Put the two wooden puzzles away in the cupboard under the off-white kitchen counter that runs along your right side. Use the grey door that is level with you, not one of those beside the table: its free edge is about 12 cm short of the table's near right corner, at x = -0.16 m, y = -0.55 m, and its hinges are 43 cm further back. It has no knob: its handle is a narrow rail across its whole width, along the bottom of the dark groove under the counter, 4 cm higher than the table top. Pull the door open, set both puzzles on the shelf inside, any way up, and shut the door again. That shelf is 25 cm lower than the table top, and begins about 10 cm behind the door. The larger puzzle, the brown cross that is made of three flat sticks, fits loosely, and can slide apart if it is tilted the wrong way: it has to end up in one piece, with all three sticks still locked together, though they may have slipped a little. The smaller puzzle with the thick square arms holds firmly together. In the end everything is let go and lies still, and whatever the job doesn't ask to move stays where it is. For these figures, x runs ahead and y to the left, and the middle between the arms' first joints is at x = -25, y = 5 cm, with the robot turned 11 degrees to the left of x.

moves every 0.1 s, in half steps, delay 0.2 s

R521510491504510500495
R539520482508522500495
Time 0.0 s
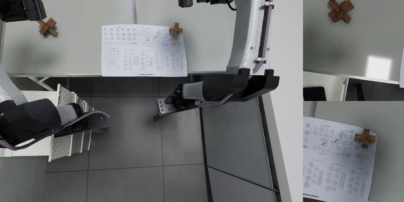C575 R548601359490589544597499524094 L422603333494589546598497519094

R558526471512532501491
R568522464516538501493
R572524462518542501490
R570528462518544501493
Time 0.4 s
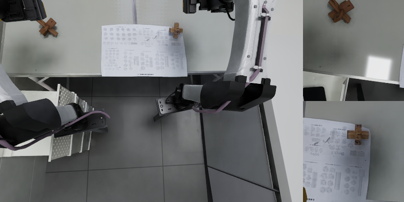C575 R557607355497587549600499508082 L422603333494589546598497519094

R570530462516544501490
R570530464516542501493
R570530466516542499490
R568530464514542499492
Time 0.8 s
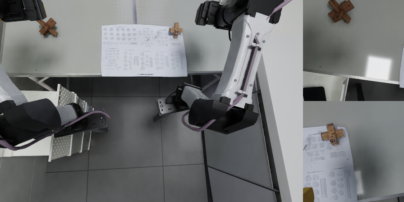C575 R570614349511583555599498484070 L422603333494589546598497519094

R568530464514542499490
R570530464516542497493
R568532464514540495490
R566534462514540495493
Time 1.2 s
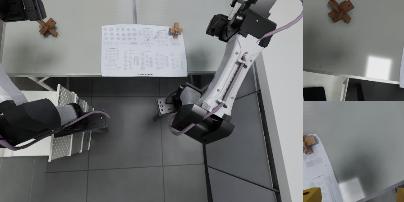C575 R582620344526578557592498461057 L422603333494589546598497519094

R566534462514540495490
R566534460514540495493
R565534458514540493490
R563536458512540493493
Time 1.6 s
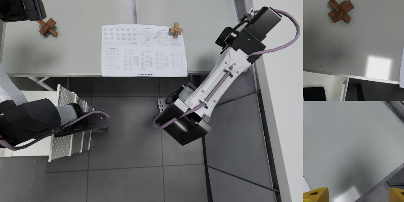C575 R594627338542573554580498441044 L422603333494589546598497519094

R561536455512538493490
R561538453512540493493
R557538449513540491491
R555540449511540491493
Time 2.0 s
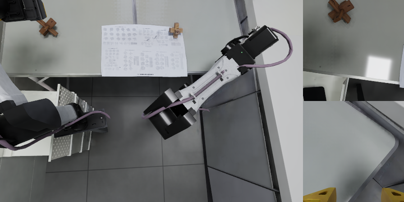C575 R604633332555567549568498427033 L422603333494589546598497519094

R553540445511538489491
R553542443509538488493
R548544439509538488491
R544544436509536488494
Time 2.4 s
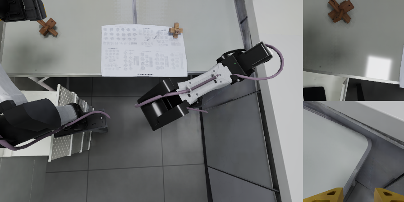C575 R613640324569560540551498414022 L422603333494589546598497519094

R540548434507534490491
R536550434507534490493
R534550436507532490500
R534552436507530490500
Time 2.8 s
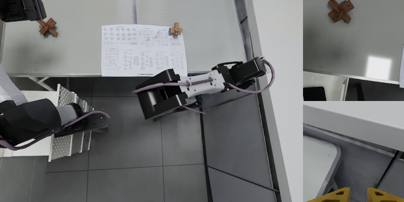C575 R622647315581551528534497406009 L422603333494589546598497519094

R536552436505530490500
R531552442504526492500
R531552452504522496491
R534542460504518494491
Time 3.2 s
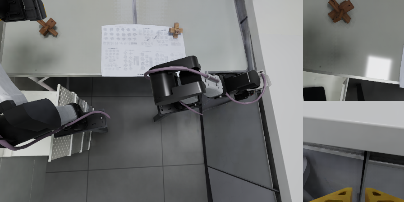C575 R630656304589543514517497401005 L422603333494589546598497519094

R532536468504516496500
R524534471502514498500
R515522479502510498500
R513516481502508498500
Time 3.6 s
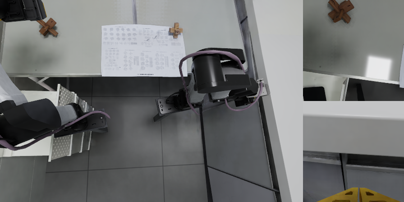C575 R636660300592539508510497401000 L422603333494589546598497519094

R515508485502508496500
R517506487502506494500
R519502489504506494500
R521502489504506494500
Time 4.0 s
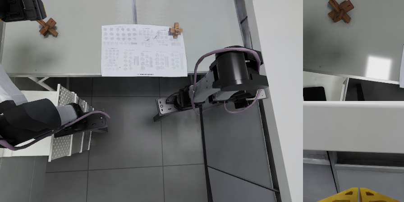C575 R638664298592538506507497400000 L422603333494589546598497519094

R525496489502506494500
R527494490502506492500
R523486491502504492500
R518488493502504494500
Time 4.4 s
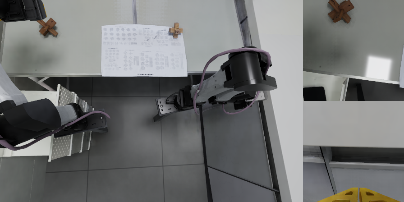C575 R639666297593538505506497400000 L422603333494589546598497519094

R516486495502504494500
R514486495502504494500
R514486495502502494500
R514486497504502494500
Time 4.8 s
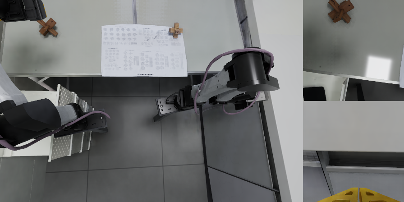C575 R640666297593537504505497400000 L422603333494589546598497519094

R510490497504502494500
R506494498
hold
hold
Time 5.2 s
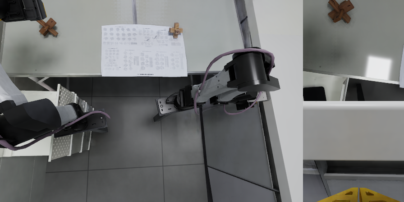C575 R641665296594535503504498400000 L422603333494589546598497519094

R502496502
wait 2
R512506501
R522512501
R528514502
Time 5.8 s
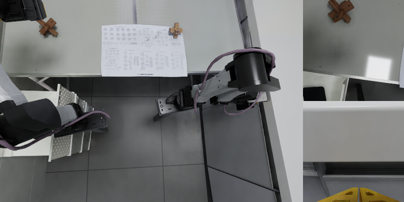C575 R643664296594534503504499400000 L422603333494589546598497519094

R528510502
R528504500
R524508499
R520510499
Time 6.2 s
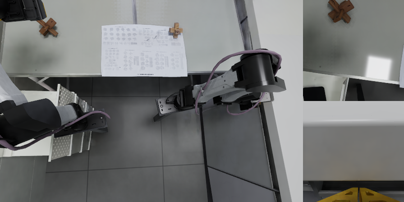C575 R647665296594533503504499400000 L422603333494589546598497519094

R520504501
R520502501
R520500501
R520498501
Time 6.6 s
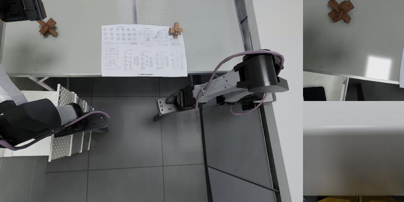C575 R650667296593535503503499400000 L422603333494589546598497519094

R518498501
R516498501
R516504501
R514508501
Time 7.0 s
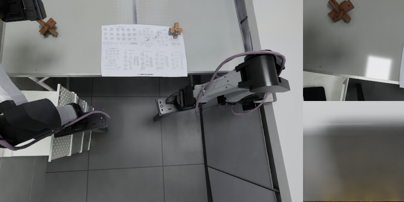C575 R651667296594535503504499400000 L422603333494589546598497519094

R512512501
R510518501
R508524500
R506528500
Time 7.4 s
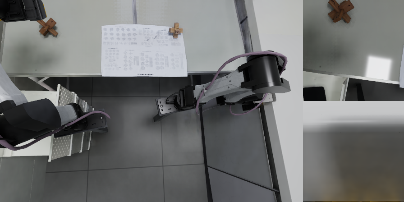C575 R651667296595532503504499400000 L422603333494589546598497519094

R504534500500500508500
R500536500499500510500
R498538500499500510500
R492540500499500512500
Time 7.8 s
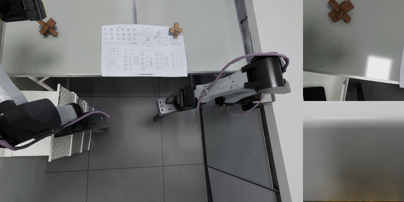C575 R651667296596529503503499400000 L422603333494589546598497519094

R488542499499500516500
R482542499499500520500
R474542498499500522500
R468538498498500526500
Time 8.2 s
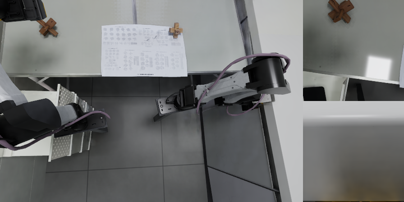C575 R651667296596529503503499400000 L422603333494589546598497519094

R460540500498500528500
R450538497498500532500
R440540497498500534500
R432538496498500534500
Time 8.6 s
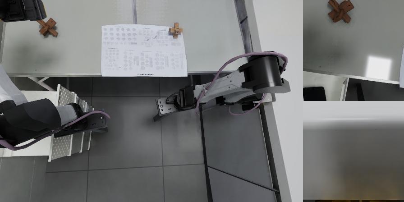C575 R649667296593536503504499400000 L422603333494589546598497519094

R428538494498500532500
R424538492498500532500
R422538492498500530500
R418538489498500530500
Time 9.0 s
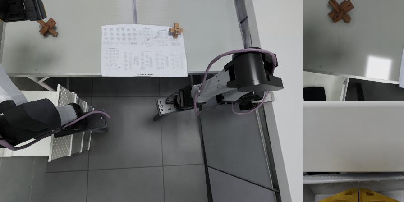C575 R642667296589546503504499400000 L422603333494589546598497519094

R419538487498500530500
R419538485496500530500
R421538487496498528500
R425538486497498526500
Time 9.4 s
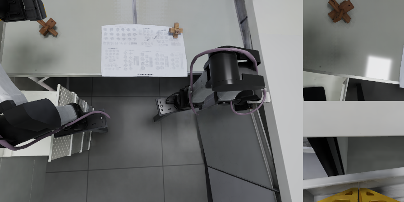C575 R634667295584555504504501400000 L422603333494589546598497519094

R427538486497498526500
R433534488495498524500
R439526488495498522500
R448510491495498518500
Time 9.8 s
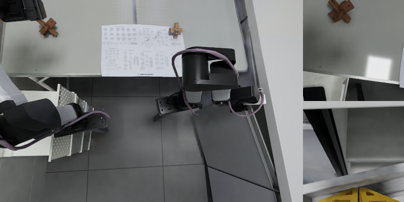C575 R628667293579561504504501400000 L422603333494589546598497519094

R458494494495498514500
R466474496496496508500
R474452495496496502500
R498422498496506496500
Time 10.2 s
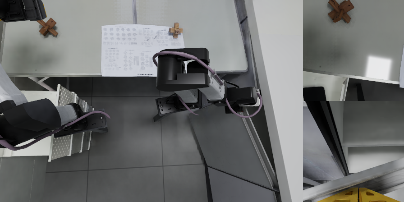C575 R620667291573569502502501400000 L422603333494589546598497519094

R522400505496518492500
R522428505496516492500
R510462495498516494500
R497492490498512500500
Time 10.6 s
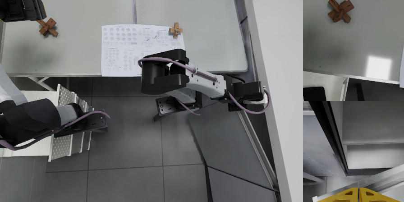C575 R621655292574567499499500400000 L422603333494589546598497519094

R496496496
R498494500
R498494502
R500492502
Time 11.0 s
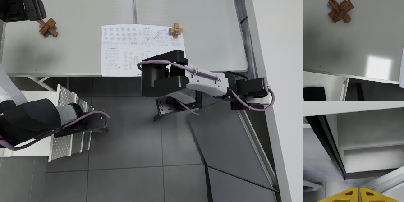C575 R621655291573568495493499400000 L422603333494589546598497519094

R500492502
R500496500
hold
hold
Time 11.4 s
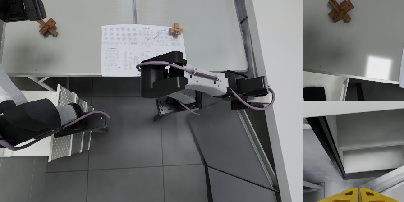C575 R621654291574567494493499400000 L422603333494589546598497519094

hold
R521504511501496512500
R541506520503492524500
R560514530502490534500
R564524534504488540500
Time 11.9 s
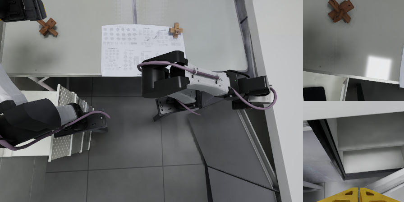C575 R624653292571571495494498400000 L422603333494589546598497519094

R552544531504490534500
R541564526504490528500
R519564521505492522500
R501548512505492516500
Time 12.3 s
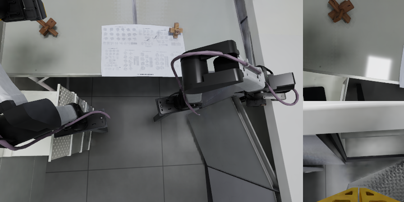C575 R633661295552586497499497400000 L422603333494589546598497519094

R488532503503494512500
R474522495503496512500
R463522488503496516500
R443522473505500520500
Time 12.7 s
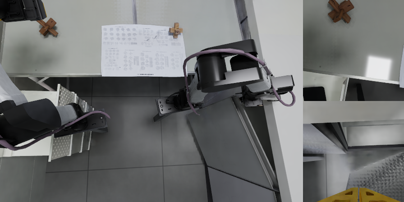C575 R633664296547588498500498400000 L422603333494589546598497519094

R432516460505504522500
R442514469503502516500
R438520464503504520500
R428524458503508524500
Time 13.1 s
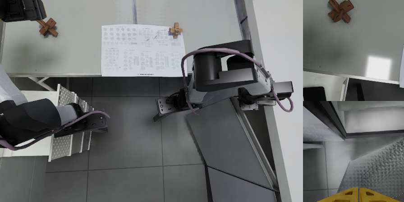C575 R625664290538592498497499400000 L422603333494589546598497519094

R428522456505508522500
R427522450503512522500
R425524446505514524500
R425522446505514524500
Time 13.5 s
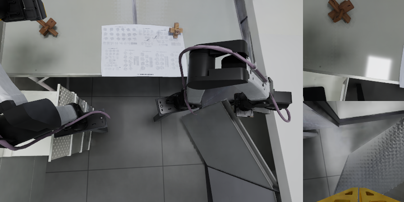C575 R616665281527596496487500401000 L422603333494589546598497519094

R429520440505514524500
R436518436507514522500
R445514443505512520500
R453512439505510518500
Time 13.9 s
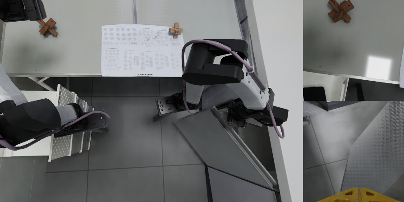C575 R605666271515599496474500403000 L422603333494589546598497519094

R456508435503510518500
R469508448503506514500
R470508456501502514500
R470510458501502514500
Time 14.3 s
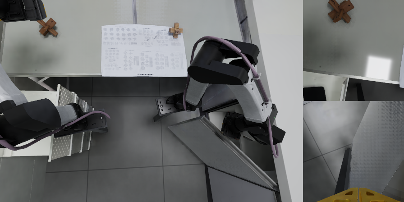C575 R600666261508600496466499406000 L422603333494589546598497519094

R470508456499504514500
R472508458499504514500
R492502498498490506500
R514496537498478496500
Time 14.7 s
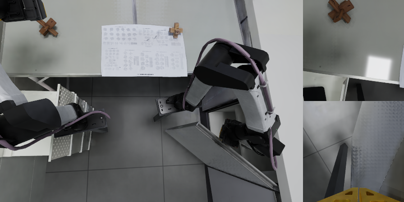C575 R597666255502600496462497407000 L422603333494589546598497519094

R521494549500476492500
R520494561505476488500
R514502567509478490500
R514504571511478491500
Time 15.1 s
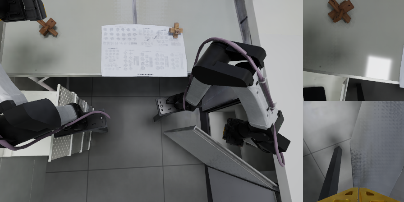C575 R601663258507599491472493404000 L422603333494589546598497519094

R510506563510484493500
R505510550510488495500
R502512542510492497500
R500512538510492499500
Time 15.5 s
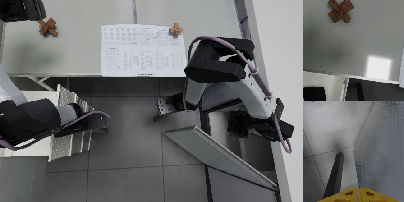C575 R605661266513599493484495401000 L422603333494589546598497519094

R500512536510494499500
R498512534510494499500
R498512534508494496500
R498512532508494496500
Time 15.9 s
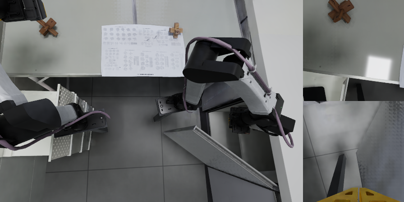C575 R606660269515599494487496401000 L422603333494589546598497519094

R498512532508494498500
R497514526508496498500
R495514520508498500500
R493516516508498500500
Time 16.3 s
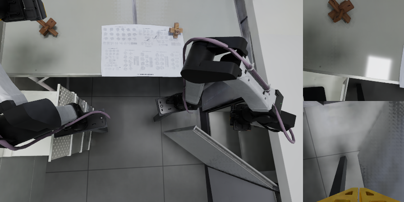C575 R607660271517598495490497401000 L422603333494589546598497519094

R491516516508498500500
R491516516508498500500
R491516516508498500500
R493512512506498500500
R498506508
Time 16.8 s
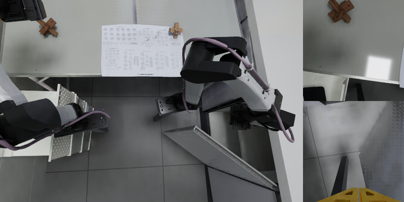C575 R607661273517599497490499401000 L422603333494589546598497519094

R500504504
hold
hold
hold
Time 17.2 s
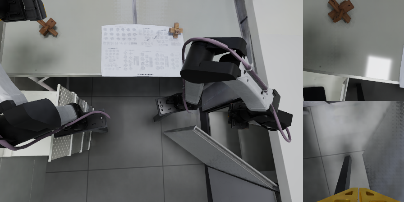C575 R606662273517599499490500400000 L422603333494589546598497519094

hold
R498492528498488494514
R499484558499476488507
R498482564499474486500
R498482568501474488500
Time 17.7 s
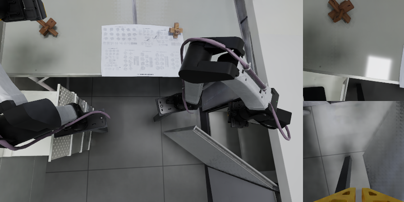C575 R606660279522598499500499400007 L422603333494589546598497519094

R494486574503474490500
R493484580505472488505
R491482580505474488505
R489482580507474488507
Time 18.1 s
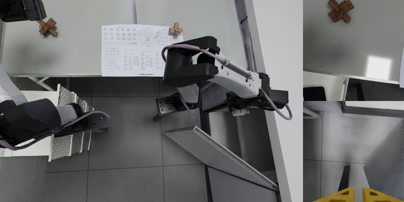C575 R606656292531595504519498402008 L422603333494589546598497519094

R489484580507474490505
R485486579507472490506
R486486577507472488500
R484484575509472486507
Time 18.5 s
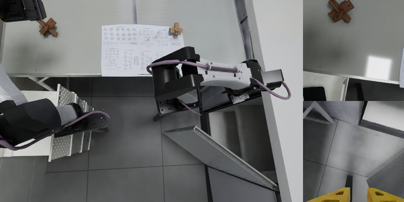C575 R604653306537592515539499408015 L422603333494589546598497519094

R480484575509472486506
R474486573509472486508
R470488570509472488506
R464490564509472488510
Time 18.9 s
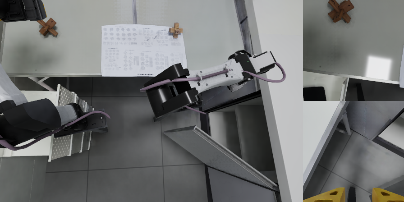C575 R601650318541587527556499417024 L422603333494589546598497519094

R462492562509472488507
R457494558511472489509
R453494555511472489507
R451496553511472489508
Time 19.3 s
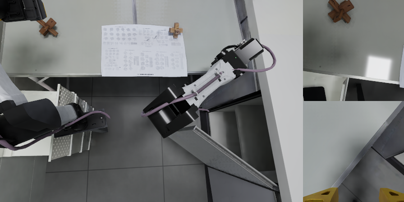C575 R592648332539580545575500434037 L422603333494589546598497519094

R453498553511472489505
R451502551511472491506
R449506549510472493500
R447508547510470493500
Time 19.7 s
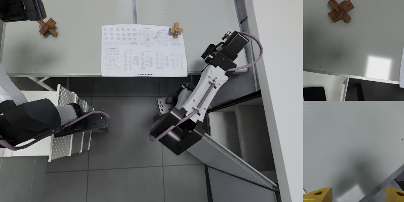C575 R583647341533573559587500451045 L422603333494589546598497519094

R445510547510470493500
R443514547510470495500
R443518545510470495500
R443524545508470496500
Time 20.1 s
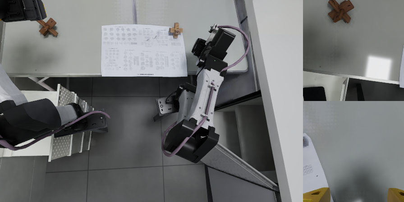C575 R571647351520564574597499474046 L422603333494589546598497519094

R443530545506470498500
R443536543504470498500
R444536537502472498500
R456530526500478500500
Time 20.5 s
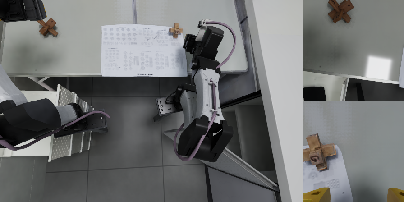C575 R563649359510557582599499489046 L422603333494589546598497519094

R465528520498482500500
R471522518500484500500
R471522518498484498500
R475522515498486498500
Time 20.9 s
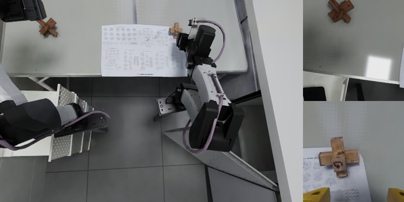C575 R556652364500554584600499500046 L422603333494589546598497519094

R479520511498490500500
R484518507498492500500
R484518507496492500500
R483516509498492500500
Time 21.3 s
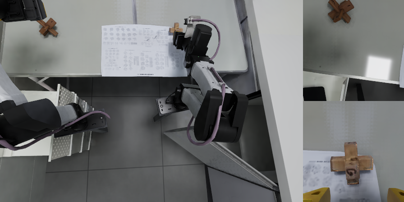C575 R553654366495553585600499507046 L422603333494589546598497519094

R485516509498492498500
R488516505496494498500
R494516502496496498500
R498512500
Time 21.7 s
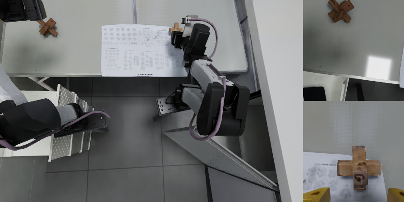C575 R551655368492552585599499510046 L422603333494589546598497519094

R498510500
R500510500
R500510500
R500506500
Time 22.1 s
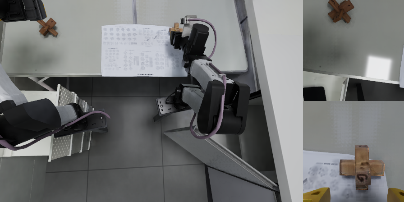C575 R550656368491553585599499511046 L422603333494589546598497519094

hold
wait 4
R505526516498498504500
R508550531498496508500
R507560522493494510500
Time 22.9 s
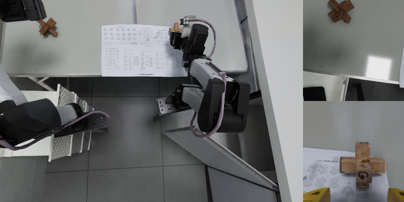C575 R550657370490551585599499512046 L422603333494589546598497519094

R503554518492496508500
R497538526496496506500
R496532534
R498520542
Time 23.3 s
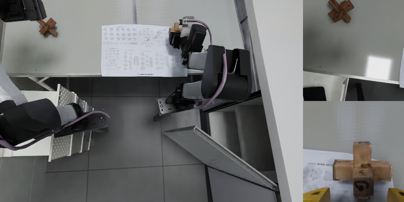C575 R551667374487555583599502514046 L422603333494589546598497519094

R500500542
R498492534506500502500
R499488522506502502494
R501488518504502502494
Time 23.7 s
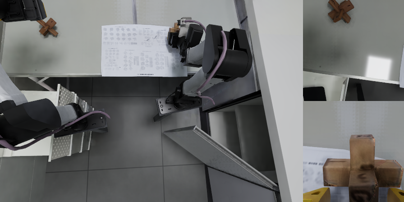C575 R550670377486555582599503515045 L422603333494589546598497519094

R501486516504502502488
R503486516504502502488
R503486516504502502488
R503486516504502502488
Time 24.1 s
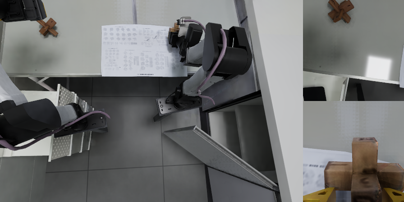C575 R550670377486555582599503515032 L422603333494589546598497519094

R503490512504502502488
R502496506502502502488
R502500502500502502490
R502500502500502502494
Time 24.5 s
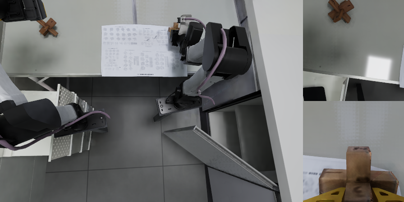C575 R550669379486554583599503515019 L422603333494589546598497519094

R502498502500502500494
R502480500500500500494
R502462500500500500504
R502438472
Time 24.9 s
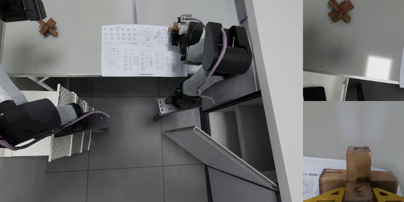C575 R550668379486555582599504514019 L422603333494589546598497519094

R503414450508500498500
R503420454512500499500
R502454462510500499500
R502496466
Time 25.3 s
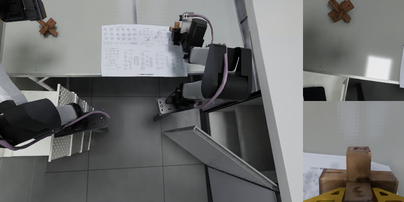C575 R550656374486553583599503514019 L422603333494589546598497519094

R502510466
R502506468
R502500470
R500502470
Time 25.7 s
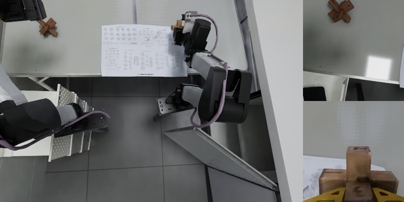C575 R550654371487553584599503514019 L422603333494589546598497519094

R500506474
R501510480
R501514484
R501514484
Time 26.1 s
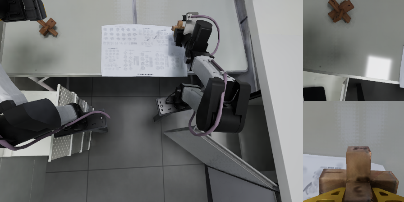C575 R550653369487552584599503513019 L422603333494589546598497519094

R499516484
R499514484
R499510488
R500504494
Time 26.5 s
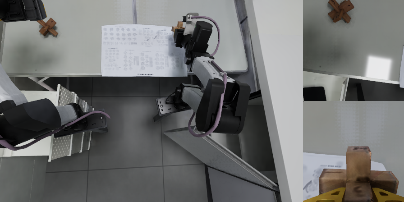C575 R550654368487553584599504513019 L422603333494589546598497519094

hold
hold
hold
hold
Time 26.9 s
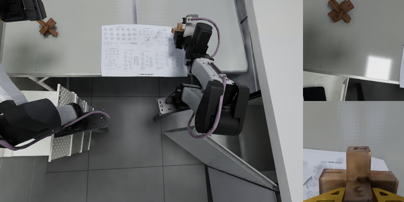C575 R550654367486553583599504514019 L422603333494589546598497519094

hold
R521492491500512500500
R541482480498522500500
R564470476500534500500
R577462476502544498500
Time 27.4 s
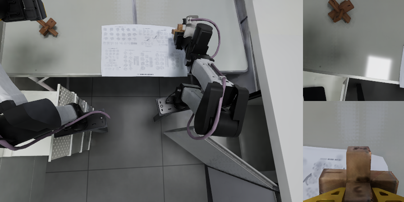C575 R553654364490556582599504510019 L422603333494589546598497519094

R585460477504550498500
R591456477504552498500
R595456477504554498500
R595454477506554498500
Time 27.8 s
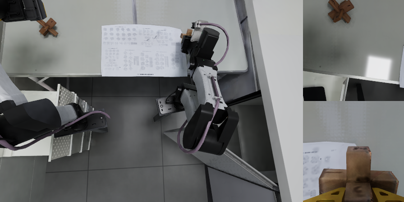C575 R565653358509558581599503487019 L422603333494589546598497519094

R596454475508552498500
R596458471508550498500
R592464469506548498500
R590464469506546496500
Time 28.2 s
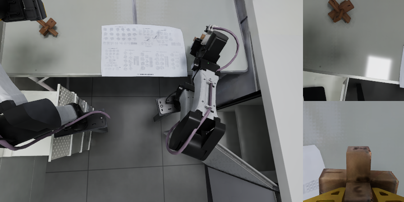C575 R579651352529559575592503462019 L422603333494589546598497519094

R586466463506544496500
R587466459506544496500
R583468455506544496500
R579468450506542496500
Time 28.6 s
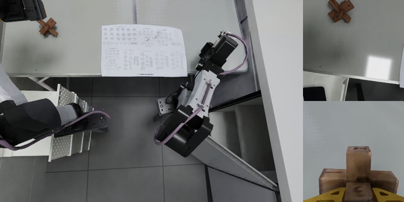C575 R590651346543559568583503444019 L422603333494589546598497519094

R575468446504542496500
R573470444504542496500
R569470442504540496500
R568474438502540496500
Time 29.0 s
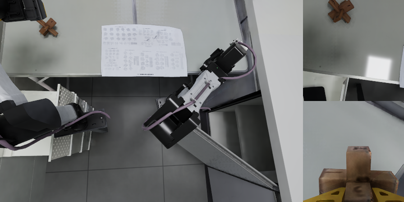C575 R601651337557560556569503427019 L422603333494589546598497519094

R564480436502540498500
R560486433502538498500
R554494431502538498500
R552502431500536496500
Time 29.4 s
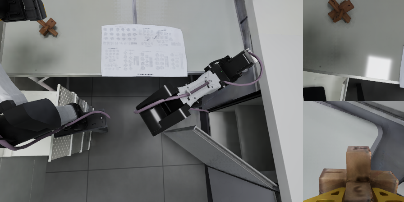C575 R611652324569561540548503412019 L422604333494589546598497519094

R546512433500534498500
R536532428498532502500
R528542428498532506500
R526542429498530506500
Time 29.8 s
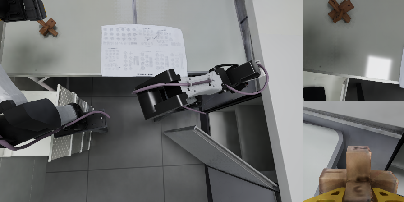C575 R619654312576560525529503404019 L422604333494589546598497519094

R526544431500528506500
R524546431500526504500
R520550433500524506500
R516552435500520508500
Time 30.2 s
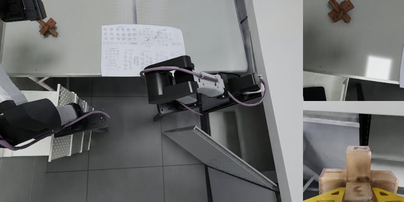C575 R624661300578561511511503401019 L422604333494589546598497519094

R516554435500518508500
R514556437500516508500
R511560441500514508500
R509562444500510508500
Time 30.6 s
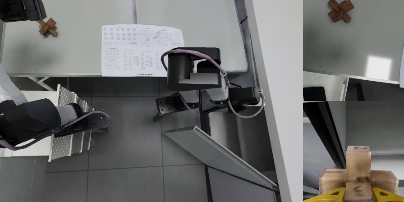C575 R627668289578563501499503400019 L422604333494589546598497519094

R507564444500508508500
R511566449502506508500
R517568451502504508500
R527562453
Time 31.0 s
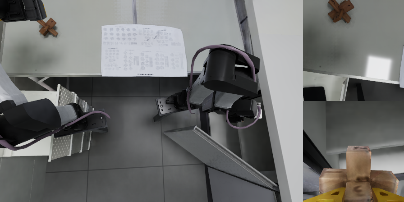C575 R628680277574567494489503401019 L422604333494589546598497519094

R547552453
R559550455498496494500
R560552459498496492500
R562556466498494492500
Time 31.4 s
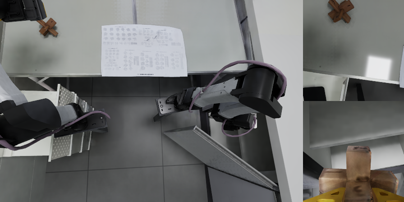C575 R634690269574567493488503401019 L422604333494589546598497519094

R566556470500492492500
R568554472498492492500
R572550474499492490500
R573550478499492490500
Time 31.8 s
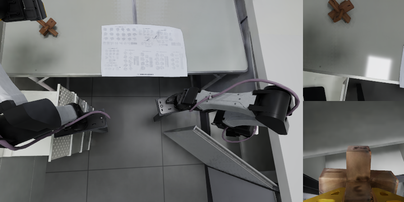C575 R644700264576565495490504401019 L422604333494589546598497519094

R573550478501490490500
R575550482501490490500
R577548486501490490500
R577550490500490492500
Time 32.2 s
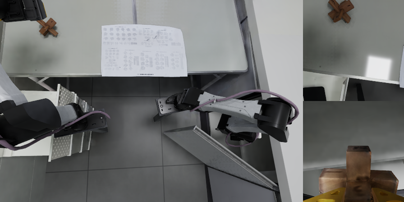C575 R654707260579561497494503400019 L422604333494589546598497519094

R576550498500488494500
R578550505502488494500
R579550513502486494500
R581550517502486494500
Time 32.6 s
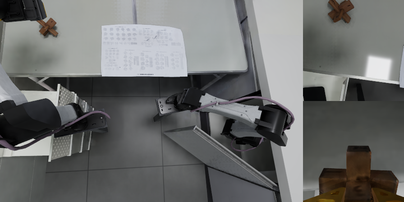C575 R668714256582557500498503400019 L422604333494589546598497519094

R575548518502486494500
R567544518502488496500
R551538519502490496500
R541536518500492496500
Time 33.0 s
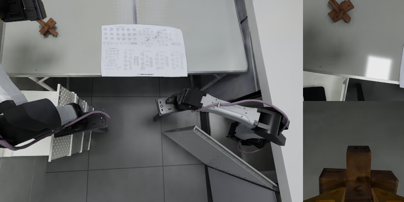C575 R680720256584555505504504400019 L422604333494589546598497519094

R531538520502494498500
R525540519502494500500
R521536519502494502500
R517532517
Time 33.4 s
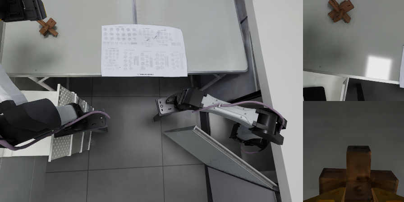C575 R685724256584554506505503400019 L422604333494589546598497519094

R515530517
R513532517
R511536519
R509536519
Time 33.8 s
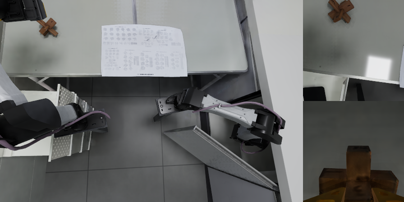C575 R686726256584554507506503400019 L422604333494589546598497519094

R507530518
R507522518
R505518516
R505518516
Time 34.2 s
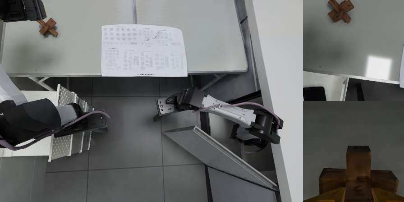C575 R687728256584554507506503400019 L422604333494589546598497519094

R505518516
R505518516
R501516514
R502510508
hold
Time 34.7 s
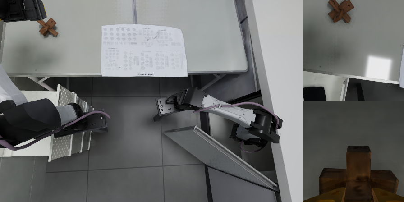C575 R687730258584554509508504400019 L422604333494589546598497519094

hold
hold
hold
hold
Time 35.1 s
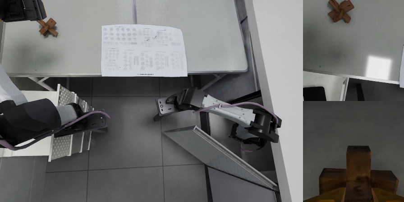C575 R688730258584554509508504400019 L422604333494589546598497519094

R498500500500500500524
R498500500500500500524
R498500500500500500514
hold
hold
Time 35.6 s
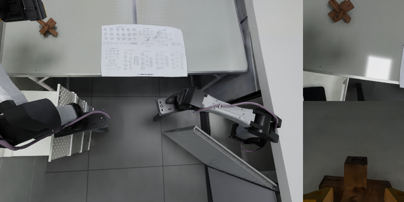C575 R688730258584554509508504400042 L422604333494589546598497519094

hold
R488494499
R478486499
R442464497502502500500
R420436489500504500500
R415404481498510500500
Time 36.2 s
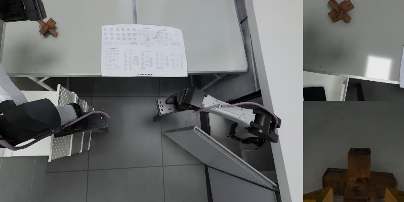C575 R679732261581557510508506401042 L422604333494589546598497519094

R420382471494514498500
R419378479492516500506
R415390485492518506506
R410396493492518508505
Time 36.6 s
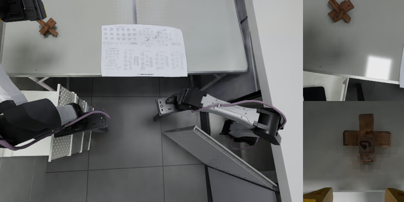C575 R664720261580560507503508400045 L422604333494589546598497519094

R412396497490518507500
R414396503490516507505
R413398509489516509500
R415402519491514510500
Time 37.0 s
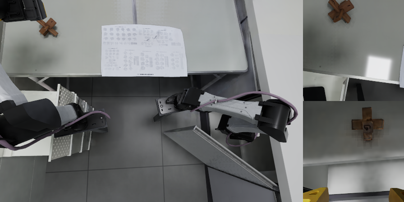C575 R646704266575566501496506400052 L422604333494589546598497519094

R418400525491512510500
R428400540492506508500
R435398546492502504500
R447398555490498499505
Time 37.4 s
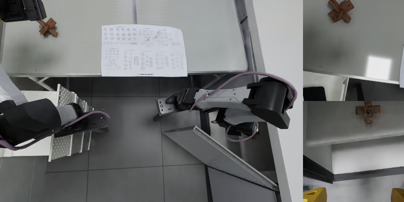C575 R631689273568573500494505400052 L422604333494589546598497519094

R454400559492496498505
R462404568492490496500
R466408572492488496500
R467416578492482494500
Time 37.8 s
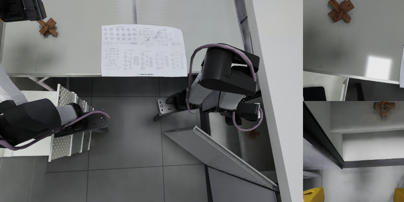C575 R622674287564576505504503400057 L422604333494589546598497519094

R475412579495478490500
R486416569495478488500
R486428563497478488500
R485440557497480490500
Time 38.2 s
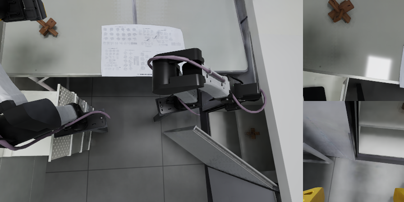C575 R615664301562577515521502402057 L422604333494589546598497519094

R481446557499478490500
R481446559499476490500
R478448561499474490500
R474450563501474490500
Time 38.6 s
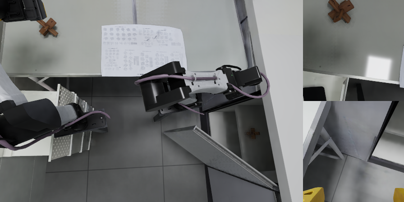C575 R609658313558577526539502408057 L422604333494589546598497519094

R468454560501472490500
R467456558503472488500
R463460556503470488500
R459462556503470488500
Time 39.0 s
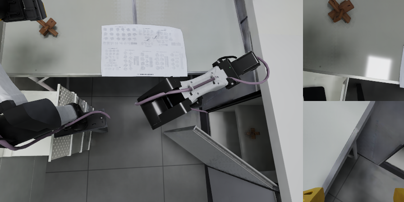C575 R601653326551576540560501420057 L422604333494589546598497519094

R453466555505468490500
R451466553507468490500
R447470549507468490500
R443472547507468490500
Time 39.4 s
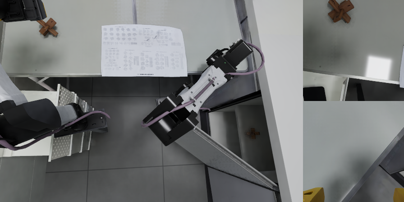C575 R591651336542574552578501437057 L422604333494589546598497519094

R439474543507466490500
R438476538506466492500
R436478532506466492500
R432480530506466492500
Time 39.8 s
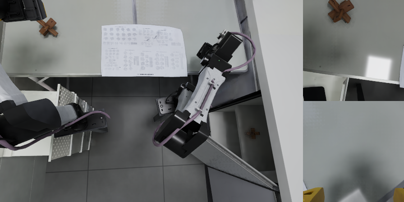C575 R578649344529572563591501458057 L422604333494589546598497519094

R430482526506466494500
R429484522506466494500
R429486516506466496500
R427486514506466496500
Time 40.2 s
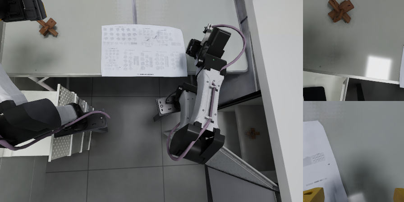C575 R566649348515572568598500479057 L422604333494589546598497519094

R425488510506466494500
R423488510506466494500
R427488510508470492500
R429488512510472493500
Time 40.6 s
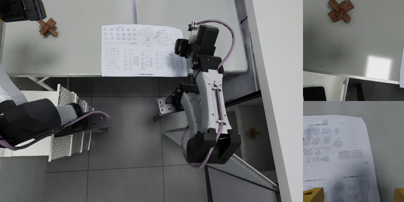C575 R551648349497571570600500505057 L422604333494589546598497519094

R431492510510474493500
R431498508511474491500
R432500506513474489500
R434506502511476489500
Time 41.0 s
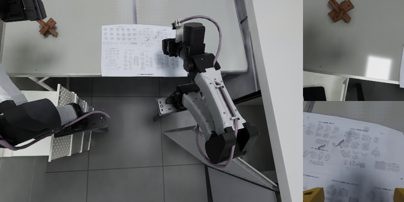C575 R534646351480566572595496530057 L422604333494589546598497519094

R436512500511478487500
R436514500513478485500
R436514500513480485500
R438514502515482485500
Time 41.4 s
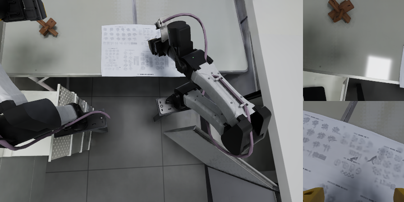C575 R519646351469563571588491547057 L422604333494589546598497519094

R438514502515482485500
R440514503517486483500
R438514502517488483500
R438508506519490485500
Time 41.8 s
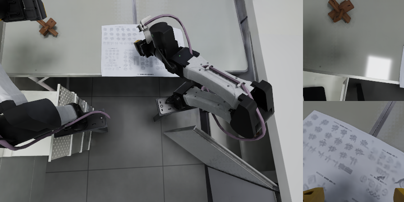C575 R506648350461560570580484558057 L422604333494589546598497519094

R437500510521494487500
R433490514523494487500
R429482518525496489500
R427480518525498491500
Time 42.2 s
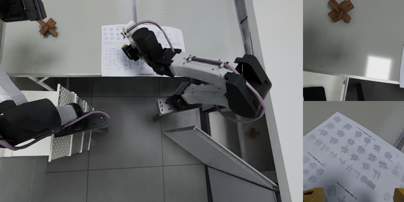C575 R493653349458559569572475564057 L422604333494589546598497519094

R427482518525502491500
R427484518523502491500
R427484518525504491500
R427484518525506491500
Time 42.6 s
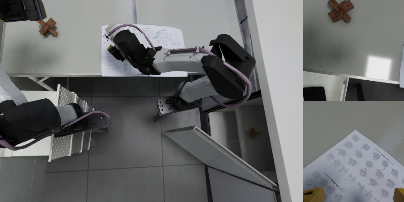C575 R479653350456554572567467566057 L422604333494589546598497519094

R427484516525508491500
R427484518525510491500
R427484518525512491500
R429484518525514491500
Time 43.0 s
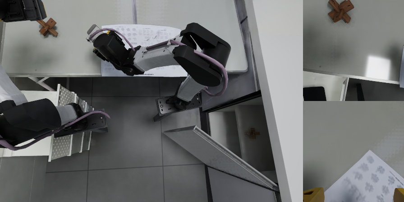C575 R462655350458549576564457564057 L422604333494589546598497519094

R429486518523514491500
R429486518522514493500
R429486516522514493500
R431492514521514491500
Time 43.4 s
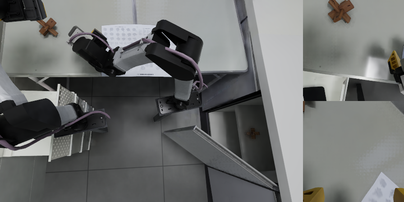C575 R449656351460545580563450559057 L422604333494589546598497519094

R429494514519514489500
R431494514519514489500
R431494512517512491500
R431494512516512493500
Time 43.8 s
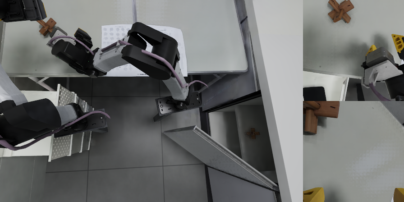C575 R434658352464541584562443554057 L422604333494589546598497519094

R429496512514512493500
R431498510514512493500
R437496510514512495500
R449494509512510495500
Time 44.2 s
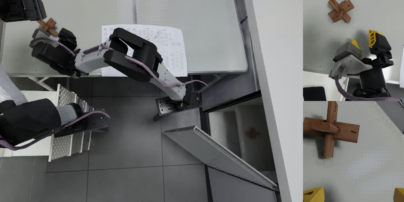C575 R420660353467538587561438550057 L422604333494589546598497519094

R461494510510510495500
R475492509510510497500
R480492507510510497500
R484494505508508496500
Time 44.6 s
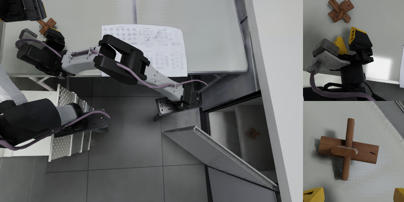C575 R411661353469536588560436547057 L422604333494589546598497519094

R488494505508508496500
R490494507508508496500
R492494508508508496500
R492494506506508496500
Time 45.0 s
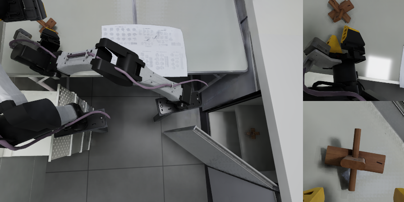C575 R407662354470535589560435546057 L422604333494589546598497519094

R492496504506508496500
R494494504506508498500
R500494504506508498500
R506492504506508498500
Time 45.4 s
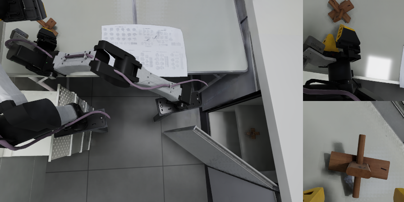C575 R404662354471534589559434545057 L422604333494589546598497519094

R508492506506508498500
R508492504506506498500
R508492504506506498500
R508496504504506498500
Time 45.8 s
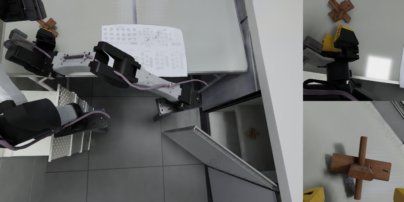C575 R404662354472534590560433544057 L422604333494589546598497519094

R504496502
hold
hold
hold
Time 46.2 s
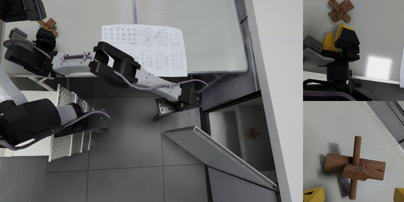C575 R404661354474532591560432541057 L422604333494589546598497519094

hold
hold
R495520524502500502500
R489540545502502504500
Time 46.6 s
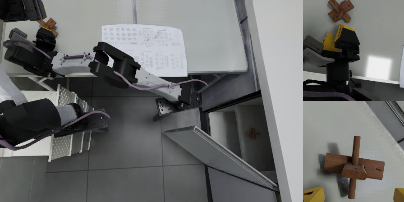C575 R405661354474532591560432541057 L422604333494589546598497519094

R494540542
R495536556
R488516569
R487500557
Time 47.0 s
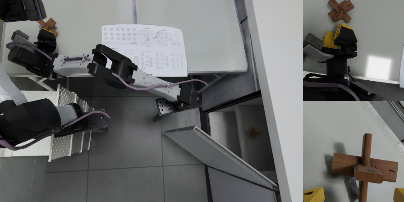C575 R402668359475531592561432539057 L422604333494589546598497519094

R494502542
R497504520498496498494
R493506510498496498494
R496506508498496498488
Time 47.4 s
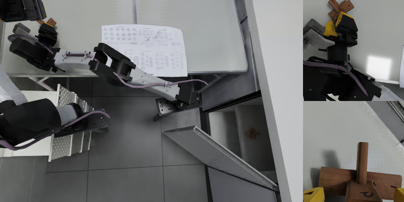C575 R401668365476530592563432538053 L422604333494589546598497519094

R496504506498496498488
R498504506498496498488
R498504506498496498488
R498504506498498500488
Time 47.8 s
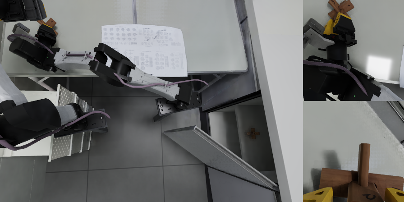C575 R401668365476530592562432538038 L422604333494589546598497519094

R500506506498498500488
R500508504498498500488
R502508504498498498488
R502508504498500498494
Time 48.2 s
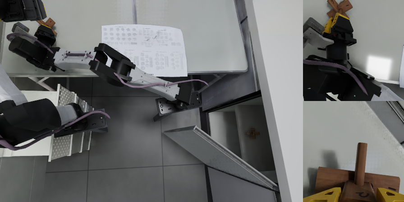C575 R401667365475530592562432539028 L422604333494589546598497519094

R502508502498500500494
R502488502500500500494
R502470502500500500504
R530446500
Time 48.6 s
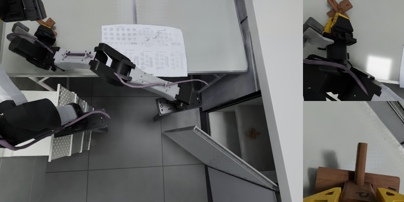C575 R401667365475530592562432539028 L422604333494589546598497519094

R556420497
R558418497
R542418500504502506500
R524418499505502510500
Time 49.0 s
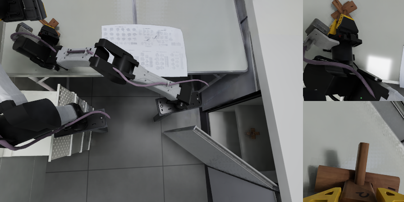C575 R408666365475534591558430542028 L422604333494589546598497519094

R520418497505502510500
R518414497505502510500
R516408499507504512500
R516406499507504514500
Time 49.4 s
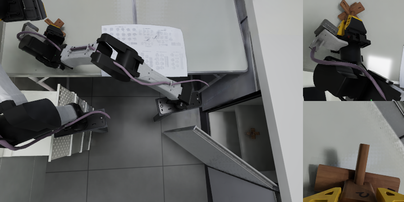C575 R412666365475535590556429543028 L422604333494589546598497519094

R514410501507504514500
R510416501507504514500
R508420500507504512500
R506422500507504512500
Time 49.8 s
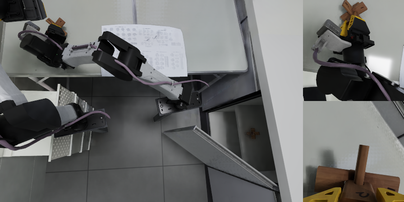C575 R413664365475535590557430543028 L422604333494589546598497519094

R504422500507504512500
R504420500507504512500
R504424500507504512500
R504442500505504510500
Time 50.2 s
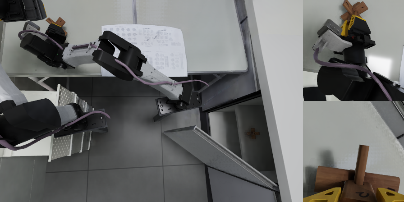C575 R413660365474534590558431543028 L422604333494589546598497519094

R504470500504504504500
R504496498
R502510498
R500512496
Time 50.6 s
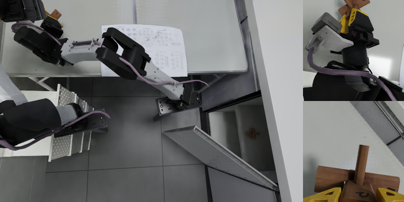C575 R413653365474530592562433540028 L422604333494589546598497519094

R500512498
R500512498
R500512498
R500512500
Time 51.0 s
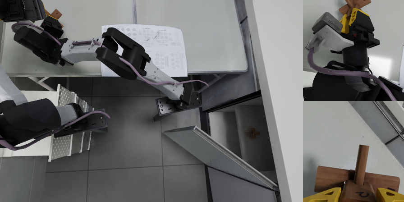C575 R414654365475530592562432540028 L422604333494589546598497519094

R500512500
R500510500
R500510500
R530508498
R560506495498498498500
R566492494
R566452502500494508500
R566432506499494512500
R572436504497494510500
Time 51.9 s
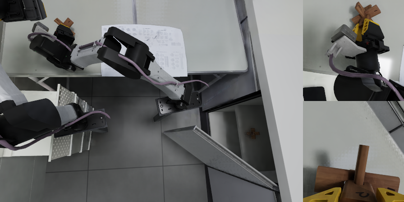C575 R427660363476534591558429541028 L422604333494589546598497519094

R574452502498492508500
R574464498498490508500
R574468498496488506500
R572468498496488506500
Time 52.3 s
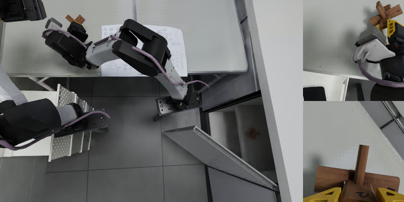C575 R440656363475534591559431542028 L422604333494589546598497519094

R570466498496488506500
R568466498496486506500
R568470498496486506500
R568472496496484506500
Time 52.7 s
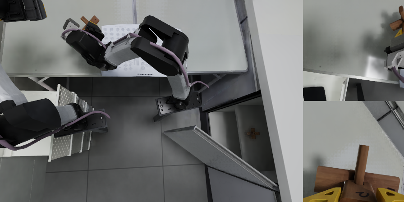C575 R455654363473537589556431546028 L422604333494589546598497519094

R568474496494484506500
R568474494494484506500
R566476494496486506500
R566478494496486504500
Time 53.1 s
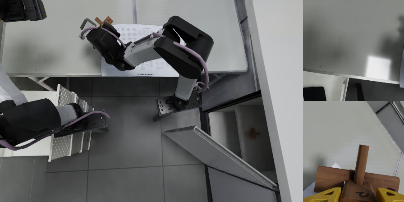C575 R470653362470540586555433550028 L422604333494589546598497519094

R566482494494486504500
R568482494494488504500
R569486490494488504500
R567488490494490502500
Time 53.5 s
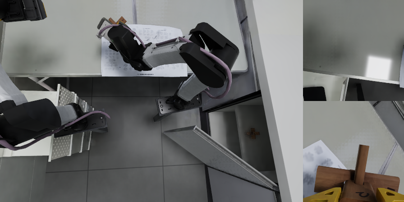C575 R487650362469543585554435553028 L422604333494589546598497519094

R569490490494492502500
R567488492496492502500
R569490492496494502500
R567490492494496502500
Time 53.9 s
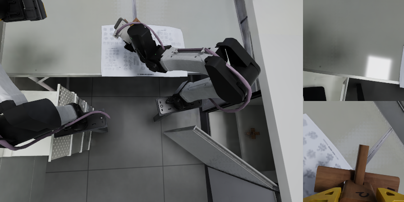C575 R500650361471546584554436554028 L422604333494589546598497519094

R567492490494496502500
R567490492496500504500
R567492492496502504500
R567494492496502504500
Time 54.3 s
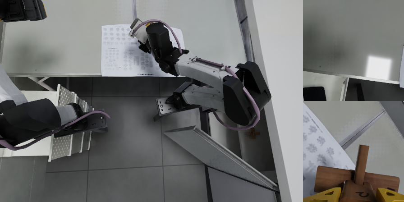C575 R517649360477550584557437553028 L422604333494589546598497519094

R567494492496506502500
R565494492496506502500
R564494494496508502500
R569494492496512504500
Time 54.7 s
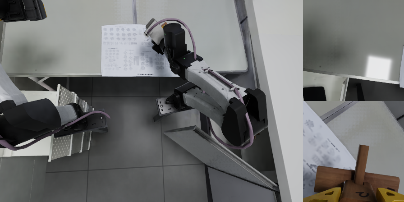C575 R530649360484552584561438550028 L422604333494589546598497519094

R569496492496512504500
R567496492498514504500
R567496490498516504500
R567498488498518504500
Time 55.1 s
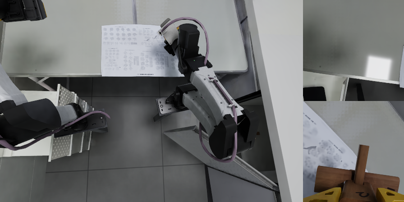C575 R546648358498555584569440541028 L422604333494589546598497519094

R567498490498518504500
R567498490500520504500
R567498488500522504500
R569496486502524502500
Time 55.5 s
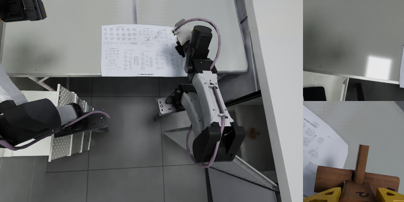C575 R561648356513556582575440529028 L422604333494589546598497519094

R569498484500526502500
R569498480500526504500
R570500476500528504500
R568496474502528504500
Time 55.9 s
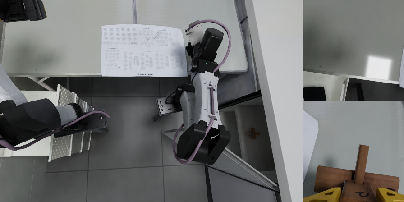C575 R573648353528556578579440515028 L422604333494589546598497519094

R566496470502528502500
R564496466502528502500
R562496462502530502500
R561496457502530504500
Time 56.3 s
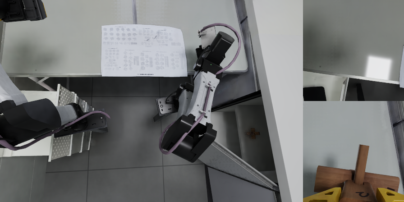C575 R586649347544557570580441497028 L422604333494589546598497519094

R559496453502530504500
R559494451502530504500
R557492451504528502500
R553494449504528502500
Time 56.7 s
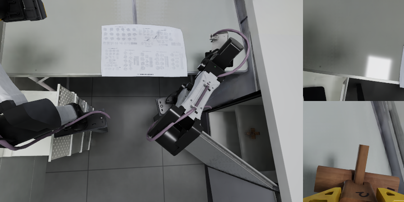C575 R598649338558558557578441480028 L422604333494589546598497519094

R551494449504528502500
R549498449504526502500
R549504447502526502500
R545510447502526502500
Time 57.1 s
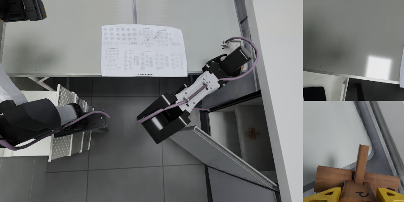C575 R609650326570559541572442461028 L422604333494589546598497519094

R541516444502526502500
R537526442502526504500
R534532440502524504500
R530534440504524504500
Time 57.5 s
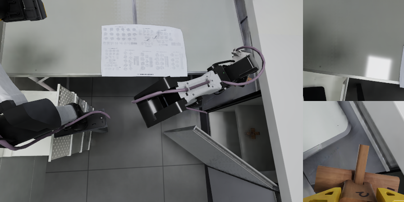C575 R617653315576559526563442448028 L422604333494589546598497519094

R526538439504522504500
R521542441504520504500
R519544443504520506500
R517546445504518506500
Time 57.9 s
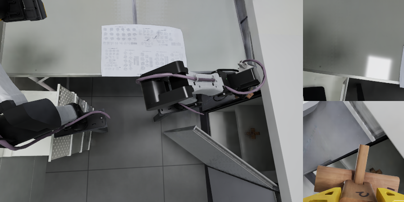C575 R622660302579561511553443437028 L422604333494589546598497519094

R517548445504516506500
R517550445504514506500
R513554447504510506500
R511556449504508506500
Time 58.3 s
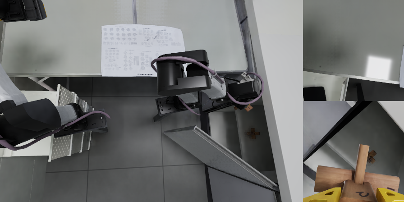C575 R625666292578562500545444431028 L422604333494589546598497519094

R509558450504506508500
R511560455506504508500
R513560455506502506500
R515560457506500504500
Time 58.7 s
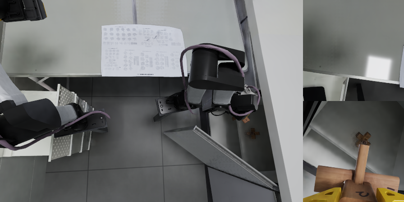C575 R627677279575565491538445426028 L422604333494589546598497519094

R527556457504498502500
R540550458504496498500
R551544455502496494500
R555542457502496492500
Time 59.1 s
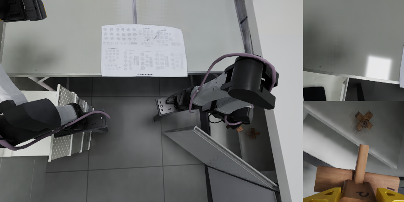C575 R629688270572568487536447423028 L422604333494589546598497519094

R558544459504496492500
R562544462505496490500
R566544462503496488500
R566542464503494488500
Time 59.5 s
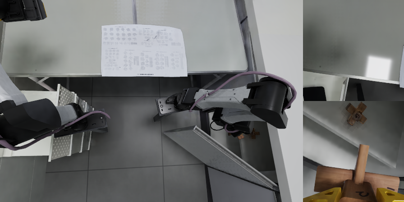C575 R636696262573567485533446422028 L422604333494589546598497519094

R566542464503494488500
R570538462503494486500
R572538462501494484500
R572538464501494484500
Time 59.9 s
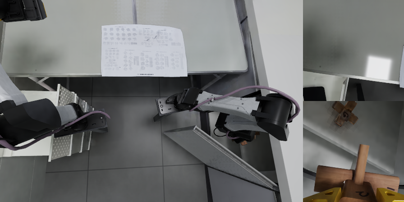C575 R647705254576563483529444422028 L422604333494589546598497519094

R572536464501494484500
R574534462501494482500
R574530462501494480500
R574530462503492480500
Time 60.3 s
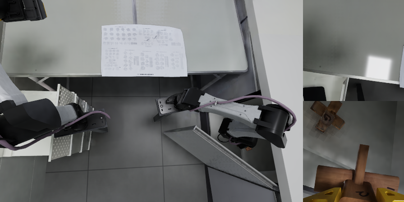C575 R657711247579558482525441423028 L422604333494589546598497519094

R572528462503492478500
R574526464503490478500
R572528466503490478500
R574526466503490476500
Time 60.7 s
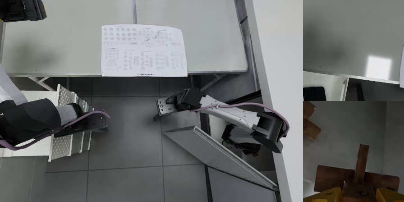C575 R669716239585550481520437425028 L422604333494589546598497519094

R572526466505490476500
R566528470505490480500
R558528475507490482500
R547528481507490484500
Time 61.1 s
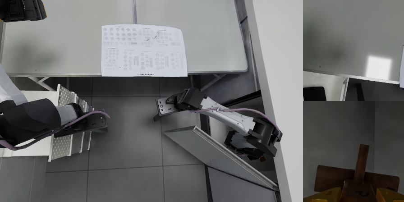C575 R683720230591538481513433427028 L422604333494589546598497519094

R539526488507490488500
R524522493506492492500
R518522499506492494500
R516524503506492494500
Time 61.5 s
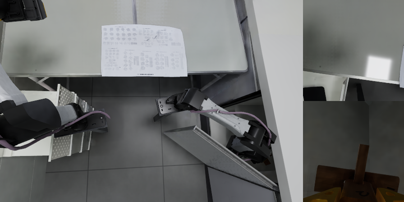C575 R689723227593533483510432427028 L422604333494589546598497519094

R512526505506492496500
R508528506506494498500
R510526507506494498500
R512524507506494496500
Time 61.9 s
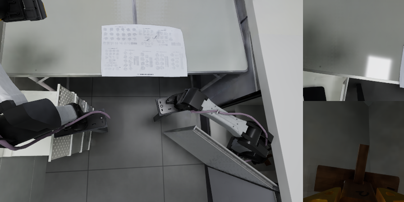C575 R691726226593532483510432427028 L422604333494589546598497519094

R512524507504494496500
R508520508506494498500
R503516510506494498500
R504508508504494498500
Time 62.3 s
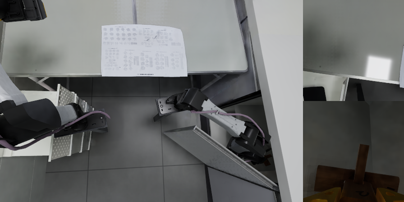C575 R692728226593532483510433427028 L422604333494589546598497519094

R506506508504494496500
R506508508504494498500
R505508510504494498500
R501508510504494498500
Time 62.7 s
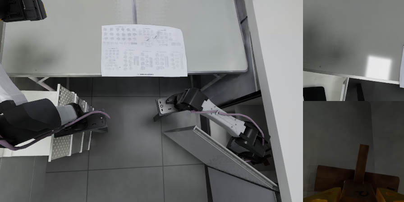C575 R692728226593532483510433427028 L422604333494589546598497519094

R500506508504494498500
R500504506
hold
hold
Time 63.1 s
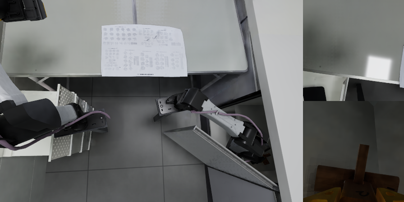C575 R692730227594532486512434426028 L422604333494589546598497519094

hold
hold
hold
R500498498500502500534
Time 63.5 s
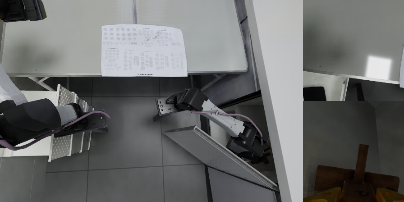C575 R693730227594531487512434425028 L422604333494589546598497519094

R500500498500502500534
R500500498500502500519
hold
hold
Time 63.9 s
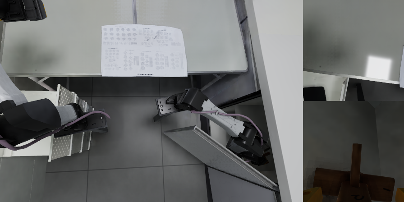C575 R693729227594531487512434425060 L422604333494589546598497519094

hold
R488496499
R476492501
R447486509504502504500
R431470512508504506500
R438444506506504502500
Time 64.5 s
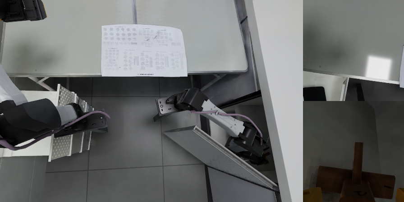C575 R685733230593535487513437424060 L422604333494589546598497519094

R457416510512506501500
R463410522522510505500
R460414534530514508500
R456420536531518510500
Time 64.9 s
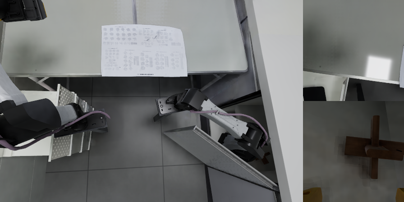C575 R675729234590542487514444418060 L422604333494589546598497519094

R456430538533522512500
R460436540531520512500
R472446530524516507500
R477452523518516505500
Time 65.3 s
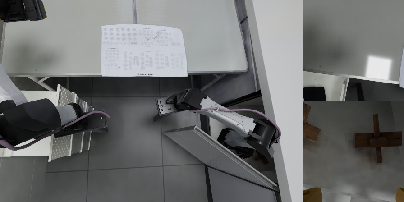C575 R664720242584552487509462408061 L422604333494589546598497519094

R479458521516514505500
R481462521514512507500
R487460517512510505500
R491460514508510502500
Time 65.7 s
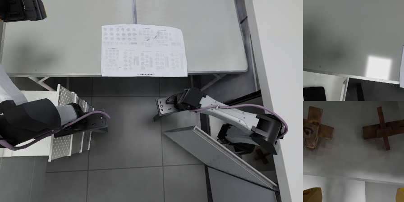C575 R660717245580558486504472404061 L422604333494589546598497519094

R491462512506508500500
R491466512506506500500
R491468512506506502500
R493468512506506502500
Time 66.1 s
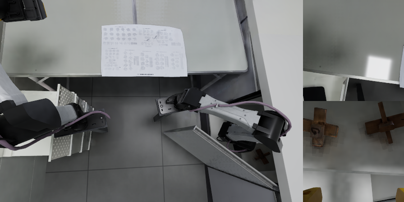C575 R657715247579560486501476403061 L422604333494589546598497519094

R495466512
R500470508
R502474506
R504474504
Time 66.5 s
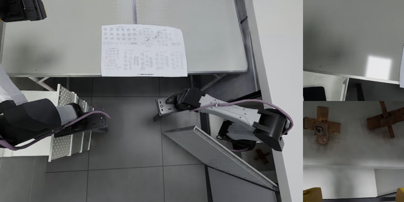C575 R656714248577562486499479402061 L422604333494589546598497519094

R504474504
R504474504
R504478502
R502488502
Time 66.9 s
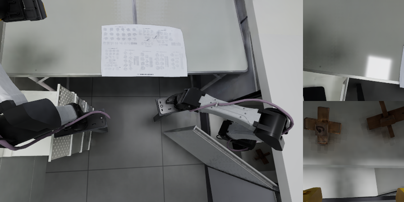C575 R657712248578561485498478402061 L422604333494589546598497519094

R498496502
hold
hold
hold
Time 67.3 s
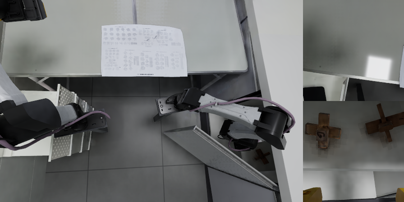C575 R657711249578561485498478402061 L422604333494589546598497519094

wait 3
R473478514508504504494
R444454529514508509494
R428428538520514509488
R426418538520518507488
R424416536522520509488
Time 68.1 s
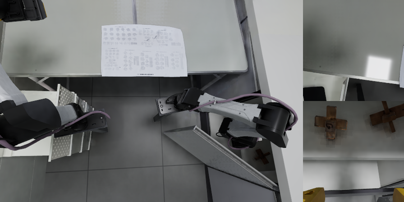C575 R646702254573567487496485401048 L422604333494589546598497519094

R422416532519524511488
R429406518513528511488
R433398508509532513488
R442392491503536516488
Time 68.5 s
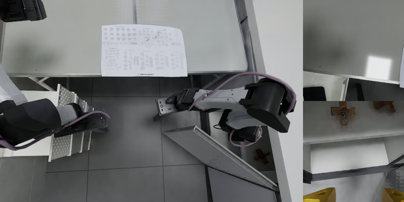C575 R633689261565575487488494401033 L422604333494589546598497519094

R451386477497538518488
R464380456491540520488
R478368437485542519490
R484384425483540517492
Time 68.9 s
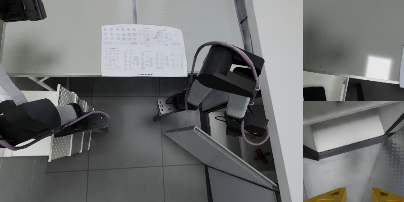C575 R619670262546587480471494405012 L422604333494589546598497519094

R482406423483536517494
R475432418483534521495
R469444412483532525500
R469458404482530527500
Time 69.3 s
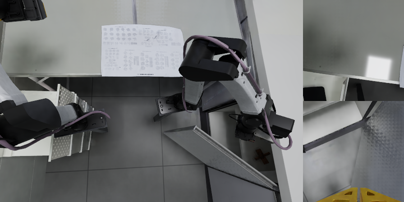C575 R614656253530590468457483411000 L422604333494589546598497519094

R468472402484528529500
R466484400484524531504
R464490400484522533500
R464494400486518535500
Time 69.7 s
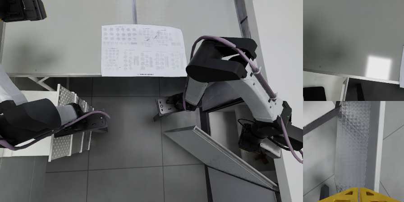C575 R610652242514591460448473419000 L422604333494589546598497519094

R462496400488516535500
R463516406488514535500
R465534412490514533500
R472540428492510528500
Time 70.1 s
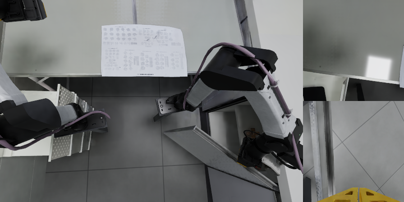C575 R603653227492589455446459426000 L422604333494589546598497519094

R485552447493506518500
R496564464493502510500
R493568482499500510500
R489568509510498509500
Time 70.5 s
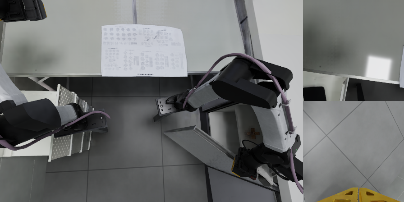C575 R603658220488586451446452431000 L422604333494589546598497519094

R499550518510496503500
R512536527510494495500
R520528535515492489500
R532522544515486483500
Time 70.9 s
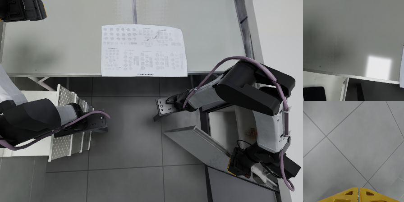C575 R601665222486587453448454428000 L422604333494589546598497519094

R537512548515484477500
R543510555516478469500
R547512559516472465500
R554518567518464461500
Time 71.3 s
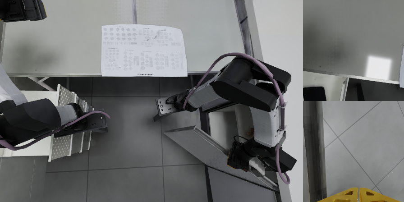C575 R604666229499590456448462423000 L422604333494589546598497519094

R558522571520458459500
R558524573520454459500
R556524571518454461500
R556524569514456461500
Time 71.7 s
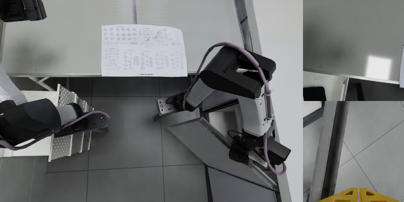C575 R611667236526588460454475415000 L422604333494589546598497519094

R554526569512456459500
R552528569512458459500
R550530571512458461500
R552532569512460463500
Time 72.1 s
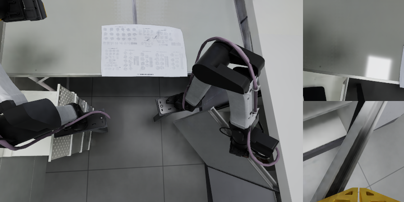C575 R619668242554577466464484408000 L422604333494589546598497519094

R552534567512462463500
R552540567512466467500
R548544569514468469500
R542548565517470475500
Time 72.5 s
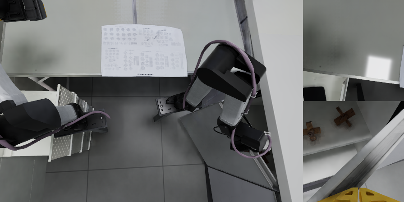C575 R629668247577558472475486404000 L422604333494589546598497519094

R536550562521472479500
R531552558521474485500
R531548554519476487500
R532538544517478487500
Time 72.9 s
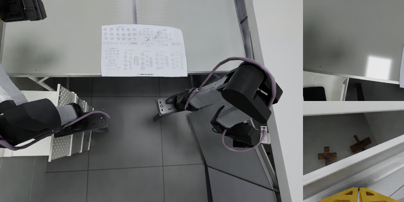C575 R635671252587546481484490402000 L422604333494589546598497519094

R532532536515480487500
R535526526513484489500
R539520520511484489500
R537518516509488488500
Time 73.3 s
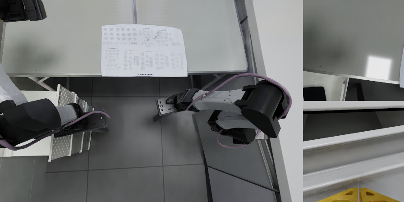C575 R640674257592539490492495400000 L422604333494589546598497519094

R537516516509488490500
R539518516507488490500
R541516512507488490500
R537516510506490494500
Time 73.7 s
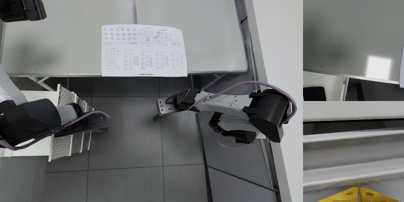C575 R646675259595532495495497400000 L422604333494589546598497519094

R529514510506492496500
R522514509504494498500
R518520507504496502500
R520520507504496502500
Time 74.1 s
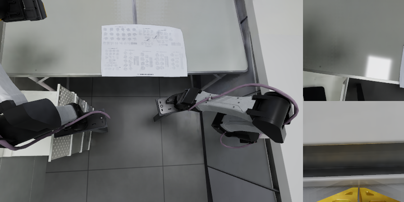C575 R649674259596529497497498400000 L422604333494589546598497519094

R522518505504496502500
R524518505
R526518505
R500500500500500500500
R500500500
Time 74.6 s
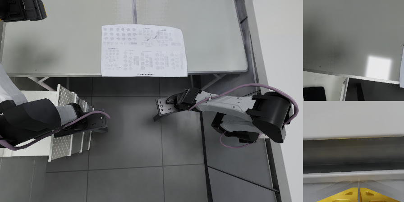C575 R649676260595531498498499400000 L422604333494589546598497519094

R496498498
R496498496
R494502498
R496504496
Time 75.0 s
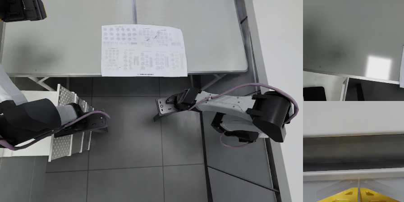C575 R648675260595531497498499400000 L422604333494589546598497519094

R498504496
R498504496
R472478504502498508531
R445456515503494518531
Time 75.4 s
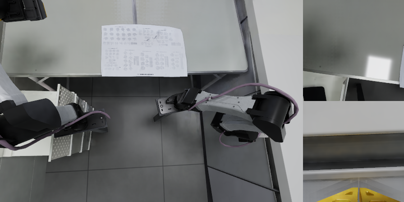C575 R648675260595530497498498400000 L422604333494589546598497519094

R443428515497494514540
R457416510490494503536
R475452509492494502523
R488482505494494500506
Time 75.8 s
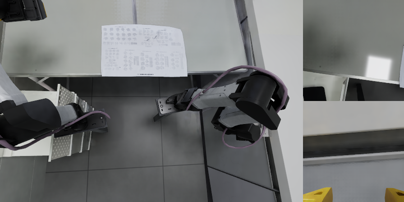C575 R638666263591541498498501400062 L422604333494589546598497519094

R496502502
R494510504
R496508504
R496508504
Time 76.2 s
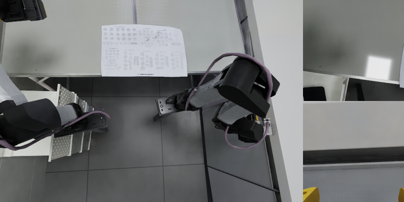C575 R638664263591541498499499400065 L422604333494589546598497519094

R496508504
R498506502
R498506502
R500506502
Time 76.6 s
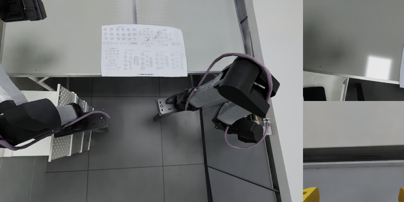C575 R638664263591541500500499400065 L422604333494589546598497519094

R500504500
R500504500
R500504500
R500504500
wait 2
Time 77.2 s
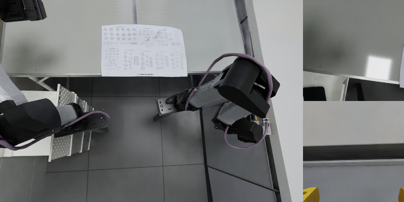C575 R637664263591541500500499400065 L422604333494589546598497519094

hold
hold
hold
hold
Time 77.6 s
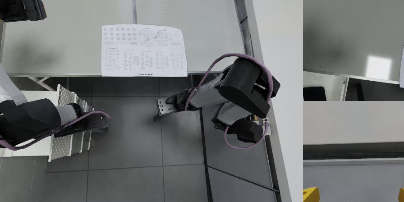C575 R637665263591541500500499400065 L422604333494589546598497519094

hold
hold
hold
hold
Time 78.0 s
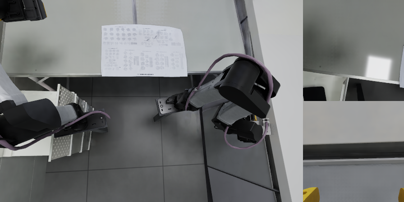C575 R637665263591541500500499400065 L422604333494589546598497519094

hold
hold
hold
hold
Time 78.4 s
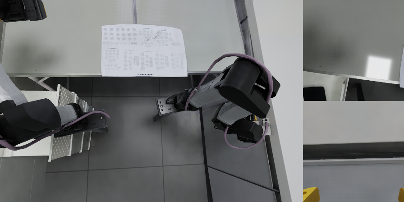C575 R637665263591541500500499400065 L422604333494589546598497519094

done
